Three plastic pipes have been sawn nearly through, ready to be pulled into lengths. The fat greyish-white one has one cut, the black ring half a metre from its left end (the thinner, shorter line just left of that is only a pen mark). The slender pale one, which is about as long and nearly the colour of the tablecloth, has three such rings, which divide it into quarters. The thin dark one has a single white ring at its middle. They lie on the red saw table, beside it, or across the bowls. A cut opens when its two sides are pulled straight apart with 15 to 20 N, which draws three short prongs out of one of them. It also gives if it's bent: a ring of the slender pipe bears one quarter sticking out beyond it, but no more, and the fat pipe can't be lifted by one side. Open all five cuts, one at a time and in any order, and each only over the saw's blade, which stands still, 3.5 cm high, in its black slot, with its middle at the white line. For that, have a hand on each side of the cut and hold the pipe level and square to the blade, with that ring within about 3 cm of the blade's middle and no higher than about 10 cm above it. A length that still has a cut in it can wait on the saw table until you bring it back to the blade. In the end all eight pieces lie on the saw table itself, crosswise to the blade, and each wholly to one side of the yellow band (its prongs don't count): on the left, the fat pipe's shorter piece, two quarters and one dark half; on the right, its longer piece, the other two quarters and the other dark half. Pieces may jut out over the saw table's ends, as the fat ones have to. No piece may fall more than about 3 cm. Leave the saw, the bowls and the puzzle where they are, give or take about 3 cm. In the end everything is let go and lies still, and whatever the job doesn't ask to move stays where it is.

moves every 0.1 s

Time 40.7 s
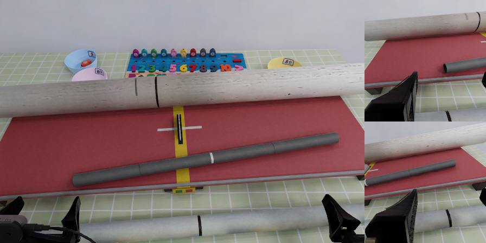C551 R577610289495533594599516500100 L434609291495535594599510502100

R500491501498498495500 L501492501497502504500
R500481501496497490500 L501483503495503508500
R499463506494494482500 L501468509490507516500
R498450512492491475500 L502459514487510521500
R496445521490488471500 L503455522485513524500
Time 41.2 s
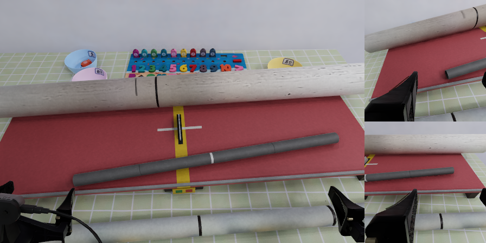C551 R577598292495543590600498507100 L435599294495544590596526493100

R496445528489486469500 L503456528484515526500
R495451537489484469500 L501461535483516525500
R494456543488482469500 L498466539482516525500
R491465550488480471500 L496472544482517523500
R489470554488480473500 L494477548482516521500
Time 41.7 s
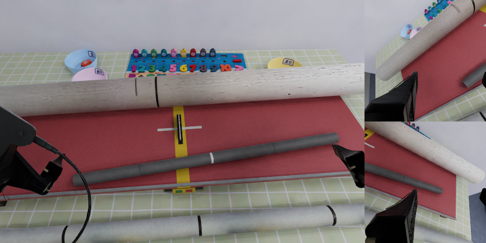C551 R574579308496560580586461533100 L434583309494562578576554463100

R488479559488479474500 L492484552483517519500
R488485562488478474500 L489490554483517518500
R487495565488476475500 L486498556482518517500
R487503567488475475500 L485504557482519516500
R486514568487475477500 L483513557482520515500
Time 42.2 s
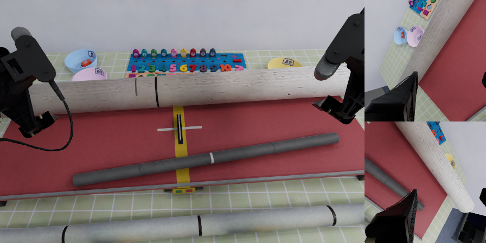C551 R569577336496576565553446566100 L428580333492578562548557433100

R485519567488474478500 L482517556483521513500
R486529564488474479500 L481525553483522512500
R486536562488473480500 L480531551483522510500
R488539552489476483500 L481533542485520508500
R490538543491478486500 L483532535487518506500
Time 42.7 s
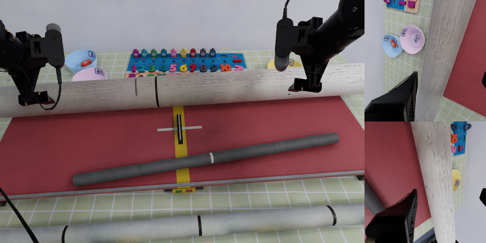C551 R563591362496587549511451587100 L419592355494589545516545412100

R493529530493483490500 L488526524490514504500
R495522522495487492500 L492521517492510502500
R497511512497492496500 L496512508495506500500
R498503505499496498500 L499505503497503499500
R498499502 L501502501
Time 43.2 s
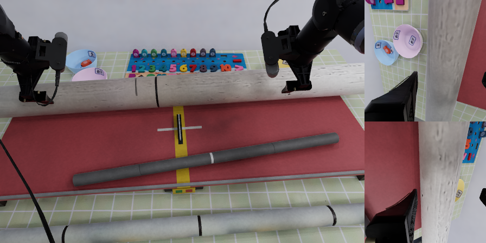C551 R562599369497590543495457590100 L416598361496592538505538408100

R498497501 L502501500
R499497501 L502501500
R499498501 L502502500
L501501500
L501501500
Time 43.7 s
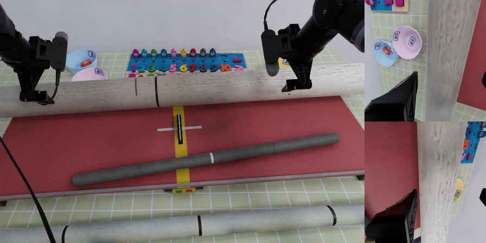C551 R562598369497590543495457590100 L416598361497593537505537407100

hold
hold
hold
R500510503498500499500 L500510502498500500500
R500520506496500499500 L500519504497500500500
R499529509496500500500 L500527507496500500500
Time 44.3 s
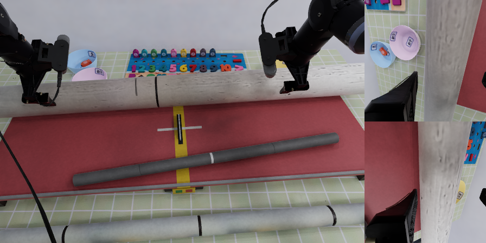C551 R561602370497591541495459591100 L416602362497594535505535406100

R500533510496500500500 L500531509497500500500
R499532513 L500533511
R498531515 L499535512
R498526514 L500530510
R499522512 L501526509
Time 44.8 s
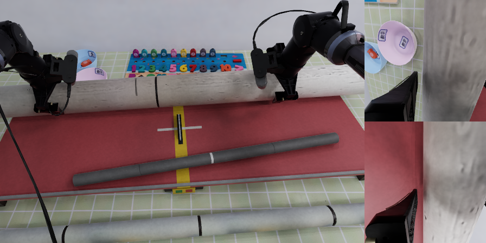C551 R561614374497593537494463593100 L415613365498595532506532406100

R500514507 L503516506
R500507504 L503508503
R500504502 L504504501
R500502501 L503502501
L503502501
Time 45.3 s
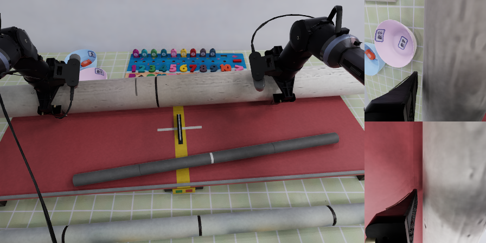C551 R561617376497593538494462592100 L415617366497595532506532406100

L503502501
L503502500
hold
hold
hold
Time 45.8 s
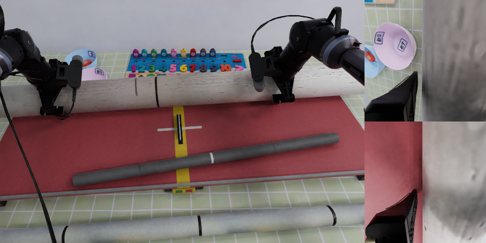C551 R561618376497592538494462592100 L416618366498595532506533406100

hold
hold
R501499500501500500473 L499499500500500500474
R501499500501500500473 L499499500500500500474
R501499500500500500486 L500499500500500500486
R501499499500500500486 L500499500500500500487
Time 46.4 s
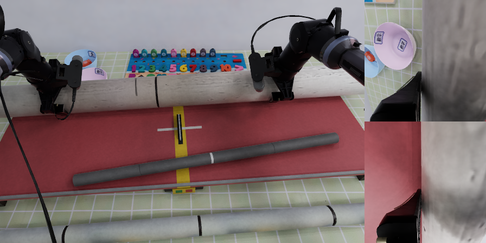C551 R561618376497592539494461592087 L416618366497595532505533406088

R501499499500500499486 L500499500500500500486
R501486500502500500490 L500485500502500500490
R501472500504500500490 L500472501505500501490
R504453495507500500490 L502453496508500501490
R507434492511500500490 L505434494512500501490
R518437476512500500490 L518438477512500501490
R530450461511500500490 L529451461511500501490
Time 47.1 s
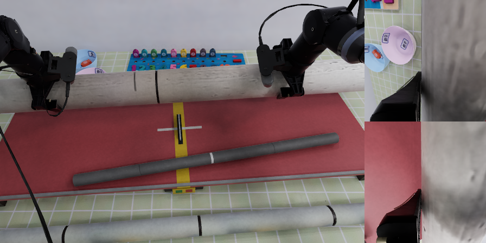C551 R564607369496591541494459591087 L419607359497594534505535406088

R536468452508500500490 L535470453509500500490
R537479453507500499490 L536481454507500500490
R527487469508500500490 L526488469508499500490
R518491483509500500490 L517492483509499501490
R508488499510500500490 L507490498510499501490
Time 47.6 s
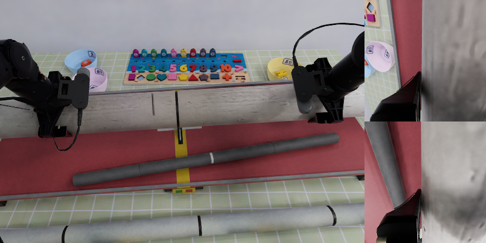C551 R575608350496592539495460592087 L430607340497594533505533406088

R503483507509500500490 L502486507510499501490
R500478511509500499490 L500481511510499500490
R500476511509500499490 L500479512510499500490
R500476511509500500490 L500480511509499500490
R499477511509500500490 L499480511509500501490
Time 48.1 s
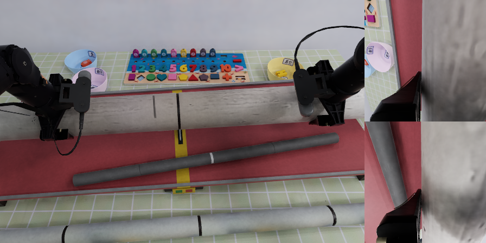C551 R576608349496591542495458591087 L431607339497594535505535407088

R500480509507500500490 L499483510508500500490
R500486507505500500490 L499488508506500500490
R500492504 L499493505503500500490
R500497501 L500497503
hold
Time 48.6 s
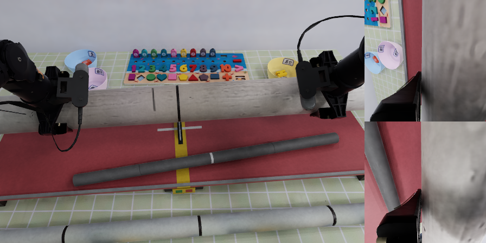C551 R576604352496588547494453588087 L431604342497591541505541409088

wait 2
R511500500500501499490 L489500499500499501490
R523500500500502498490 L479501498500498503490
R534500500500502497490 L470501497499498504490
R543500501500504496490 L461501495499497505490
R551500501500505494490 L451501494499495506490
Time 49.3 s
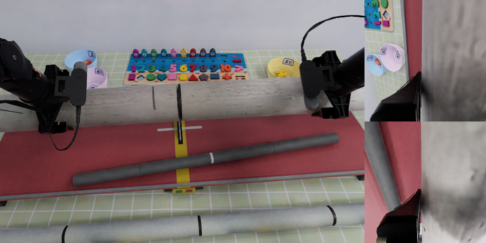C551 R577604352494588547495453588087 L432603342500591542504542409088

R560499502501506493490 L443502492498493508490
R557499503502506492490 L445503492498493509490
R541500503501504493490 L463504492497495507490
R511501504501500497490 L491505495497499502490
R496501505 L502506496497501499490
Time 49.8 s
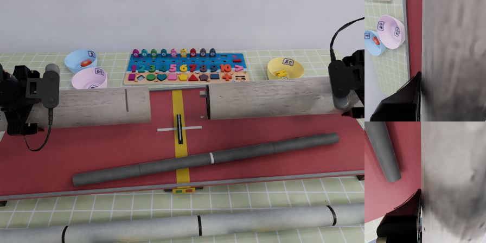C551 R594603351504588547497453588087 L415602341489590542507543410088

R496502505 L503506496497501499490
R497502505 L503506496497501499490
R498501504 L502506496497500499490
R498500503 L502506497497500499490
R499499502 L502505497
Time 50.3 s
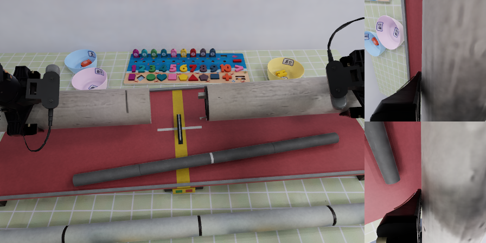C551 R593603352503588547496453588087 L415602341489590542506542410088

L502504498
L501503499
hold
hold
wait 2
R497503513499499501490 L501502512499500499490
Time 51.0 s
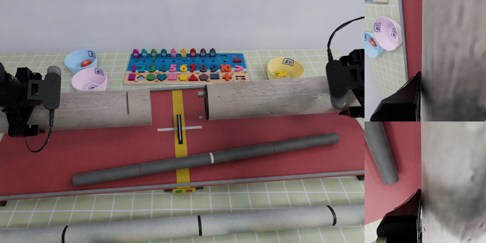C551 R593603352503588547496453588087 L415603341489591540506541409088

R494505525 L502504525
R488508544497498502490 L504506547498501497490
R483511555495498503490 L505506562498502496490
R482512557494498503490 L505506565498502496490
R483512553494499504490 L505506560498502496490
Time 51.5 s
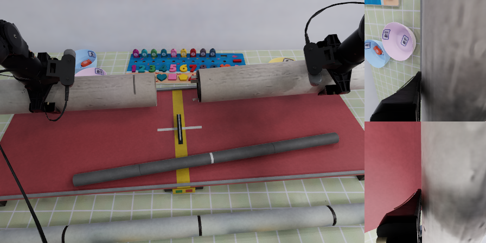C551 R588607375500589545493455589087 L416608362494593536506537407088

R488519533493499503490 L505513539497502497490
R492525515492500502490 L504520522496501498490
R496525501493501501490 L502520507496500499490
R499521495494501501490 L501517502
R500510494497501501490 L500507500
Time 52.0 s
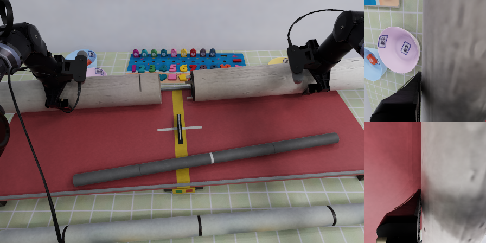C551 R585617382497592539493461592087 L418618370497595531506531405088

R501503495
R501501495 L499498501
R502500495 L499498500
R502500495 L499498500
R502500494 L499498500
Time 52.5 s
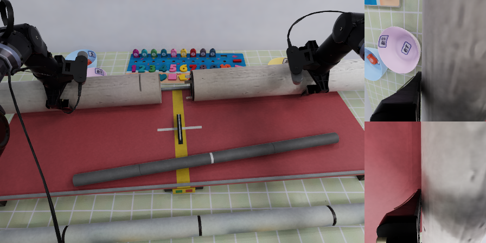C551 R585618382497592539494460592087 L418618370497595531506532405088

R502500495 L499498500
R502500496
R502500497
R502500497
R502500497
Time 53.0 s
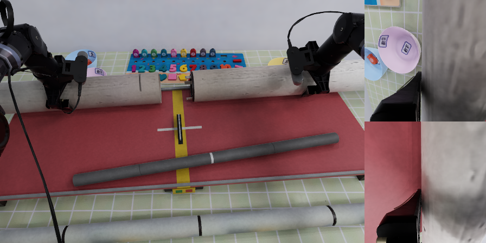C551 R585618381497592539494461592087 L418618370497595532506532405088

R501500498
hold
hold
hold
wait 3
R500500500500500500514 L500499500500501500514
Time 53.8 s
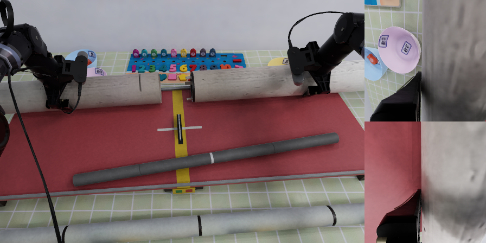C551 R585618381497592538494461592088 L418618370497595532506532405089

R500500500500500500513 L500499500500501500513
R500500500500500499509 L500500499500500500510
R500510499 L500508498
R500513499497500500500 L500511498
R499513499497500500500 L500510498
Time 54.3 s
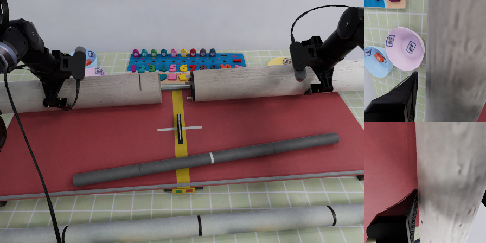C551 R585614381497591541494459591098 L418614371497594535505535406099

R499501494499500500500 L501499494499500500500
R500488490501500500500 L501487491501500500500
R500464482505500500500 L502466485504500500500
R500443476508499501500 L503445480508500500500
R492451465505498501500 L521453465504500498500
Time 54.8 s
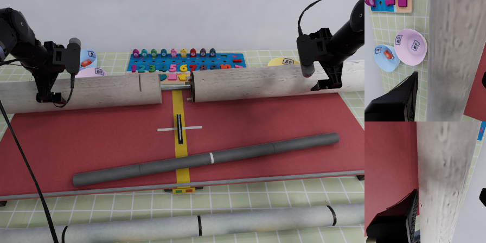C551 R585603376497589546494454589098 L419603367496591540505541409099

R483468456500497501500 L537471452499499495500
R472491449495496501496 L551491444493498493496
R466502448492495501500 L561501442491497492500
R464505448491495501495 L562504441490497492495
R467504448492496500500 L560504440490496492500
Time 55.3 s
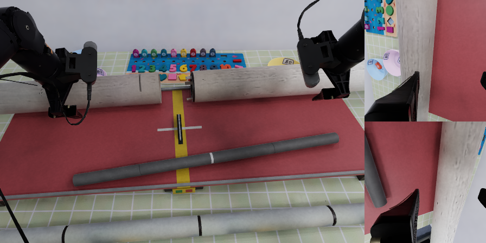C551 R575597357494591542490458590093 L440598345503594535509534406094

R468504447492496500500 L558503441490496492500
R469504446491496500500 L558503440490496493500
R469512446489496499495 L556510442489496495495
R469519446488497498495 L554518443487496496495
R474531453486498497500 L542530453484496500500
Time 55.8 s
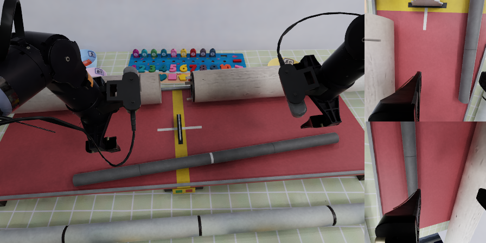C551 R561600337493595531485469594088 L465601323510597522513521403089

R479539460485499497500 L532538461483496503500
R486537469487500497500 L520536472485497505500
R490533476489500497500 L513534479487497505500
R495522486493500498500 L506522487491498504500
R498514492496500499500 L502512492495498502500
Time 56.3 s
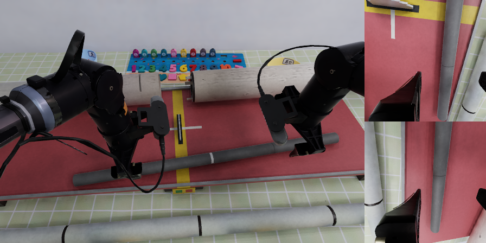C551 R556610327496598518484482597088 L473611314506599508515507401089

R499508496 L500507495497499502500
R500507496 L499505496497499501500
R500506496 L499505496497499501500
R500506496 L499505496497499501500
R500505497 L499504496
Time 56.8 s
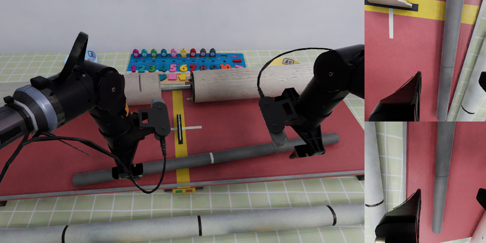C551 R556611327496598517484483597088 L473612314505600507516506401089

R500504498 L500503497
R500502499 L500502498
hold
hold
hold
hold
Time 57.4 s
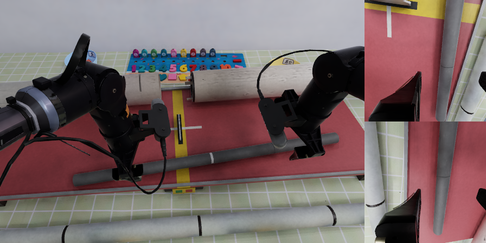C551 R556612326496599516484483597088 L473613314505600506517505402089

R500508502497499499470 L501507499500500503470
R500516504494499499470 L501515498499499505470
R499523505495499499479 L501523500499499505479
R499525505497499499493 L499527502500499504493
R499521505 L499524504
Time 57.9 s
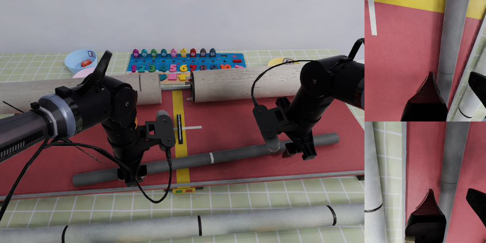C551 R556619327498599510483489598054 L473619312500600503518503402056

R499519503 L500520505
R499511502 L500511505
R499505501 L500505505
L500501504
L500500503
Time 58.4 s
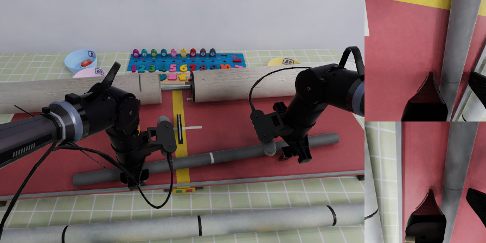C551 R556624328498599510483490598054 L473624312499600503518503402055

L499500503
L499500503
L500500503
L500499502
hold
hold
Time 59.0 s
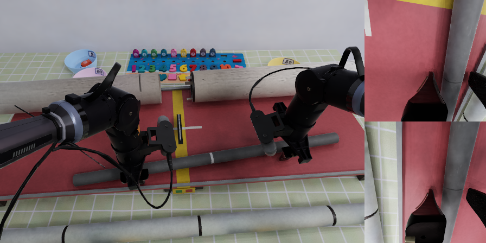C551 R556624328498599510483490598054 L473625313499600504518504402055

hold
hold
R500500500500500500460 L500499501500501500460
R500500500500500500460 L500500500500501500460
R500500500500500500472 L500500500500500500471
R500500500500500500484 L500500500500500500485
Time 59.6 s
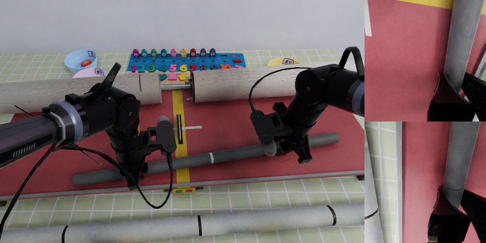C551 R556624328498599510483490598027 L473624313499600504518504402027

R500500500500500500484 L500500500500500500485
R500500500500500500484 L500500500500500500485
R500489500502500501490 L500489501502500500490
R500478500504500501490 L500478501505500500490
R497462503508500502490 L498462505508501501490
R494448507511500502490 L496449509511501501490
R485455518511502502490 L485456525511502501490
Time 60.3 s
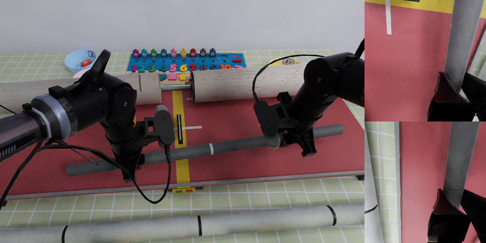C551 R555615330497598518484482597027 L471615315497599512516512402027

R475466526510504502490 L475469538510504501490
R468479533508506502490 L467481548508506501490
R464487536507506502490 L463488554507506501490
R468490534506506501490 L467492550506506500490
R471491530505506501490 L471494546506506500490
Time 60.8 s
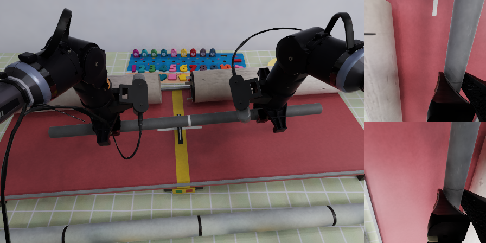C551 R542609343496596528491472596027 L458608334496598522509522403027

R478491524504505500490 L478495536505505499490
R484492519503504500490 L483495528504504499490
R491493511502503500490 L490496517503502499490
R497493505 L496496509
R499494502 L500496505
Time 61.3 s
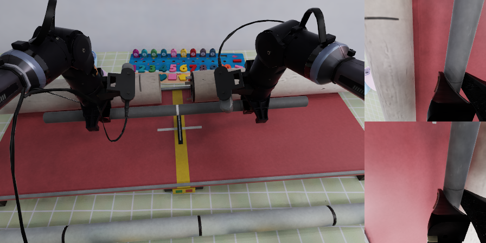C551 R537608348497595531493469595027 L452608342497597524506524403027

R500494501 L500496504
R500494501 L500496503
R500494501 L500496503
R500495501 L501497503
R500497501 L501498502
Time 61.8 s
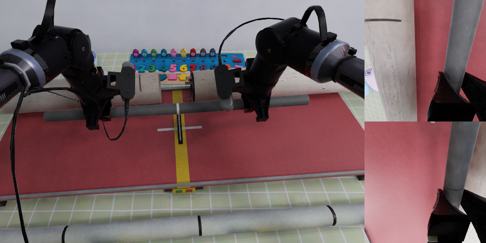C551 R537607349498595531494469595027 L452607343498597525506525403027

R500498500 L501498501
hold
hold
hold
R511500500500501499490 L490500498499499502490
R522500501499502497490 L480500497499498503490
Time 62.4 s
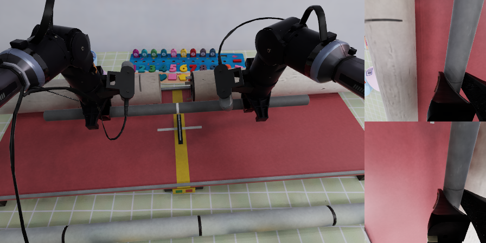C551 R537607349498595531494469595027 L452607343498597525505526403027

R532501501498504496490 L473500495498497505490
R542502501498505494490 L464500493497496506490
R551503502498506492490 L456500491496494508490
R560504503497506490490 L447501490496493510490
R569505503496507488490 L439501488495492512490
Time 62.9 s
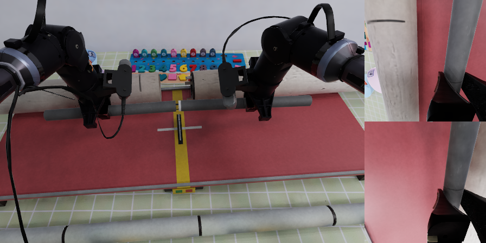C551 R542607349499595531497469595027 L448607343498597526506526404027

R577505503495508487490 L431502487494491514490
R551503500497504490490 L455501488495494510490
R519501497498500496490 L483501490496498504490
R504500497 L495501492497499502490
R502500497 L497501492
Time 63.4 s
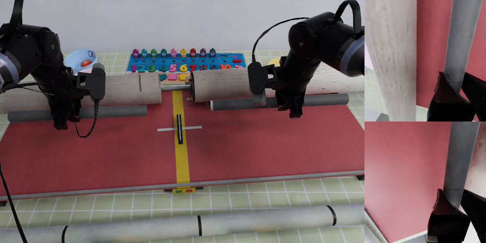C551 R559608350511596527502473596027 L434607342487597522510524403027

R501500497 L497501493
R501500497 L497501493
R501500497 L497501494
R501500498 L498501496
L499500498
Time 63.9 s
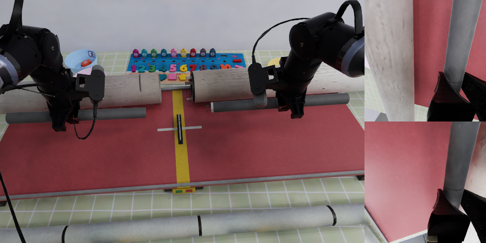C551 R559608349511596526500473596027 L433607341486597521510522403027

hold
hold
hold
R493507504499497503490 L504507505499502497490
R486514508497495506490 L508515511497504493490
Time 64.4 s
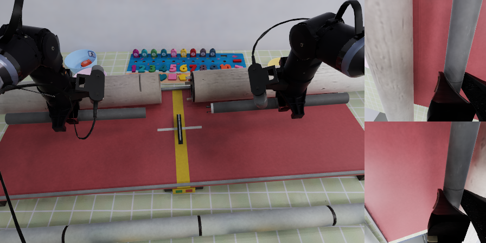C551 R558608349510596526498474597027 L434608341487597520510521403027

R481524510494494508490 L512526515495506491490
R478531514493494510490 L514534517493507489490
R484532512493496508490 L511535513492505492490
R490530509494498505490 L507532509493503494490
R495525507496500503490 L504525507496502497490
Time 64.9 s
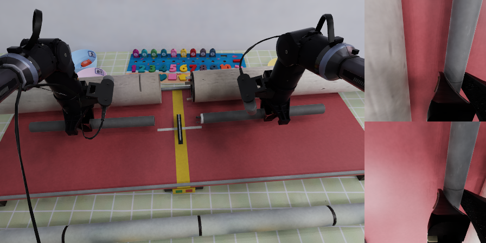C551 R552619351500599515493485599027 L437619343497599510506510401027

R498520507 L502521506
R499512507 L501513506
R499508506 L501509504
R500506504 L501507502
R500506503 L501506502
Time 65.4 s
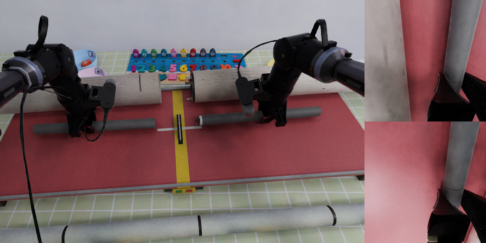C551 R552622352500599515493485599027 L437623344498600509505509401027

R500506503 L501506502
R500506503 L501506502
R500505502 L501505502
R500503501 L501503501
hold
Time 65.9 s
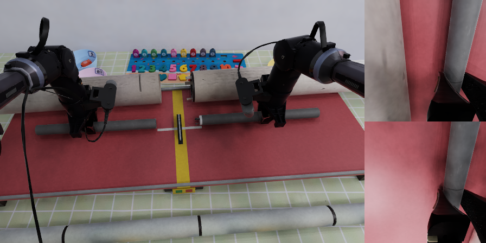C551 R552624352499599514494485599027 L438624345499600509505509401027

hold
hold
hold
R500500500500500500516 L500500500500500500518
R500500500500500500516 L500500500500500500518
R500500500500500500512 L500500500500500500512
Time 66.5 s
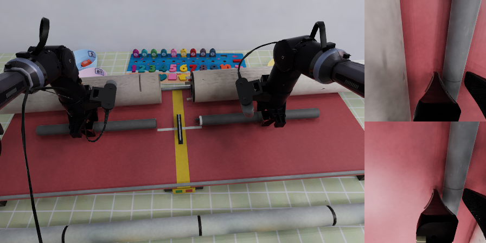C551 R552624352499599514494485599041 L438624345499600509505509401042

hold
hold
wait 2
R500487499504500500500 L500488499503500500500
R500475497507500500500 L500475499506500500500
R505468477507500501505 L502469478508500500506
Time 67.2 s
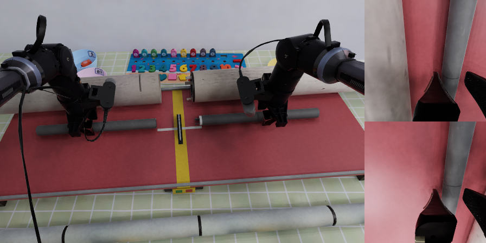C551 R552621351498598517494483598043 L438621344499599512505512401044

R508466458506500501505 L505467458508500501506
R513479438501500501510 L507479438504499500510
R515490429496499501509 L509490428500499500508
R516498424494499501512 L511498422498500500512
R516500422493499502508 L511500420498500500508
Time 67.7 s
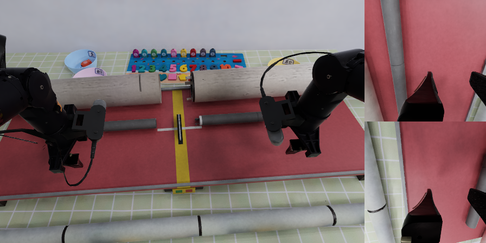C551 R558614324497599515494485599060 L440615316499599513506513401061

R517502422493500502510 L510501421498500501511
R517503422493500501507 L510503422498500501508
R515509430495500499506 L508509430499499501506
R514515437496500497500 L506514436498499500500
R511517452497500496500 L504515452
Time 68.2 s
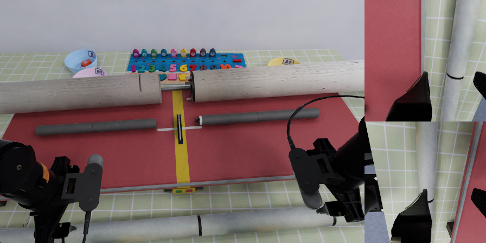C551 R564618295496600507494492600070 L445618287500599512505512401071

R509516465499500496500 L502515464
R506509482500500497500 L501509480
R504503493 L500503491
R502499500 L499499497
R501499500 L499499498
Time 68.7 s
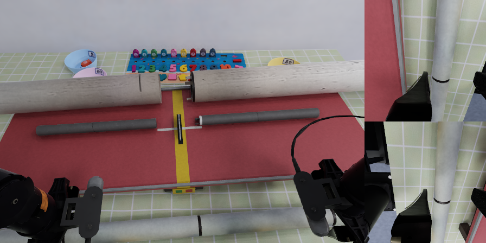C551 R566621288498600506494494600070 L445621280500599511506511401072

R501499500 L499499499
R502499500 L499499499
hold
hold
hold
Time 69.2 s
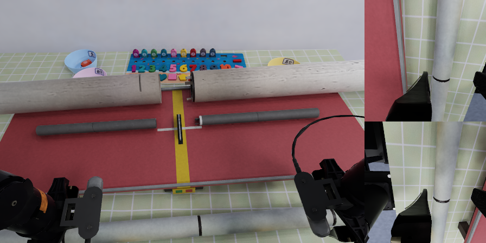C551 R566621288499600507494493600070 L445621280499599512506512401072

hold
hold
R500512504 L500513501
R501524508 L501525502500499500500
R501535509 L501535505
R501540508500499500500 L501539508
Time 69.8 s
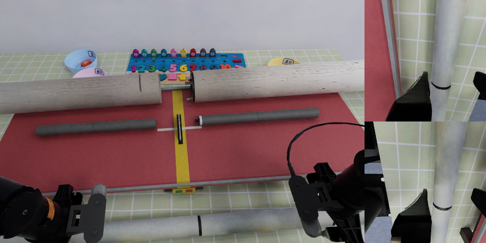C551 R566628289499600507494493600070 L445628280499599512506512401072

R501537506 L501535508
R500532504 L501530507
R500520502 L500519505
R500510501 L500510504
R500504501 L499504502
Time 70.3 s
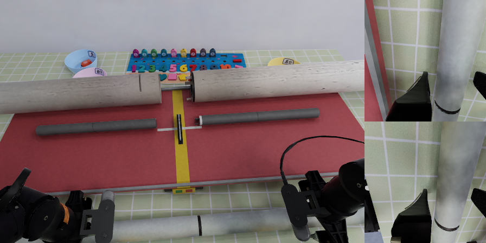C551 R566637291499600508493492599070 L446637281500599512506512401072

R500503500 L499502501
R500503499 L499502501
R500503499 L499502501
R500502500
hold
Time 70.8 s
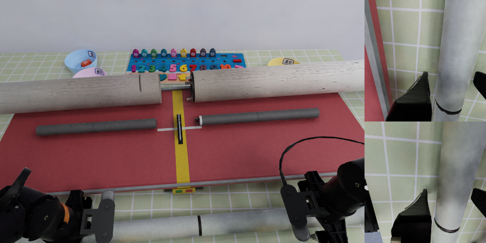C551 R567638291499600507492493599070 L446637282500599512506512401072

hold
hold
hold
R500500500500500500460 L500500500500500501460
R500500500500500500460 L500500500500500501460
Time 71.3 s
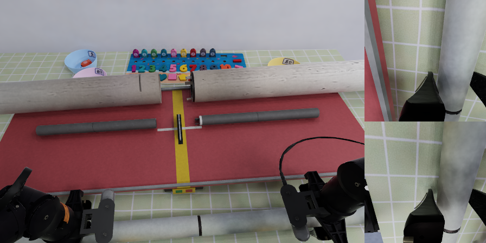C551 R567638290499600507493493599049 L445638282499599512507512401050

R500500500500500500470 L500500500500500500470
R500500500500500500485 L501500500500500500486
R500500500500500500485 L501500500500500500486
R500500500500500500485 L500500500500500500486
R500488500503500500490 L501488500503500500490
R500476501506500500490 L501476500506500500490
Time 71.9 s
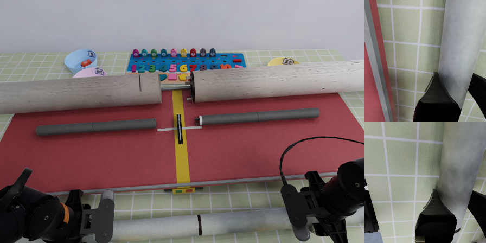C551 R567637290499600508493492599042 L445637282499599513507513401042

R500457501510500501490 L501458501510500501490
R499443503513500501490 L500444502513500501490
R498434506515500501490 L499436504515499501490
R498432507516500501490 L498434505515500501490
R495445523513501501490 L495448523512500501490
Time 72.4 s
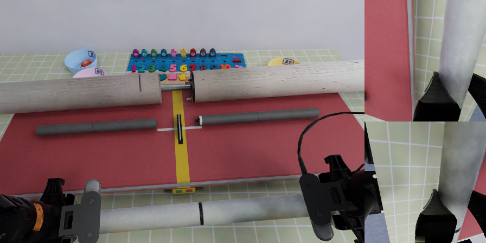C551 R566616292498597524492476597042 L445616282497596528507528404042

R493458539510501501490 L492461541510500501490
R489473557507501501490 L489474560508501500490
R488482567505501500490 L488483570505501500490
R487487573504501500490 L487487576505502499490
R486488575504501501490 L487487578505502499490
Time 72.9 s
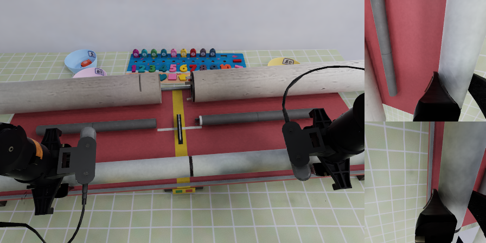C551 R562609312498596527493473596042 L441610303495595531506532405042

R486487575505501501490 L487487577505502499490
R487486575505501501490 L488486577505502500490
R488486568505501501490 L489486570505502499490
R490486561504500501490 L491487562504502499490
R492487547503500501490 L493488548504502499490
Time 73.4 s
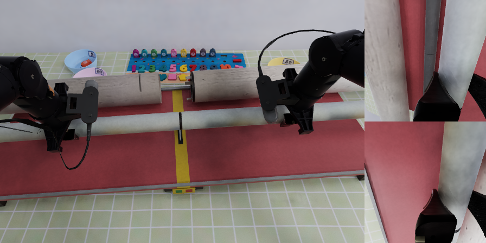C551 R557609341498596529494471595042 L435609333496594533506533406042

R494487536503501500490 L495488537503501499490
R496488520 L497488521503501499490
R498488510 L499488510503501500490
R499488504 L501488504503501500490
R499488503 L501488504503501499490
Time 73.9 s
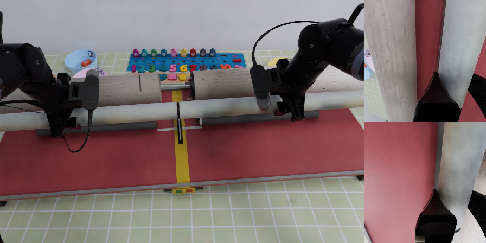C551 R556609349498596529493471596042 L434609341496594533506533406042

R499488503503500501490 L500488504503501499490
R499488503503500501490 L500488504503501500490
R499490502 L501490503503501500490
R500492501 L501493501
R500494501 L501494501
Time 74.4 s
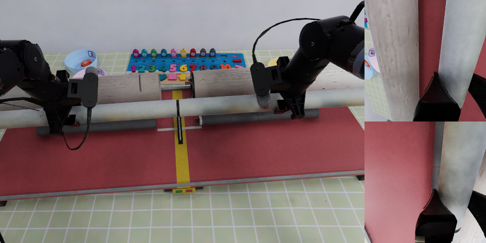C551 R555607350498595530494470595042 L434607342496594534506534406042

R500494500 L501495501
R500496500 L501497500
R500498500
hold
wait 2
R511500500500502498490 L490500499499499501490
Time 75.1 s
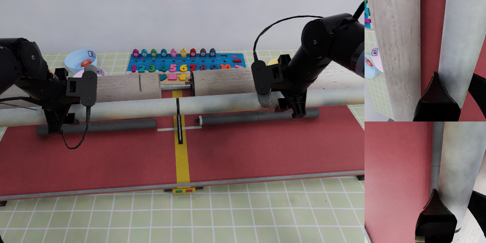C551 R556606350498595531494469595042 L434606342496594535505535407042

R522500500499503497490 L480500497499498503490
R533501500499504495490 L473499496499497505490
R542501500498506494490 L465499495498496506490
R552503500498507492490 L455499493498494508490
R561504500497508490490 L446500492497493510490
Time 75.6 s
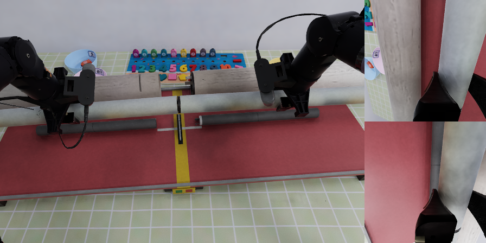C551 R556605350496595531494469595042 L434605342500593536505536407042

R570504501497510488490 L439500491497492512490
R580505501497511486490 L431499490497491514490
R578504501497512486490 L432499490497491514490
R573504500497511486490 L437500491497491514490
R533505496497504492490 L472500495498496507490
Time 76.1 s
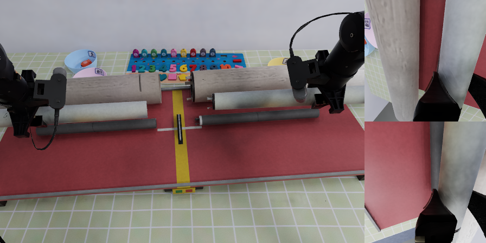C551 R578605351510595530501470595042 L415605339486593533508535407042

R503505496497499498490 L495501499
R498505496 L498501500
R499505496 L498501500
R499505497 L498501500
R500504497 L498502500
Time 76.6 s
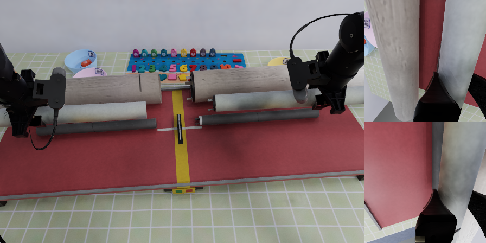C551 R578605350511595529500471596042 L415605339485593533508534406042

R500504498 L498502500
R500503499 L499502500
hold
hold
hold
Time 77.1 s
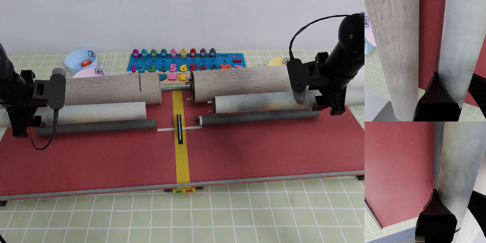C551 R578605350511595528500472596042 L415605339485593533509534406042

hold
R497503489499499501490 L506502490497501499490
R493505478497498502490 L513505480495501498490
R488506461495497504490 L524509461491502495490
R483504451495496506490 L533511447488503493490
R481503446495496507490 L536511442487504492490
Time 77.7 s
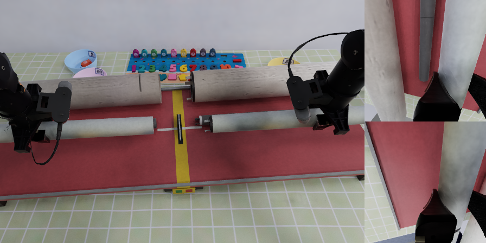C551 R575609335506598519498481598042 L421608327489597523507524403042

R481504447495496507490 L537511442487503491490
R484511458494496505490 L531517453490503492490
R487519468494497504490 L526524463492502493490
R492525484494498503490 L516529479495501496490
R495527497495500502490 L509531493498500497490
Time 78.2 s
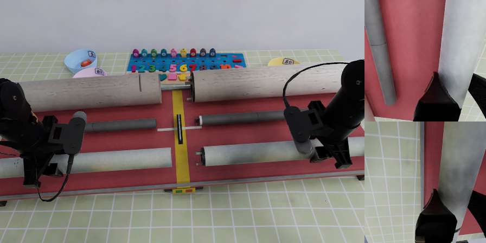C551 R569615320500600509494491599042 L431615312497599511505511401042

R497524504 L505526500
R499522504 L504524500
R500514502 L503517498
R499508502 L504510497
R499503502 L504506497
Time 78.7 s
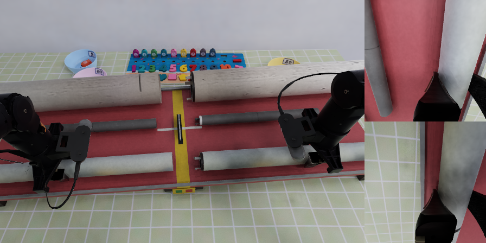C551 R569622320499600507494493600042 L431621313497599513505513401042

R499503502 L504505497
R499503501 L503505497
R499503501 L503505496
R500503501 L503504497
R500502501 L502504497
L502503497
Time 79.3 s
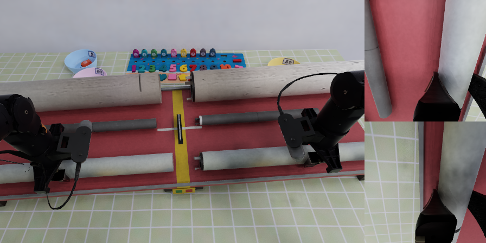C551 R569622321499600507494493600042 L431622312498599513505513401042

L502502497
L502502498
L502501499
hold
hold
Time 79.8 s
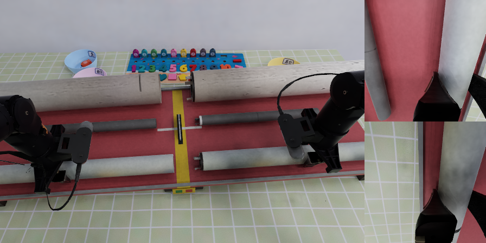C551 R569622321499600507494493600042 L432623312498599512505512401042

hold
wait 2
R500500499500500500516 L500500500500500500517
R500500499500500500516 L500500500500500500517
R500500499500500499511 L499500500500500501512
L497500500
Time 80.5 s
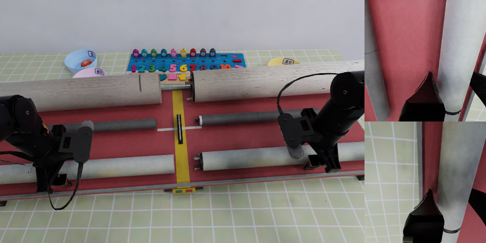C551 R568622321498600508494492600056 L433623312500599512507512401058

L497500500
L497500500
L497500500
R501488499502500500500 L499488499
R501477498505500500500 L499477498
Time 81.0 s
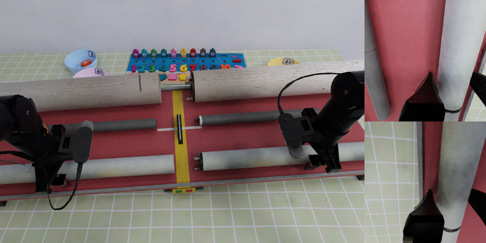C551 R568622321499600508495492600056 L432622312498599512506512401058

R487464497508499502500 L495465497
R472457496509499503500 L490457496501500502500
R450468495506499506500 L482468496500500504500
R434481494503499508500 L475481496500500505500
R425490493500500509506 L471491496500500506506
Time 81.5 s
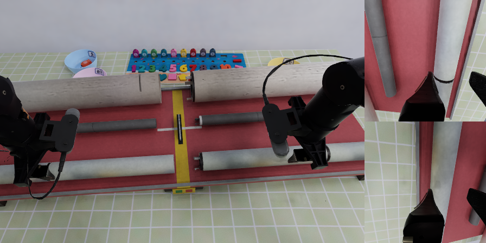C551 R552610319493598518492481598058 L427612311495599510506510401059

R421493493499500510506 L471493497500500506506
R420496494499500510505 L471493498500500506505
R419497494499500510500 L470493499500500506500
R419496495499500510500 L470495499499500506500
R418495496499501510500 L470496499499500506500
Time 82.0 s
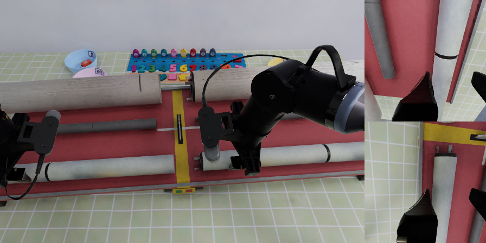C551 R520610316483597516492483598063 L416610310487599509506510401065

R418494496499501510505 L470497499499500506505
R418495496500500511505 L469496499499500506505
R419495495500500511505 L468496500499500506500
R420494495500500510500 L467496500500500506500
R428494495499500508500 L464496500500500504500
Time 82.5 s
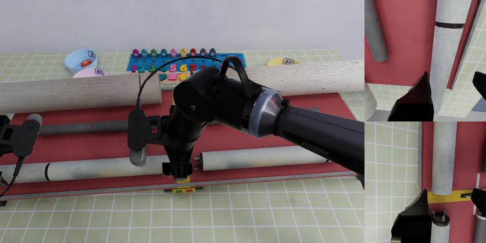C551 R487609314471594516493481598070 L404610308480598506506507400070

R437494495499500506500 L461496500500500504500
R453496495499501504500 L464496501
R464497496 L468496501
R480498498 L479496501
R491498499 L488496502
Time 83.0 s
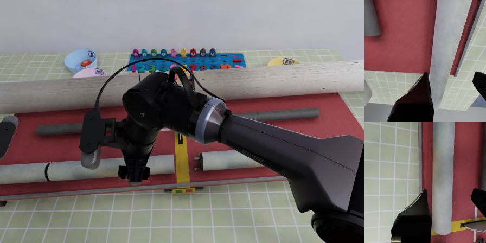C551 R470609313467593515494482598070 L393610308478597505506506400070

R498497501 L494497502
R499497501 L496497503
R499497501 L496497502
R499497501 L496497502
R499498501 L497497502
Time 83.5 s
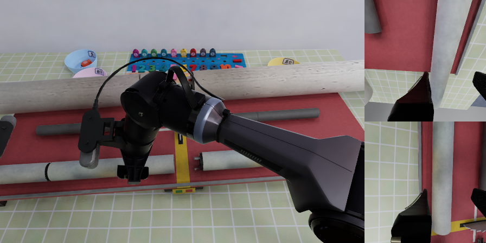C551 R470609313467593515494482598070 L392610308478597505506507400070

L498498502
hold
hold
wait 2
R500510502500501498500 L500508503500501500500
R500520504500502495500 L500516507501502500500
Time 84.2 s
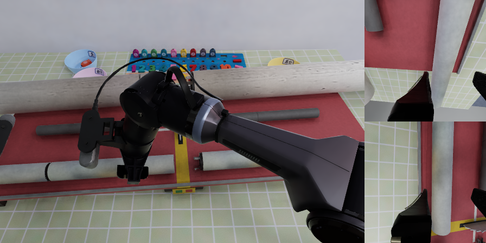C551 R470609313467593516495482598070 L391609309477597506506508400070

R500529505500502495500 L501526506
R500533506500501497500 L502534503
R500529505 L503532500
R499527505 L503528500
R499517505 L503517500
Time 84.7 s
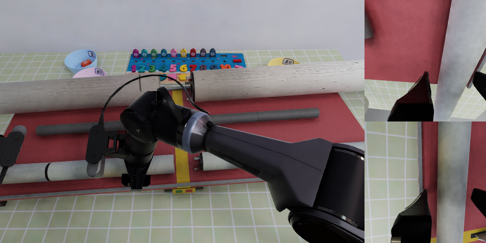C551 R470621314472595516496483598070 L391620310477597508504509401070

R500509504 L503509499
R501503503 L503505498
R501502503 L503504497
R501501503 L503503497
R501501503 L503503497
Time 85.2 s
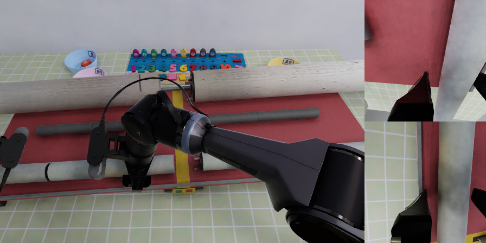C551 R470623315472595516495482598070 L391622311478597508504509401070

R501501502 L503503498
L502502498
hold
hold
hold
hold
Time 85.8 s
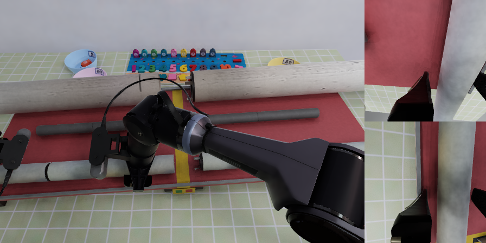C551 R470623315472595516495482598070 L391623310478597507504508400070

R500499500500500500460 L500499501500500500460
R500499500500500500460 L500499500500500500460
R500499500500500500471 L500499500500500500472
R500499500500500500484 L499499500500500500486
R500499500500500500484 L499499500500500500486
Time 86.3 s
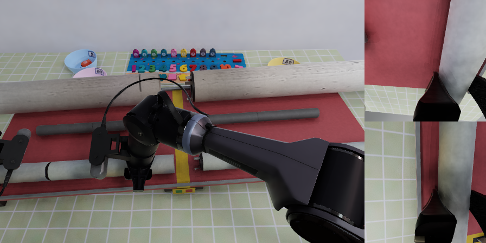C551 R470623315472595516495482598042 L392623310478597507504508400042

R500499500500500500484 L500499500500500500486
R500486500503500500490 L499487501503500500490
R500473500506501500490 L499474501506500500490
R505456503510501501490 L505456505511501501490
R510443506514501501490 L511443508515501501490
R530455515514500501490 L530455517514500501490
R547472523512500500490 L548471525512500500490
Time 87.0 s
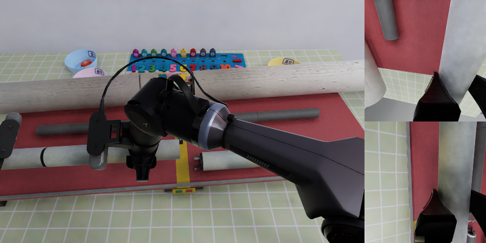C551 R474610317472592527495470595042 L395609312477596518504520402042

R561488531510500500490 L562486530510499500490
R565494535510499501490 L565491532510499500490
R566497536510499501490 L567493532510498500490
R566497536509499501490 L566493531509498500490
R566498536509499500490 L566493533509498500490
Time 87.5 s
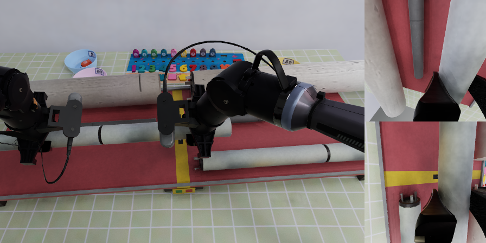C551 R504607331472588538495459591042 L426607326478593529504531405042

R567498536509499500490 L566493534509498500490
R567499535508499500490 L567493533509498500490
R567499534508499500490 L567492533509499500490
R561499531508499501490 L561492531508499500490
R556498528507499500490 L555491528508499500490
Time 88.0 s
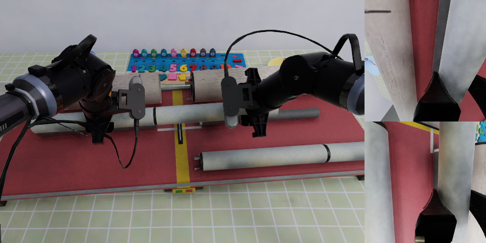C551 R532607344471584546495451587042 L454608339477590538505540408042

R543498522506499500490 L543491523507499500490
R533497517505499500490 L533492518506499500490
R518498510503499501490 L518492512504499500490
R507499505 L507492507
R500499502 L500493504
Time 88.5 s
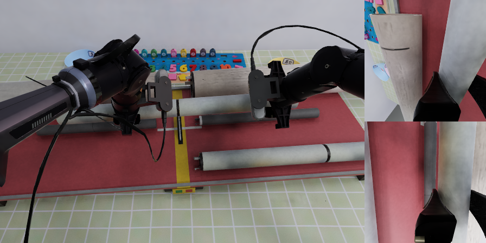C551 R543606349470582549495447585042 L465607343477588541505544410042

L499494503
L499494503
L499494503
L499495503
L499496502
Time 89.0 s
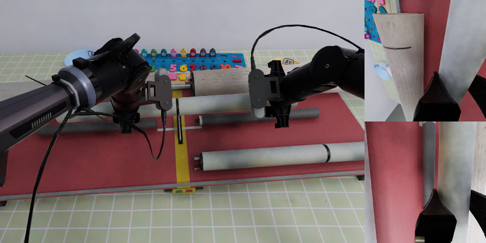C551 R543606350470581550495447584042 L465606344476587542504544410042

L500497501
L500498501
L500498501
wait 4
R508501501500501498490 L491499498499498501490
R515501503501502498490 L481499496498496503490
R522501504501503497490 L473499493497495505490
R529501506501504496490 L465499491496494507490
R535501507501505496490 L457499489495492508490
R542502508501506495490 L448500487494491510490
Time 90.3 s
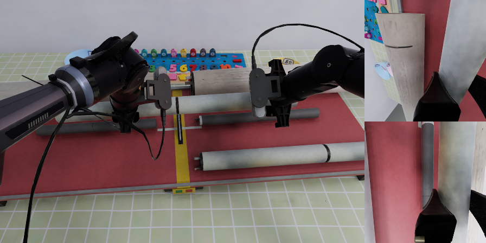C551 R543605350468581550495446584042 L465605344477588543505545411042

R549503510501507494490 L440500485493489512490
R556504511500509493490 L431501483491488515490
R562505512500510492490 L423501481490487517490
R568505514501511491490 L415501479489485519490
R565504514502510490490 L417501479489485519490
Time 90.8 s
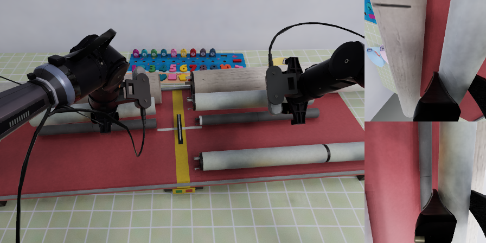C551 R557606353476582552497446584042 L447605341464586535513542410042

R533502507501505495490 L456501484492494512490
R506500502 L491503492496502504490
R502500501 L499504494496503502490
L499504494496503502490
R501499501500503501490 L499504494496503502490
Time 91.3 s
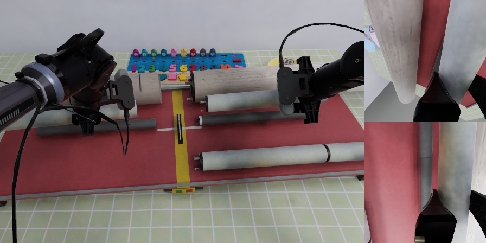C551 R561607353480583553495446584042 L441604340458585531515540410042

R500499502500503501490 L499504495497503502490
L500502497498502501490
hold
hold
hold
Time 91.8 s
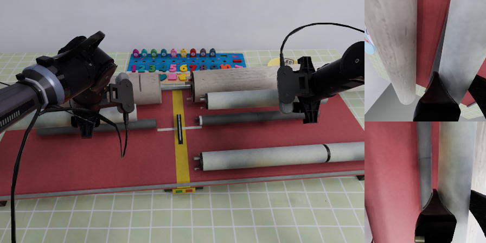C551 R562607353480583553498446584042 L441605339457585530512538408042

hold
hold
R499501494496499501490 L504502497499501498490
R498503487492498502490 L508504493497503496490
R496507474483496503490 L514508487494505492490
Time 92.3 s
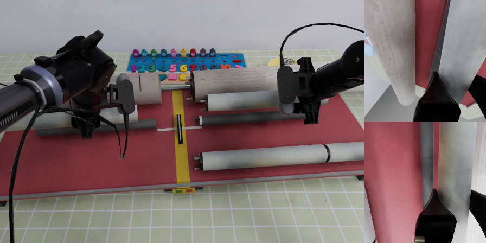C551 R561607352479585549497449586042 L442605337460587529511536407042

R494509464477495503490 L520512483492507489490
R494510461475495504490 L522513481491508488490
R494510461475496504490 L522513482491508489490
R495518470480497504490 L518520488489506490490
R496526479484498503490 L514528493487504492490
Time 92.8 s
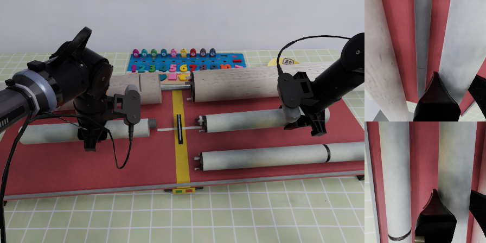C551 R559611340475594524494474596042 L449609330473594521506524403042

R497529489490499503490 L508533498487502494490
R499531492493499502490 L503534502487500497490
R499527495496499502490 L500528504492499498490
R500522497 L500523504496499498490
R500514496 L500514504
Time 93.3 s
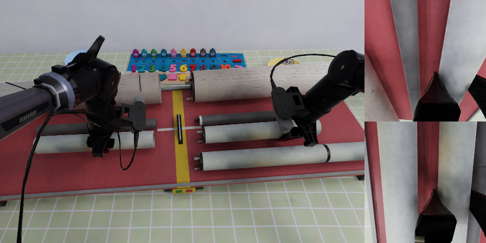C551 R559621338473595517494481598042 L451620330478597508504510401042

R500508495 L500510502
R500504495 L500508501
R500503495 L499507500
R500503495 L499507499
R499503495 L499507499
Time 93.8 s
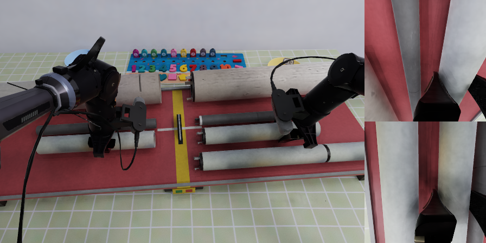C551 R559622338473595517494481598042 L451621330478597508505510401042

R499502496 L499506500
R500501497 L500504500
hold
hold
hold
hold
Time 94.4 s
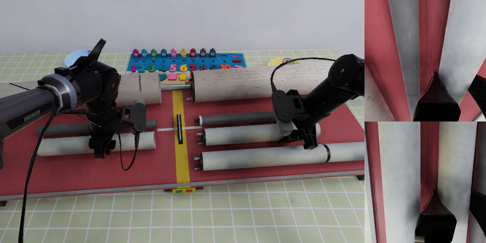C551 R559623338472595516494481598042 L451622330479597507505509401042

R500500500500500500516 L500500500500500500517
R500500500500500500516 L500500500500500500517
R500500500500500500511 L500500500500500500512
hold
hold
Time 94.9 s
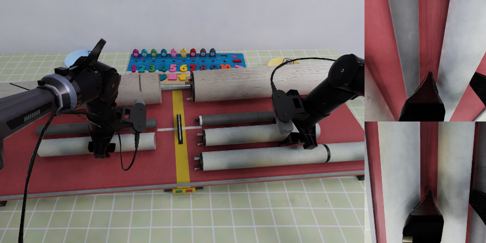C551 R559623338472595516494481598057 L451622330479597507505509401058

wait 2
R500487497 L500488500504500501500
R500474495 L500476499508500501500
R510462491500500496500 L516465496511500498500
R521455489500501493500 L533459493513500494500
R535468488500502489505 L558471490508501488505
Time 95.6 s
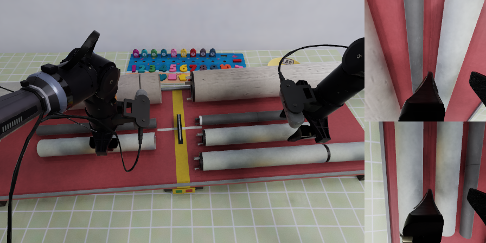C551 R562612335475596515493482598058 L457613329483597519505520402059

R545483488499503486505 L574482488502502484505
R550494488499503485505 L584490487498502481505
R552497488499503484500 L588494485496502481500
R552498487499503484505 L588497485494502481505
R552499486499502483500 L588497485494502481500
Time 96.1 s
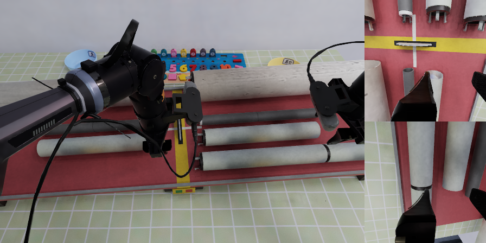C551 R581610331495599515494484599066 L490609325508598517506516401067

R552498485499502484505 L588497485495502481505
R552498485499502484500 L588496485495502481500
R551498487499501487500 L581495487497502484500
R551498488500501490500 L573495489498501487500
R544498490500500493500 L557495491499500492500
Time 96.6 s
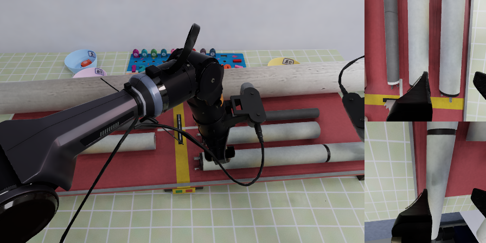C551 R602610325511599512496489599070 L522609320528595511505510401071

R536497492501499495500 L545496493499499495500
R522497496501498497500 L527496495499499497500
R511498499501498498500 L513497496
R505498500 L505498497
R503498501 L503498497
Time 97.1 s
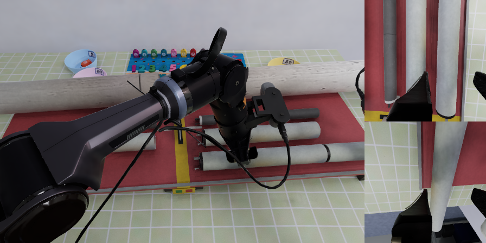C551 R608610323513598512495489599070 L531609319531595511506509401071

R502498501 L503497497
R502498501 L503498497
R502498501 L502498497
R502499500
R501499500
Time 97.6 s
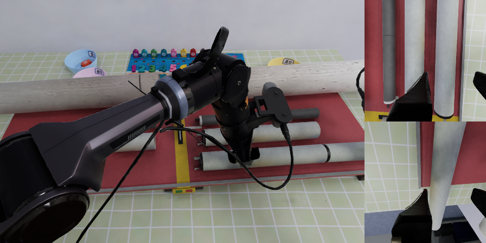C551 R609609323514598513494488599070 L531609318531595510506509401071

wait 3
R499509500498500502500 L499510500500500503500
R499519500495499504500 L499520499500499506500
R499529501495499504500 L498529500500499507500
R498536502496500504500 L497535502500499508500
R497533503498500503500 L497532504501499506500
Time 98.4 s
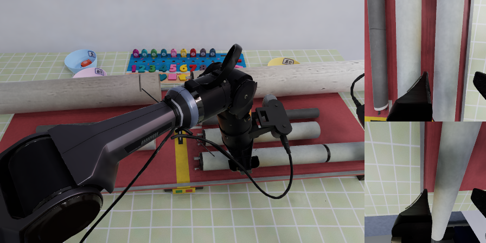C551 R609617323512599509492492599070 L531617317524597509506508400071

R497528503 L498528505501499505500
R497518503 L499517504501500503500
R498511502 L499509503
R497507501 L499505503
R497506500499502502500 L499503503
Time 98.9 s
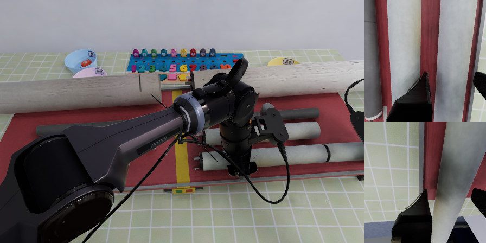C551 R609621323512599510492491599070 L531622318521597508507507400071

R497506500498502502500 L499503503
R497505500498501502500 L499502502
R498504500 L499502501
R498501501 L499502501
hold
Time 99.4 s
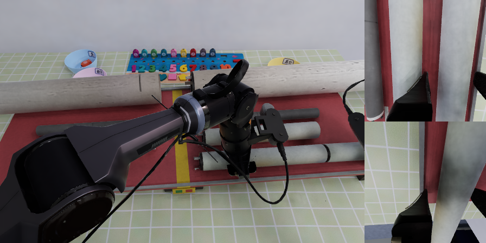C551 R609623323510599508492493599070 L531622319521597510507508401071

hold
hold
hold
hold
hold
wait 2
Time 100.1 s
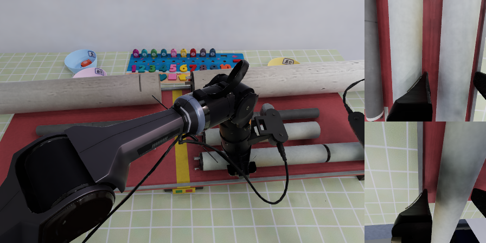C551 R609622324510599508493492599070 L531623319521597510507508401071

R500500500500500500460 L499500500500500500460
R500500500500500500460 L499500500500500500460
R500500500500500500471 L500500500500500500470
R500500500500500500485 L500499500501500500486
R500500500500500500485 L500499500501500500486
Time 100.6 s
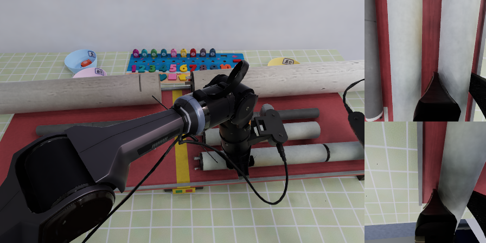C551 R609622324510599509493492599042 L531623318521597509507508401042

R500500500500500500485 L500499500500500500486
R500488500504500500490 L500487500504500500490
R500476500508500501490 L500475501508500500490
R497457502514500501490 L498457501514499501490
R494443502519500501490 L495443502519499501490
R475451507517500502490 L475451507517499501490
R456464511514500502490 L457464512514500501490
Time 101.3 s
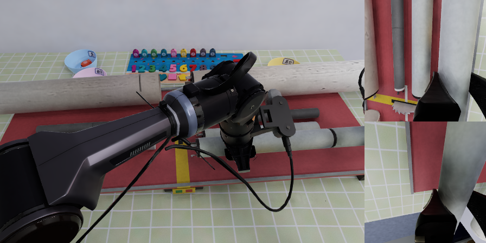C551 R605608326509596526492474596042 L527608320519594528507527404042

R440480516510501502490 L440480517510500501490
R433488518509502502490 L434489521509501501490
R430491519509503502490 L431493523509502501490
R431491519509503501490 L431494523509502501490
R431491520508502501490 L431495522508502500490
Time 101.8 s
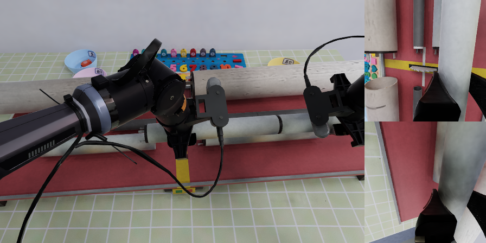C551 R576605333508593535493465594042 L498605327517591537506537407042

R431491521508502501490 L431495523508501500490
R431491522509501501490 L431494523508501500490
R431491522509501501490 L431494522508501501490
R431490523509501501490 L431493522508501501490
R432489523509501501490 L431493522508501500490
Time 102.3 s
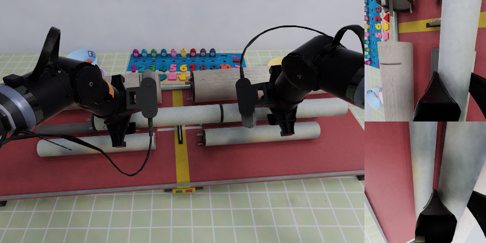C551 R546605342507590543494457590042 L468605336516588545505544411042

R439489520509501501490 L438493519507501500490
R445488519508501501490 L445493517507502500490
R457488515507501501490 L458493513506501500490
R467488513506501500490 L468493511505501499490
R483489509505501500490 L483494507503501499490
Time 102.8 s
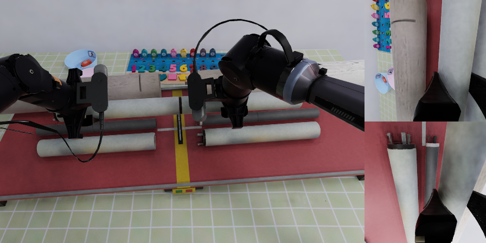C551 R525604347507587549494452587042 L447604342516585550505550414042

R495491506504501500490 L494495504
R502492504503501500490 L501496503
R503492504503501500490 L502496502
R503492504503501500490 L502496502
R503492504503501500490 L502496502
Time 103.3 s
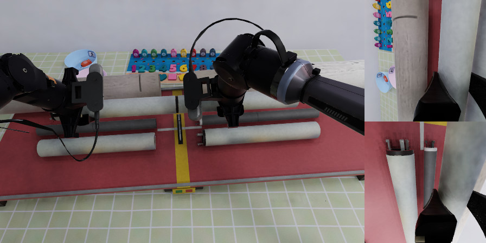C551 R524604348507587549494451587042 L446603342516585551505551414042

R502493504 L502497502
R502494503 L501498501
R502495502
R501496501
R501497501
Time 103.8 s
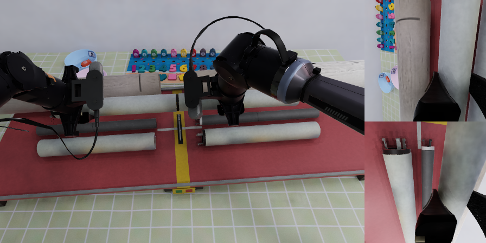C551 R524603348508586550495450586042 L446602343517584552504552415042

R501497501
R500497501
R500498501
R500498501
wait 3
R511499500499502499490 L493500500500499501490
R522500500498503497490 L485500500501498502490
R531501500498505495490 L480499501501497503490
R540503500496507493490 L473500501501497505490
R548506500495509492490 L465500501501496507490
R556507501494510490490 L458499502502495508490
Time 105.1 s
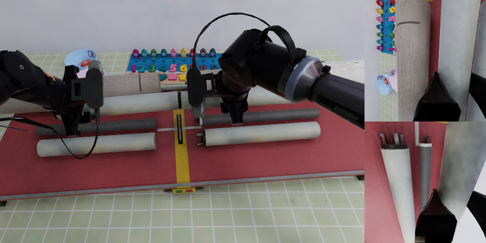C551 R526601348506585551494449586042 L447602343520584551507551414042

R565509501493512488490 L452499503502494510490
R575510501492514486490 L445499504503493512490
R584511501491517484490 L439499505503492513490
R592512501490518482490 L433499506504491514490
R588512499490518482490 L437499506504492514490
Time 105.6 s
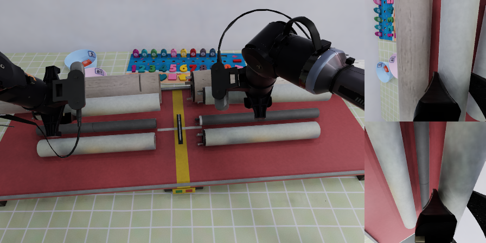C551 R546600351522586547501452588042 L433602343510585552507551414042

R543511494493508489490 L469498505503497508490
R504510492496499497490 L493497505503500503490
R495510492496498499490 L497497505503500502490
R496510492496498499490 L498497505503500502490
R495510493496498499490 L497497505503499502490
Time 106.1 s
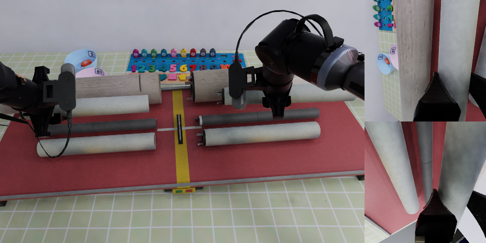C551 R552601350528586543503454589042 L429602343506585553506552415042

R497509494497499499490 L497497504
R498506496 L499498503
R499505497
R499503499
R500502499
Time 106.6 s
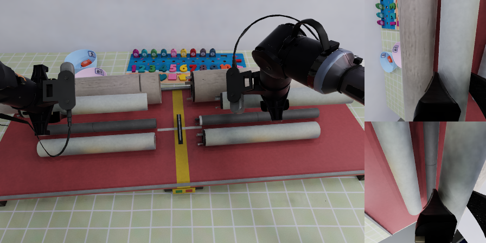C551 R551602349528586542501456590042 L428602344504584554506554416042

hold
hold
hold
R497502490498498501490 L501502489496501498490
R494504480496497503490 L503504478493502497490
R489504463494495506490 L506507457486503495490
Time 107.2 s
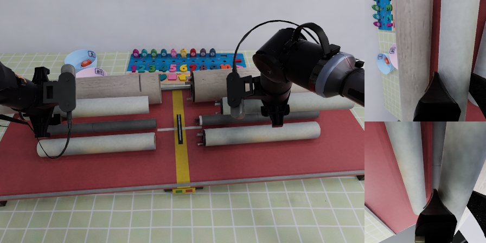C551 R551604344527588539501460591042 L429603341506586551506550414042

R484502452493493508490 L509509442482504494490
R481502447493492509490 L510510434479504493490
R479502446493492510490 L510511432479504492490
R481506454492493509490 L509514440480504492490
R484510461491494508490 L509517448482503493490
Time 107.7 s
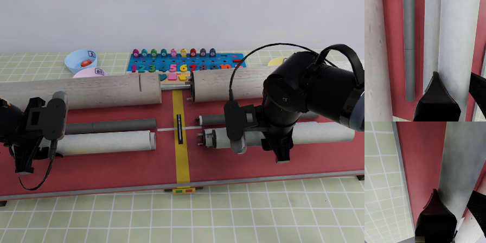C551 R544607322514595528496472596042 L432607317515595526506526404042

R489521477488496506490 L507525467485502495490
R494529490486498503490 L505533481487502496490
R496531499486499502490 L503534491489501497490
R499532503487500500490 L502534496490501498490
R499525504492500501490 L501528498494501498490
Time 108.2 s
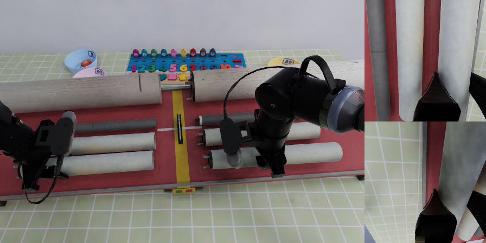C551 R542619317511599510494491599042 L433618312518597513507512401042

R498519505497500501490 L502523497496502499490
R498510505 L502515496497502499490
R499506504 L503509495498502498490
R500503502 L503506495497502498490
R500503502 L503505494497502498490
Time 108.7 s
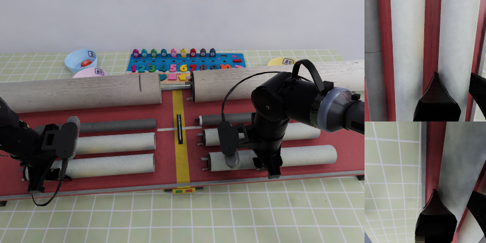C551 R542622318511599508494492600042 L433622313518598512507511401042

R500502502 L503505494497501498490
R500502502 L502504495497501499490
R500502501 L502504495
L501503496
L501502496
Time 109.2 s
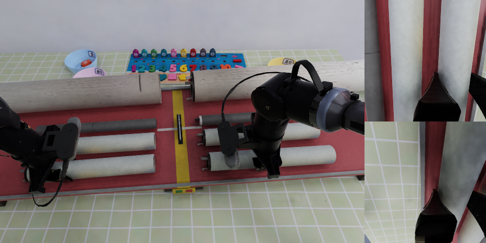C551 R542622319510599509494492600042 L433623312519598512507510401042

L501501497
L501501497
L501501497
L501501497
L501501497
L501501498
L501501498
R500500500500500500516 L501501498499501499517
R500500500500500500516 L501501498499501499517
R500500500500500500511 L500500499500500500512
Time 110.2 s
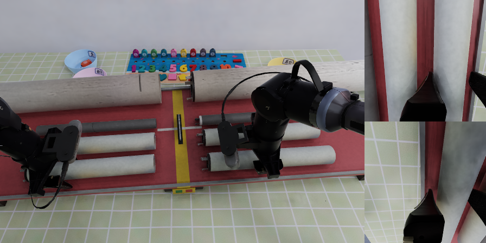C551 R542622319510599508494492600056 L433623311520598509505508400057

L499498503
L498498504
L498498504
L498498504
R500487499503500502500 L499485503503499500500
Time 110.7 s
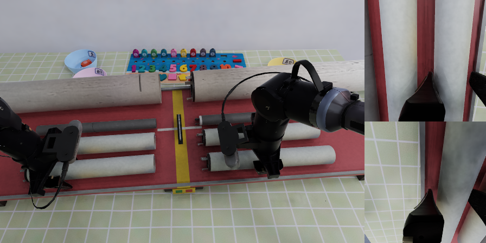C551 R542622319510599509494492599056 L433623311520598509505508400058

R500474499506499504500 L499472501504499500500
R500457496511499507520 L500455497509499501520
R500447492514499508520 L500444494513500501520
R501452490513499508532 L499450492515499501532
R501462488510499506524 L499459491515500501524
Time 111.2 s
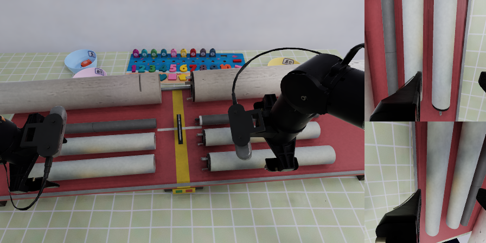C551 R541605318499597526495474597093 L433607309518595524505523403093

R501479490505499503511 L500476495510500500512
R501491493 L500488497505500500500
R501497495 L500496498
R501499495 L500498498
R501498495 L500499498
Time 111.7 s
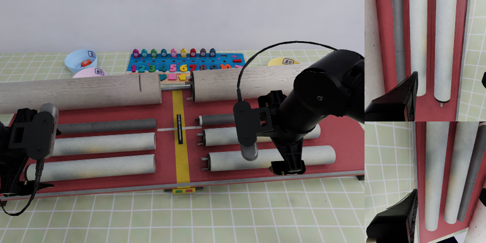C551 R542602317498596528494472596098 L433602309517594530505530405099

R501498495 L500499498
R501498497
R500499498
hold
hold
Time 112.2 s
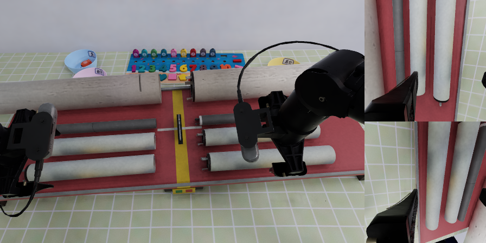C551 R542601316498596528494472596098 L433602308518594530505530405099

hold
hold
hold
hold
hold
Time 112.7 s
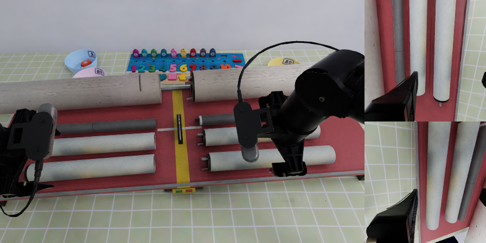C551 R542601316498596528494472596098 L433602308518594530505530405099

hold
hold
hold
hold
hold
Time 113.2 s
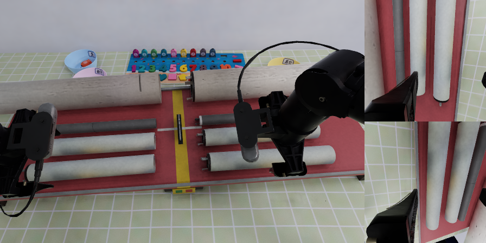C551 R542601316498596528494472596098 L433602308518594530505530405099

hold
hold
hold
hold
hold
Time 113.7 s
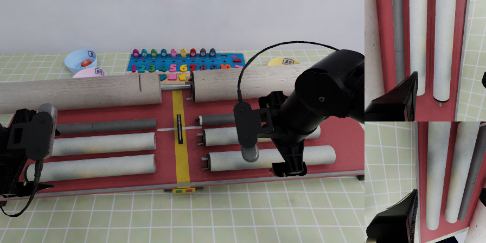C551 R542601316498596528494472596098 L433602308518594530505530405099

done
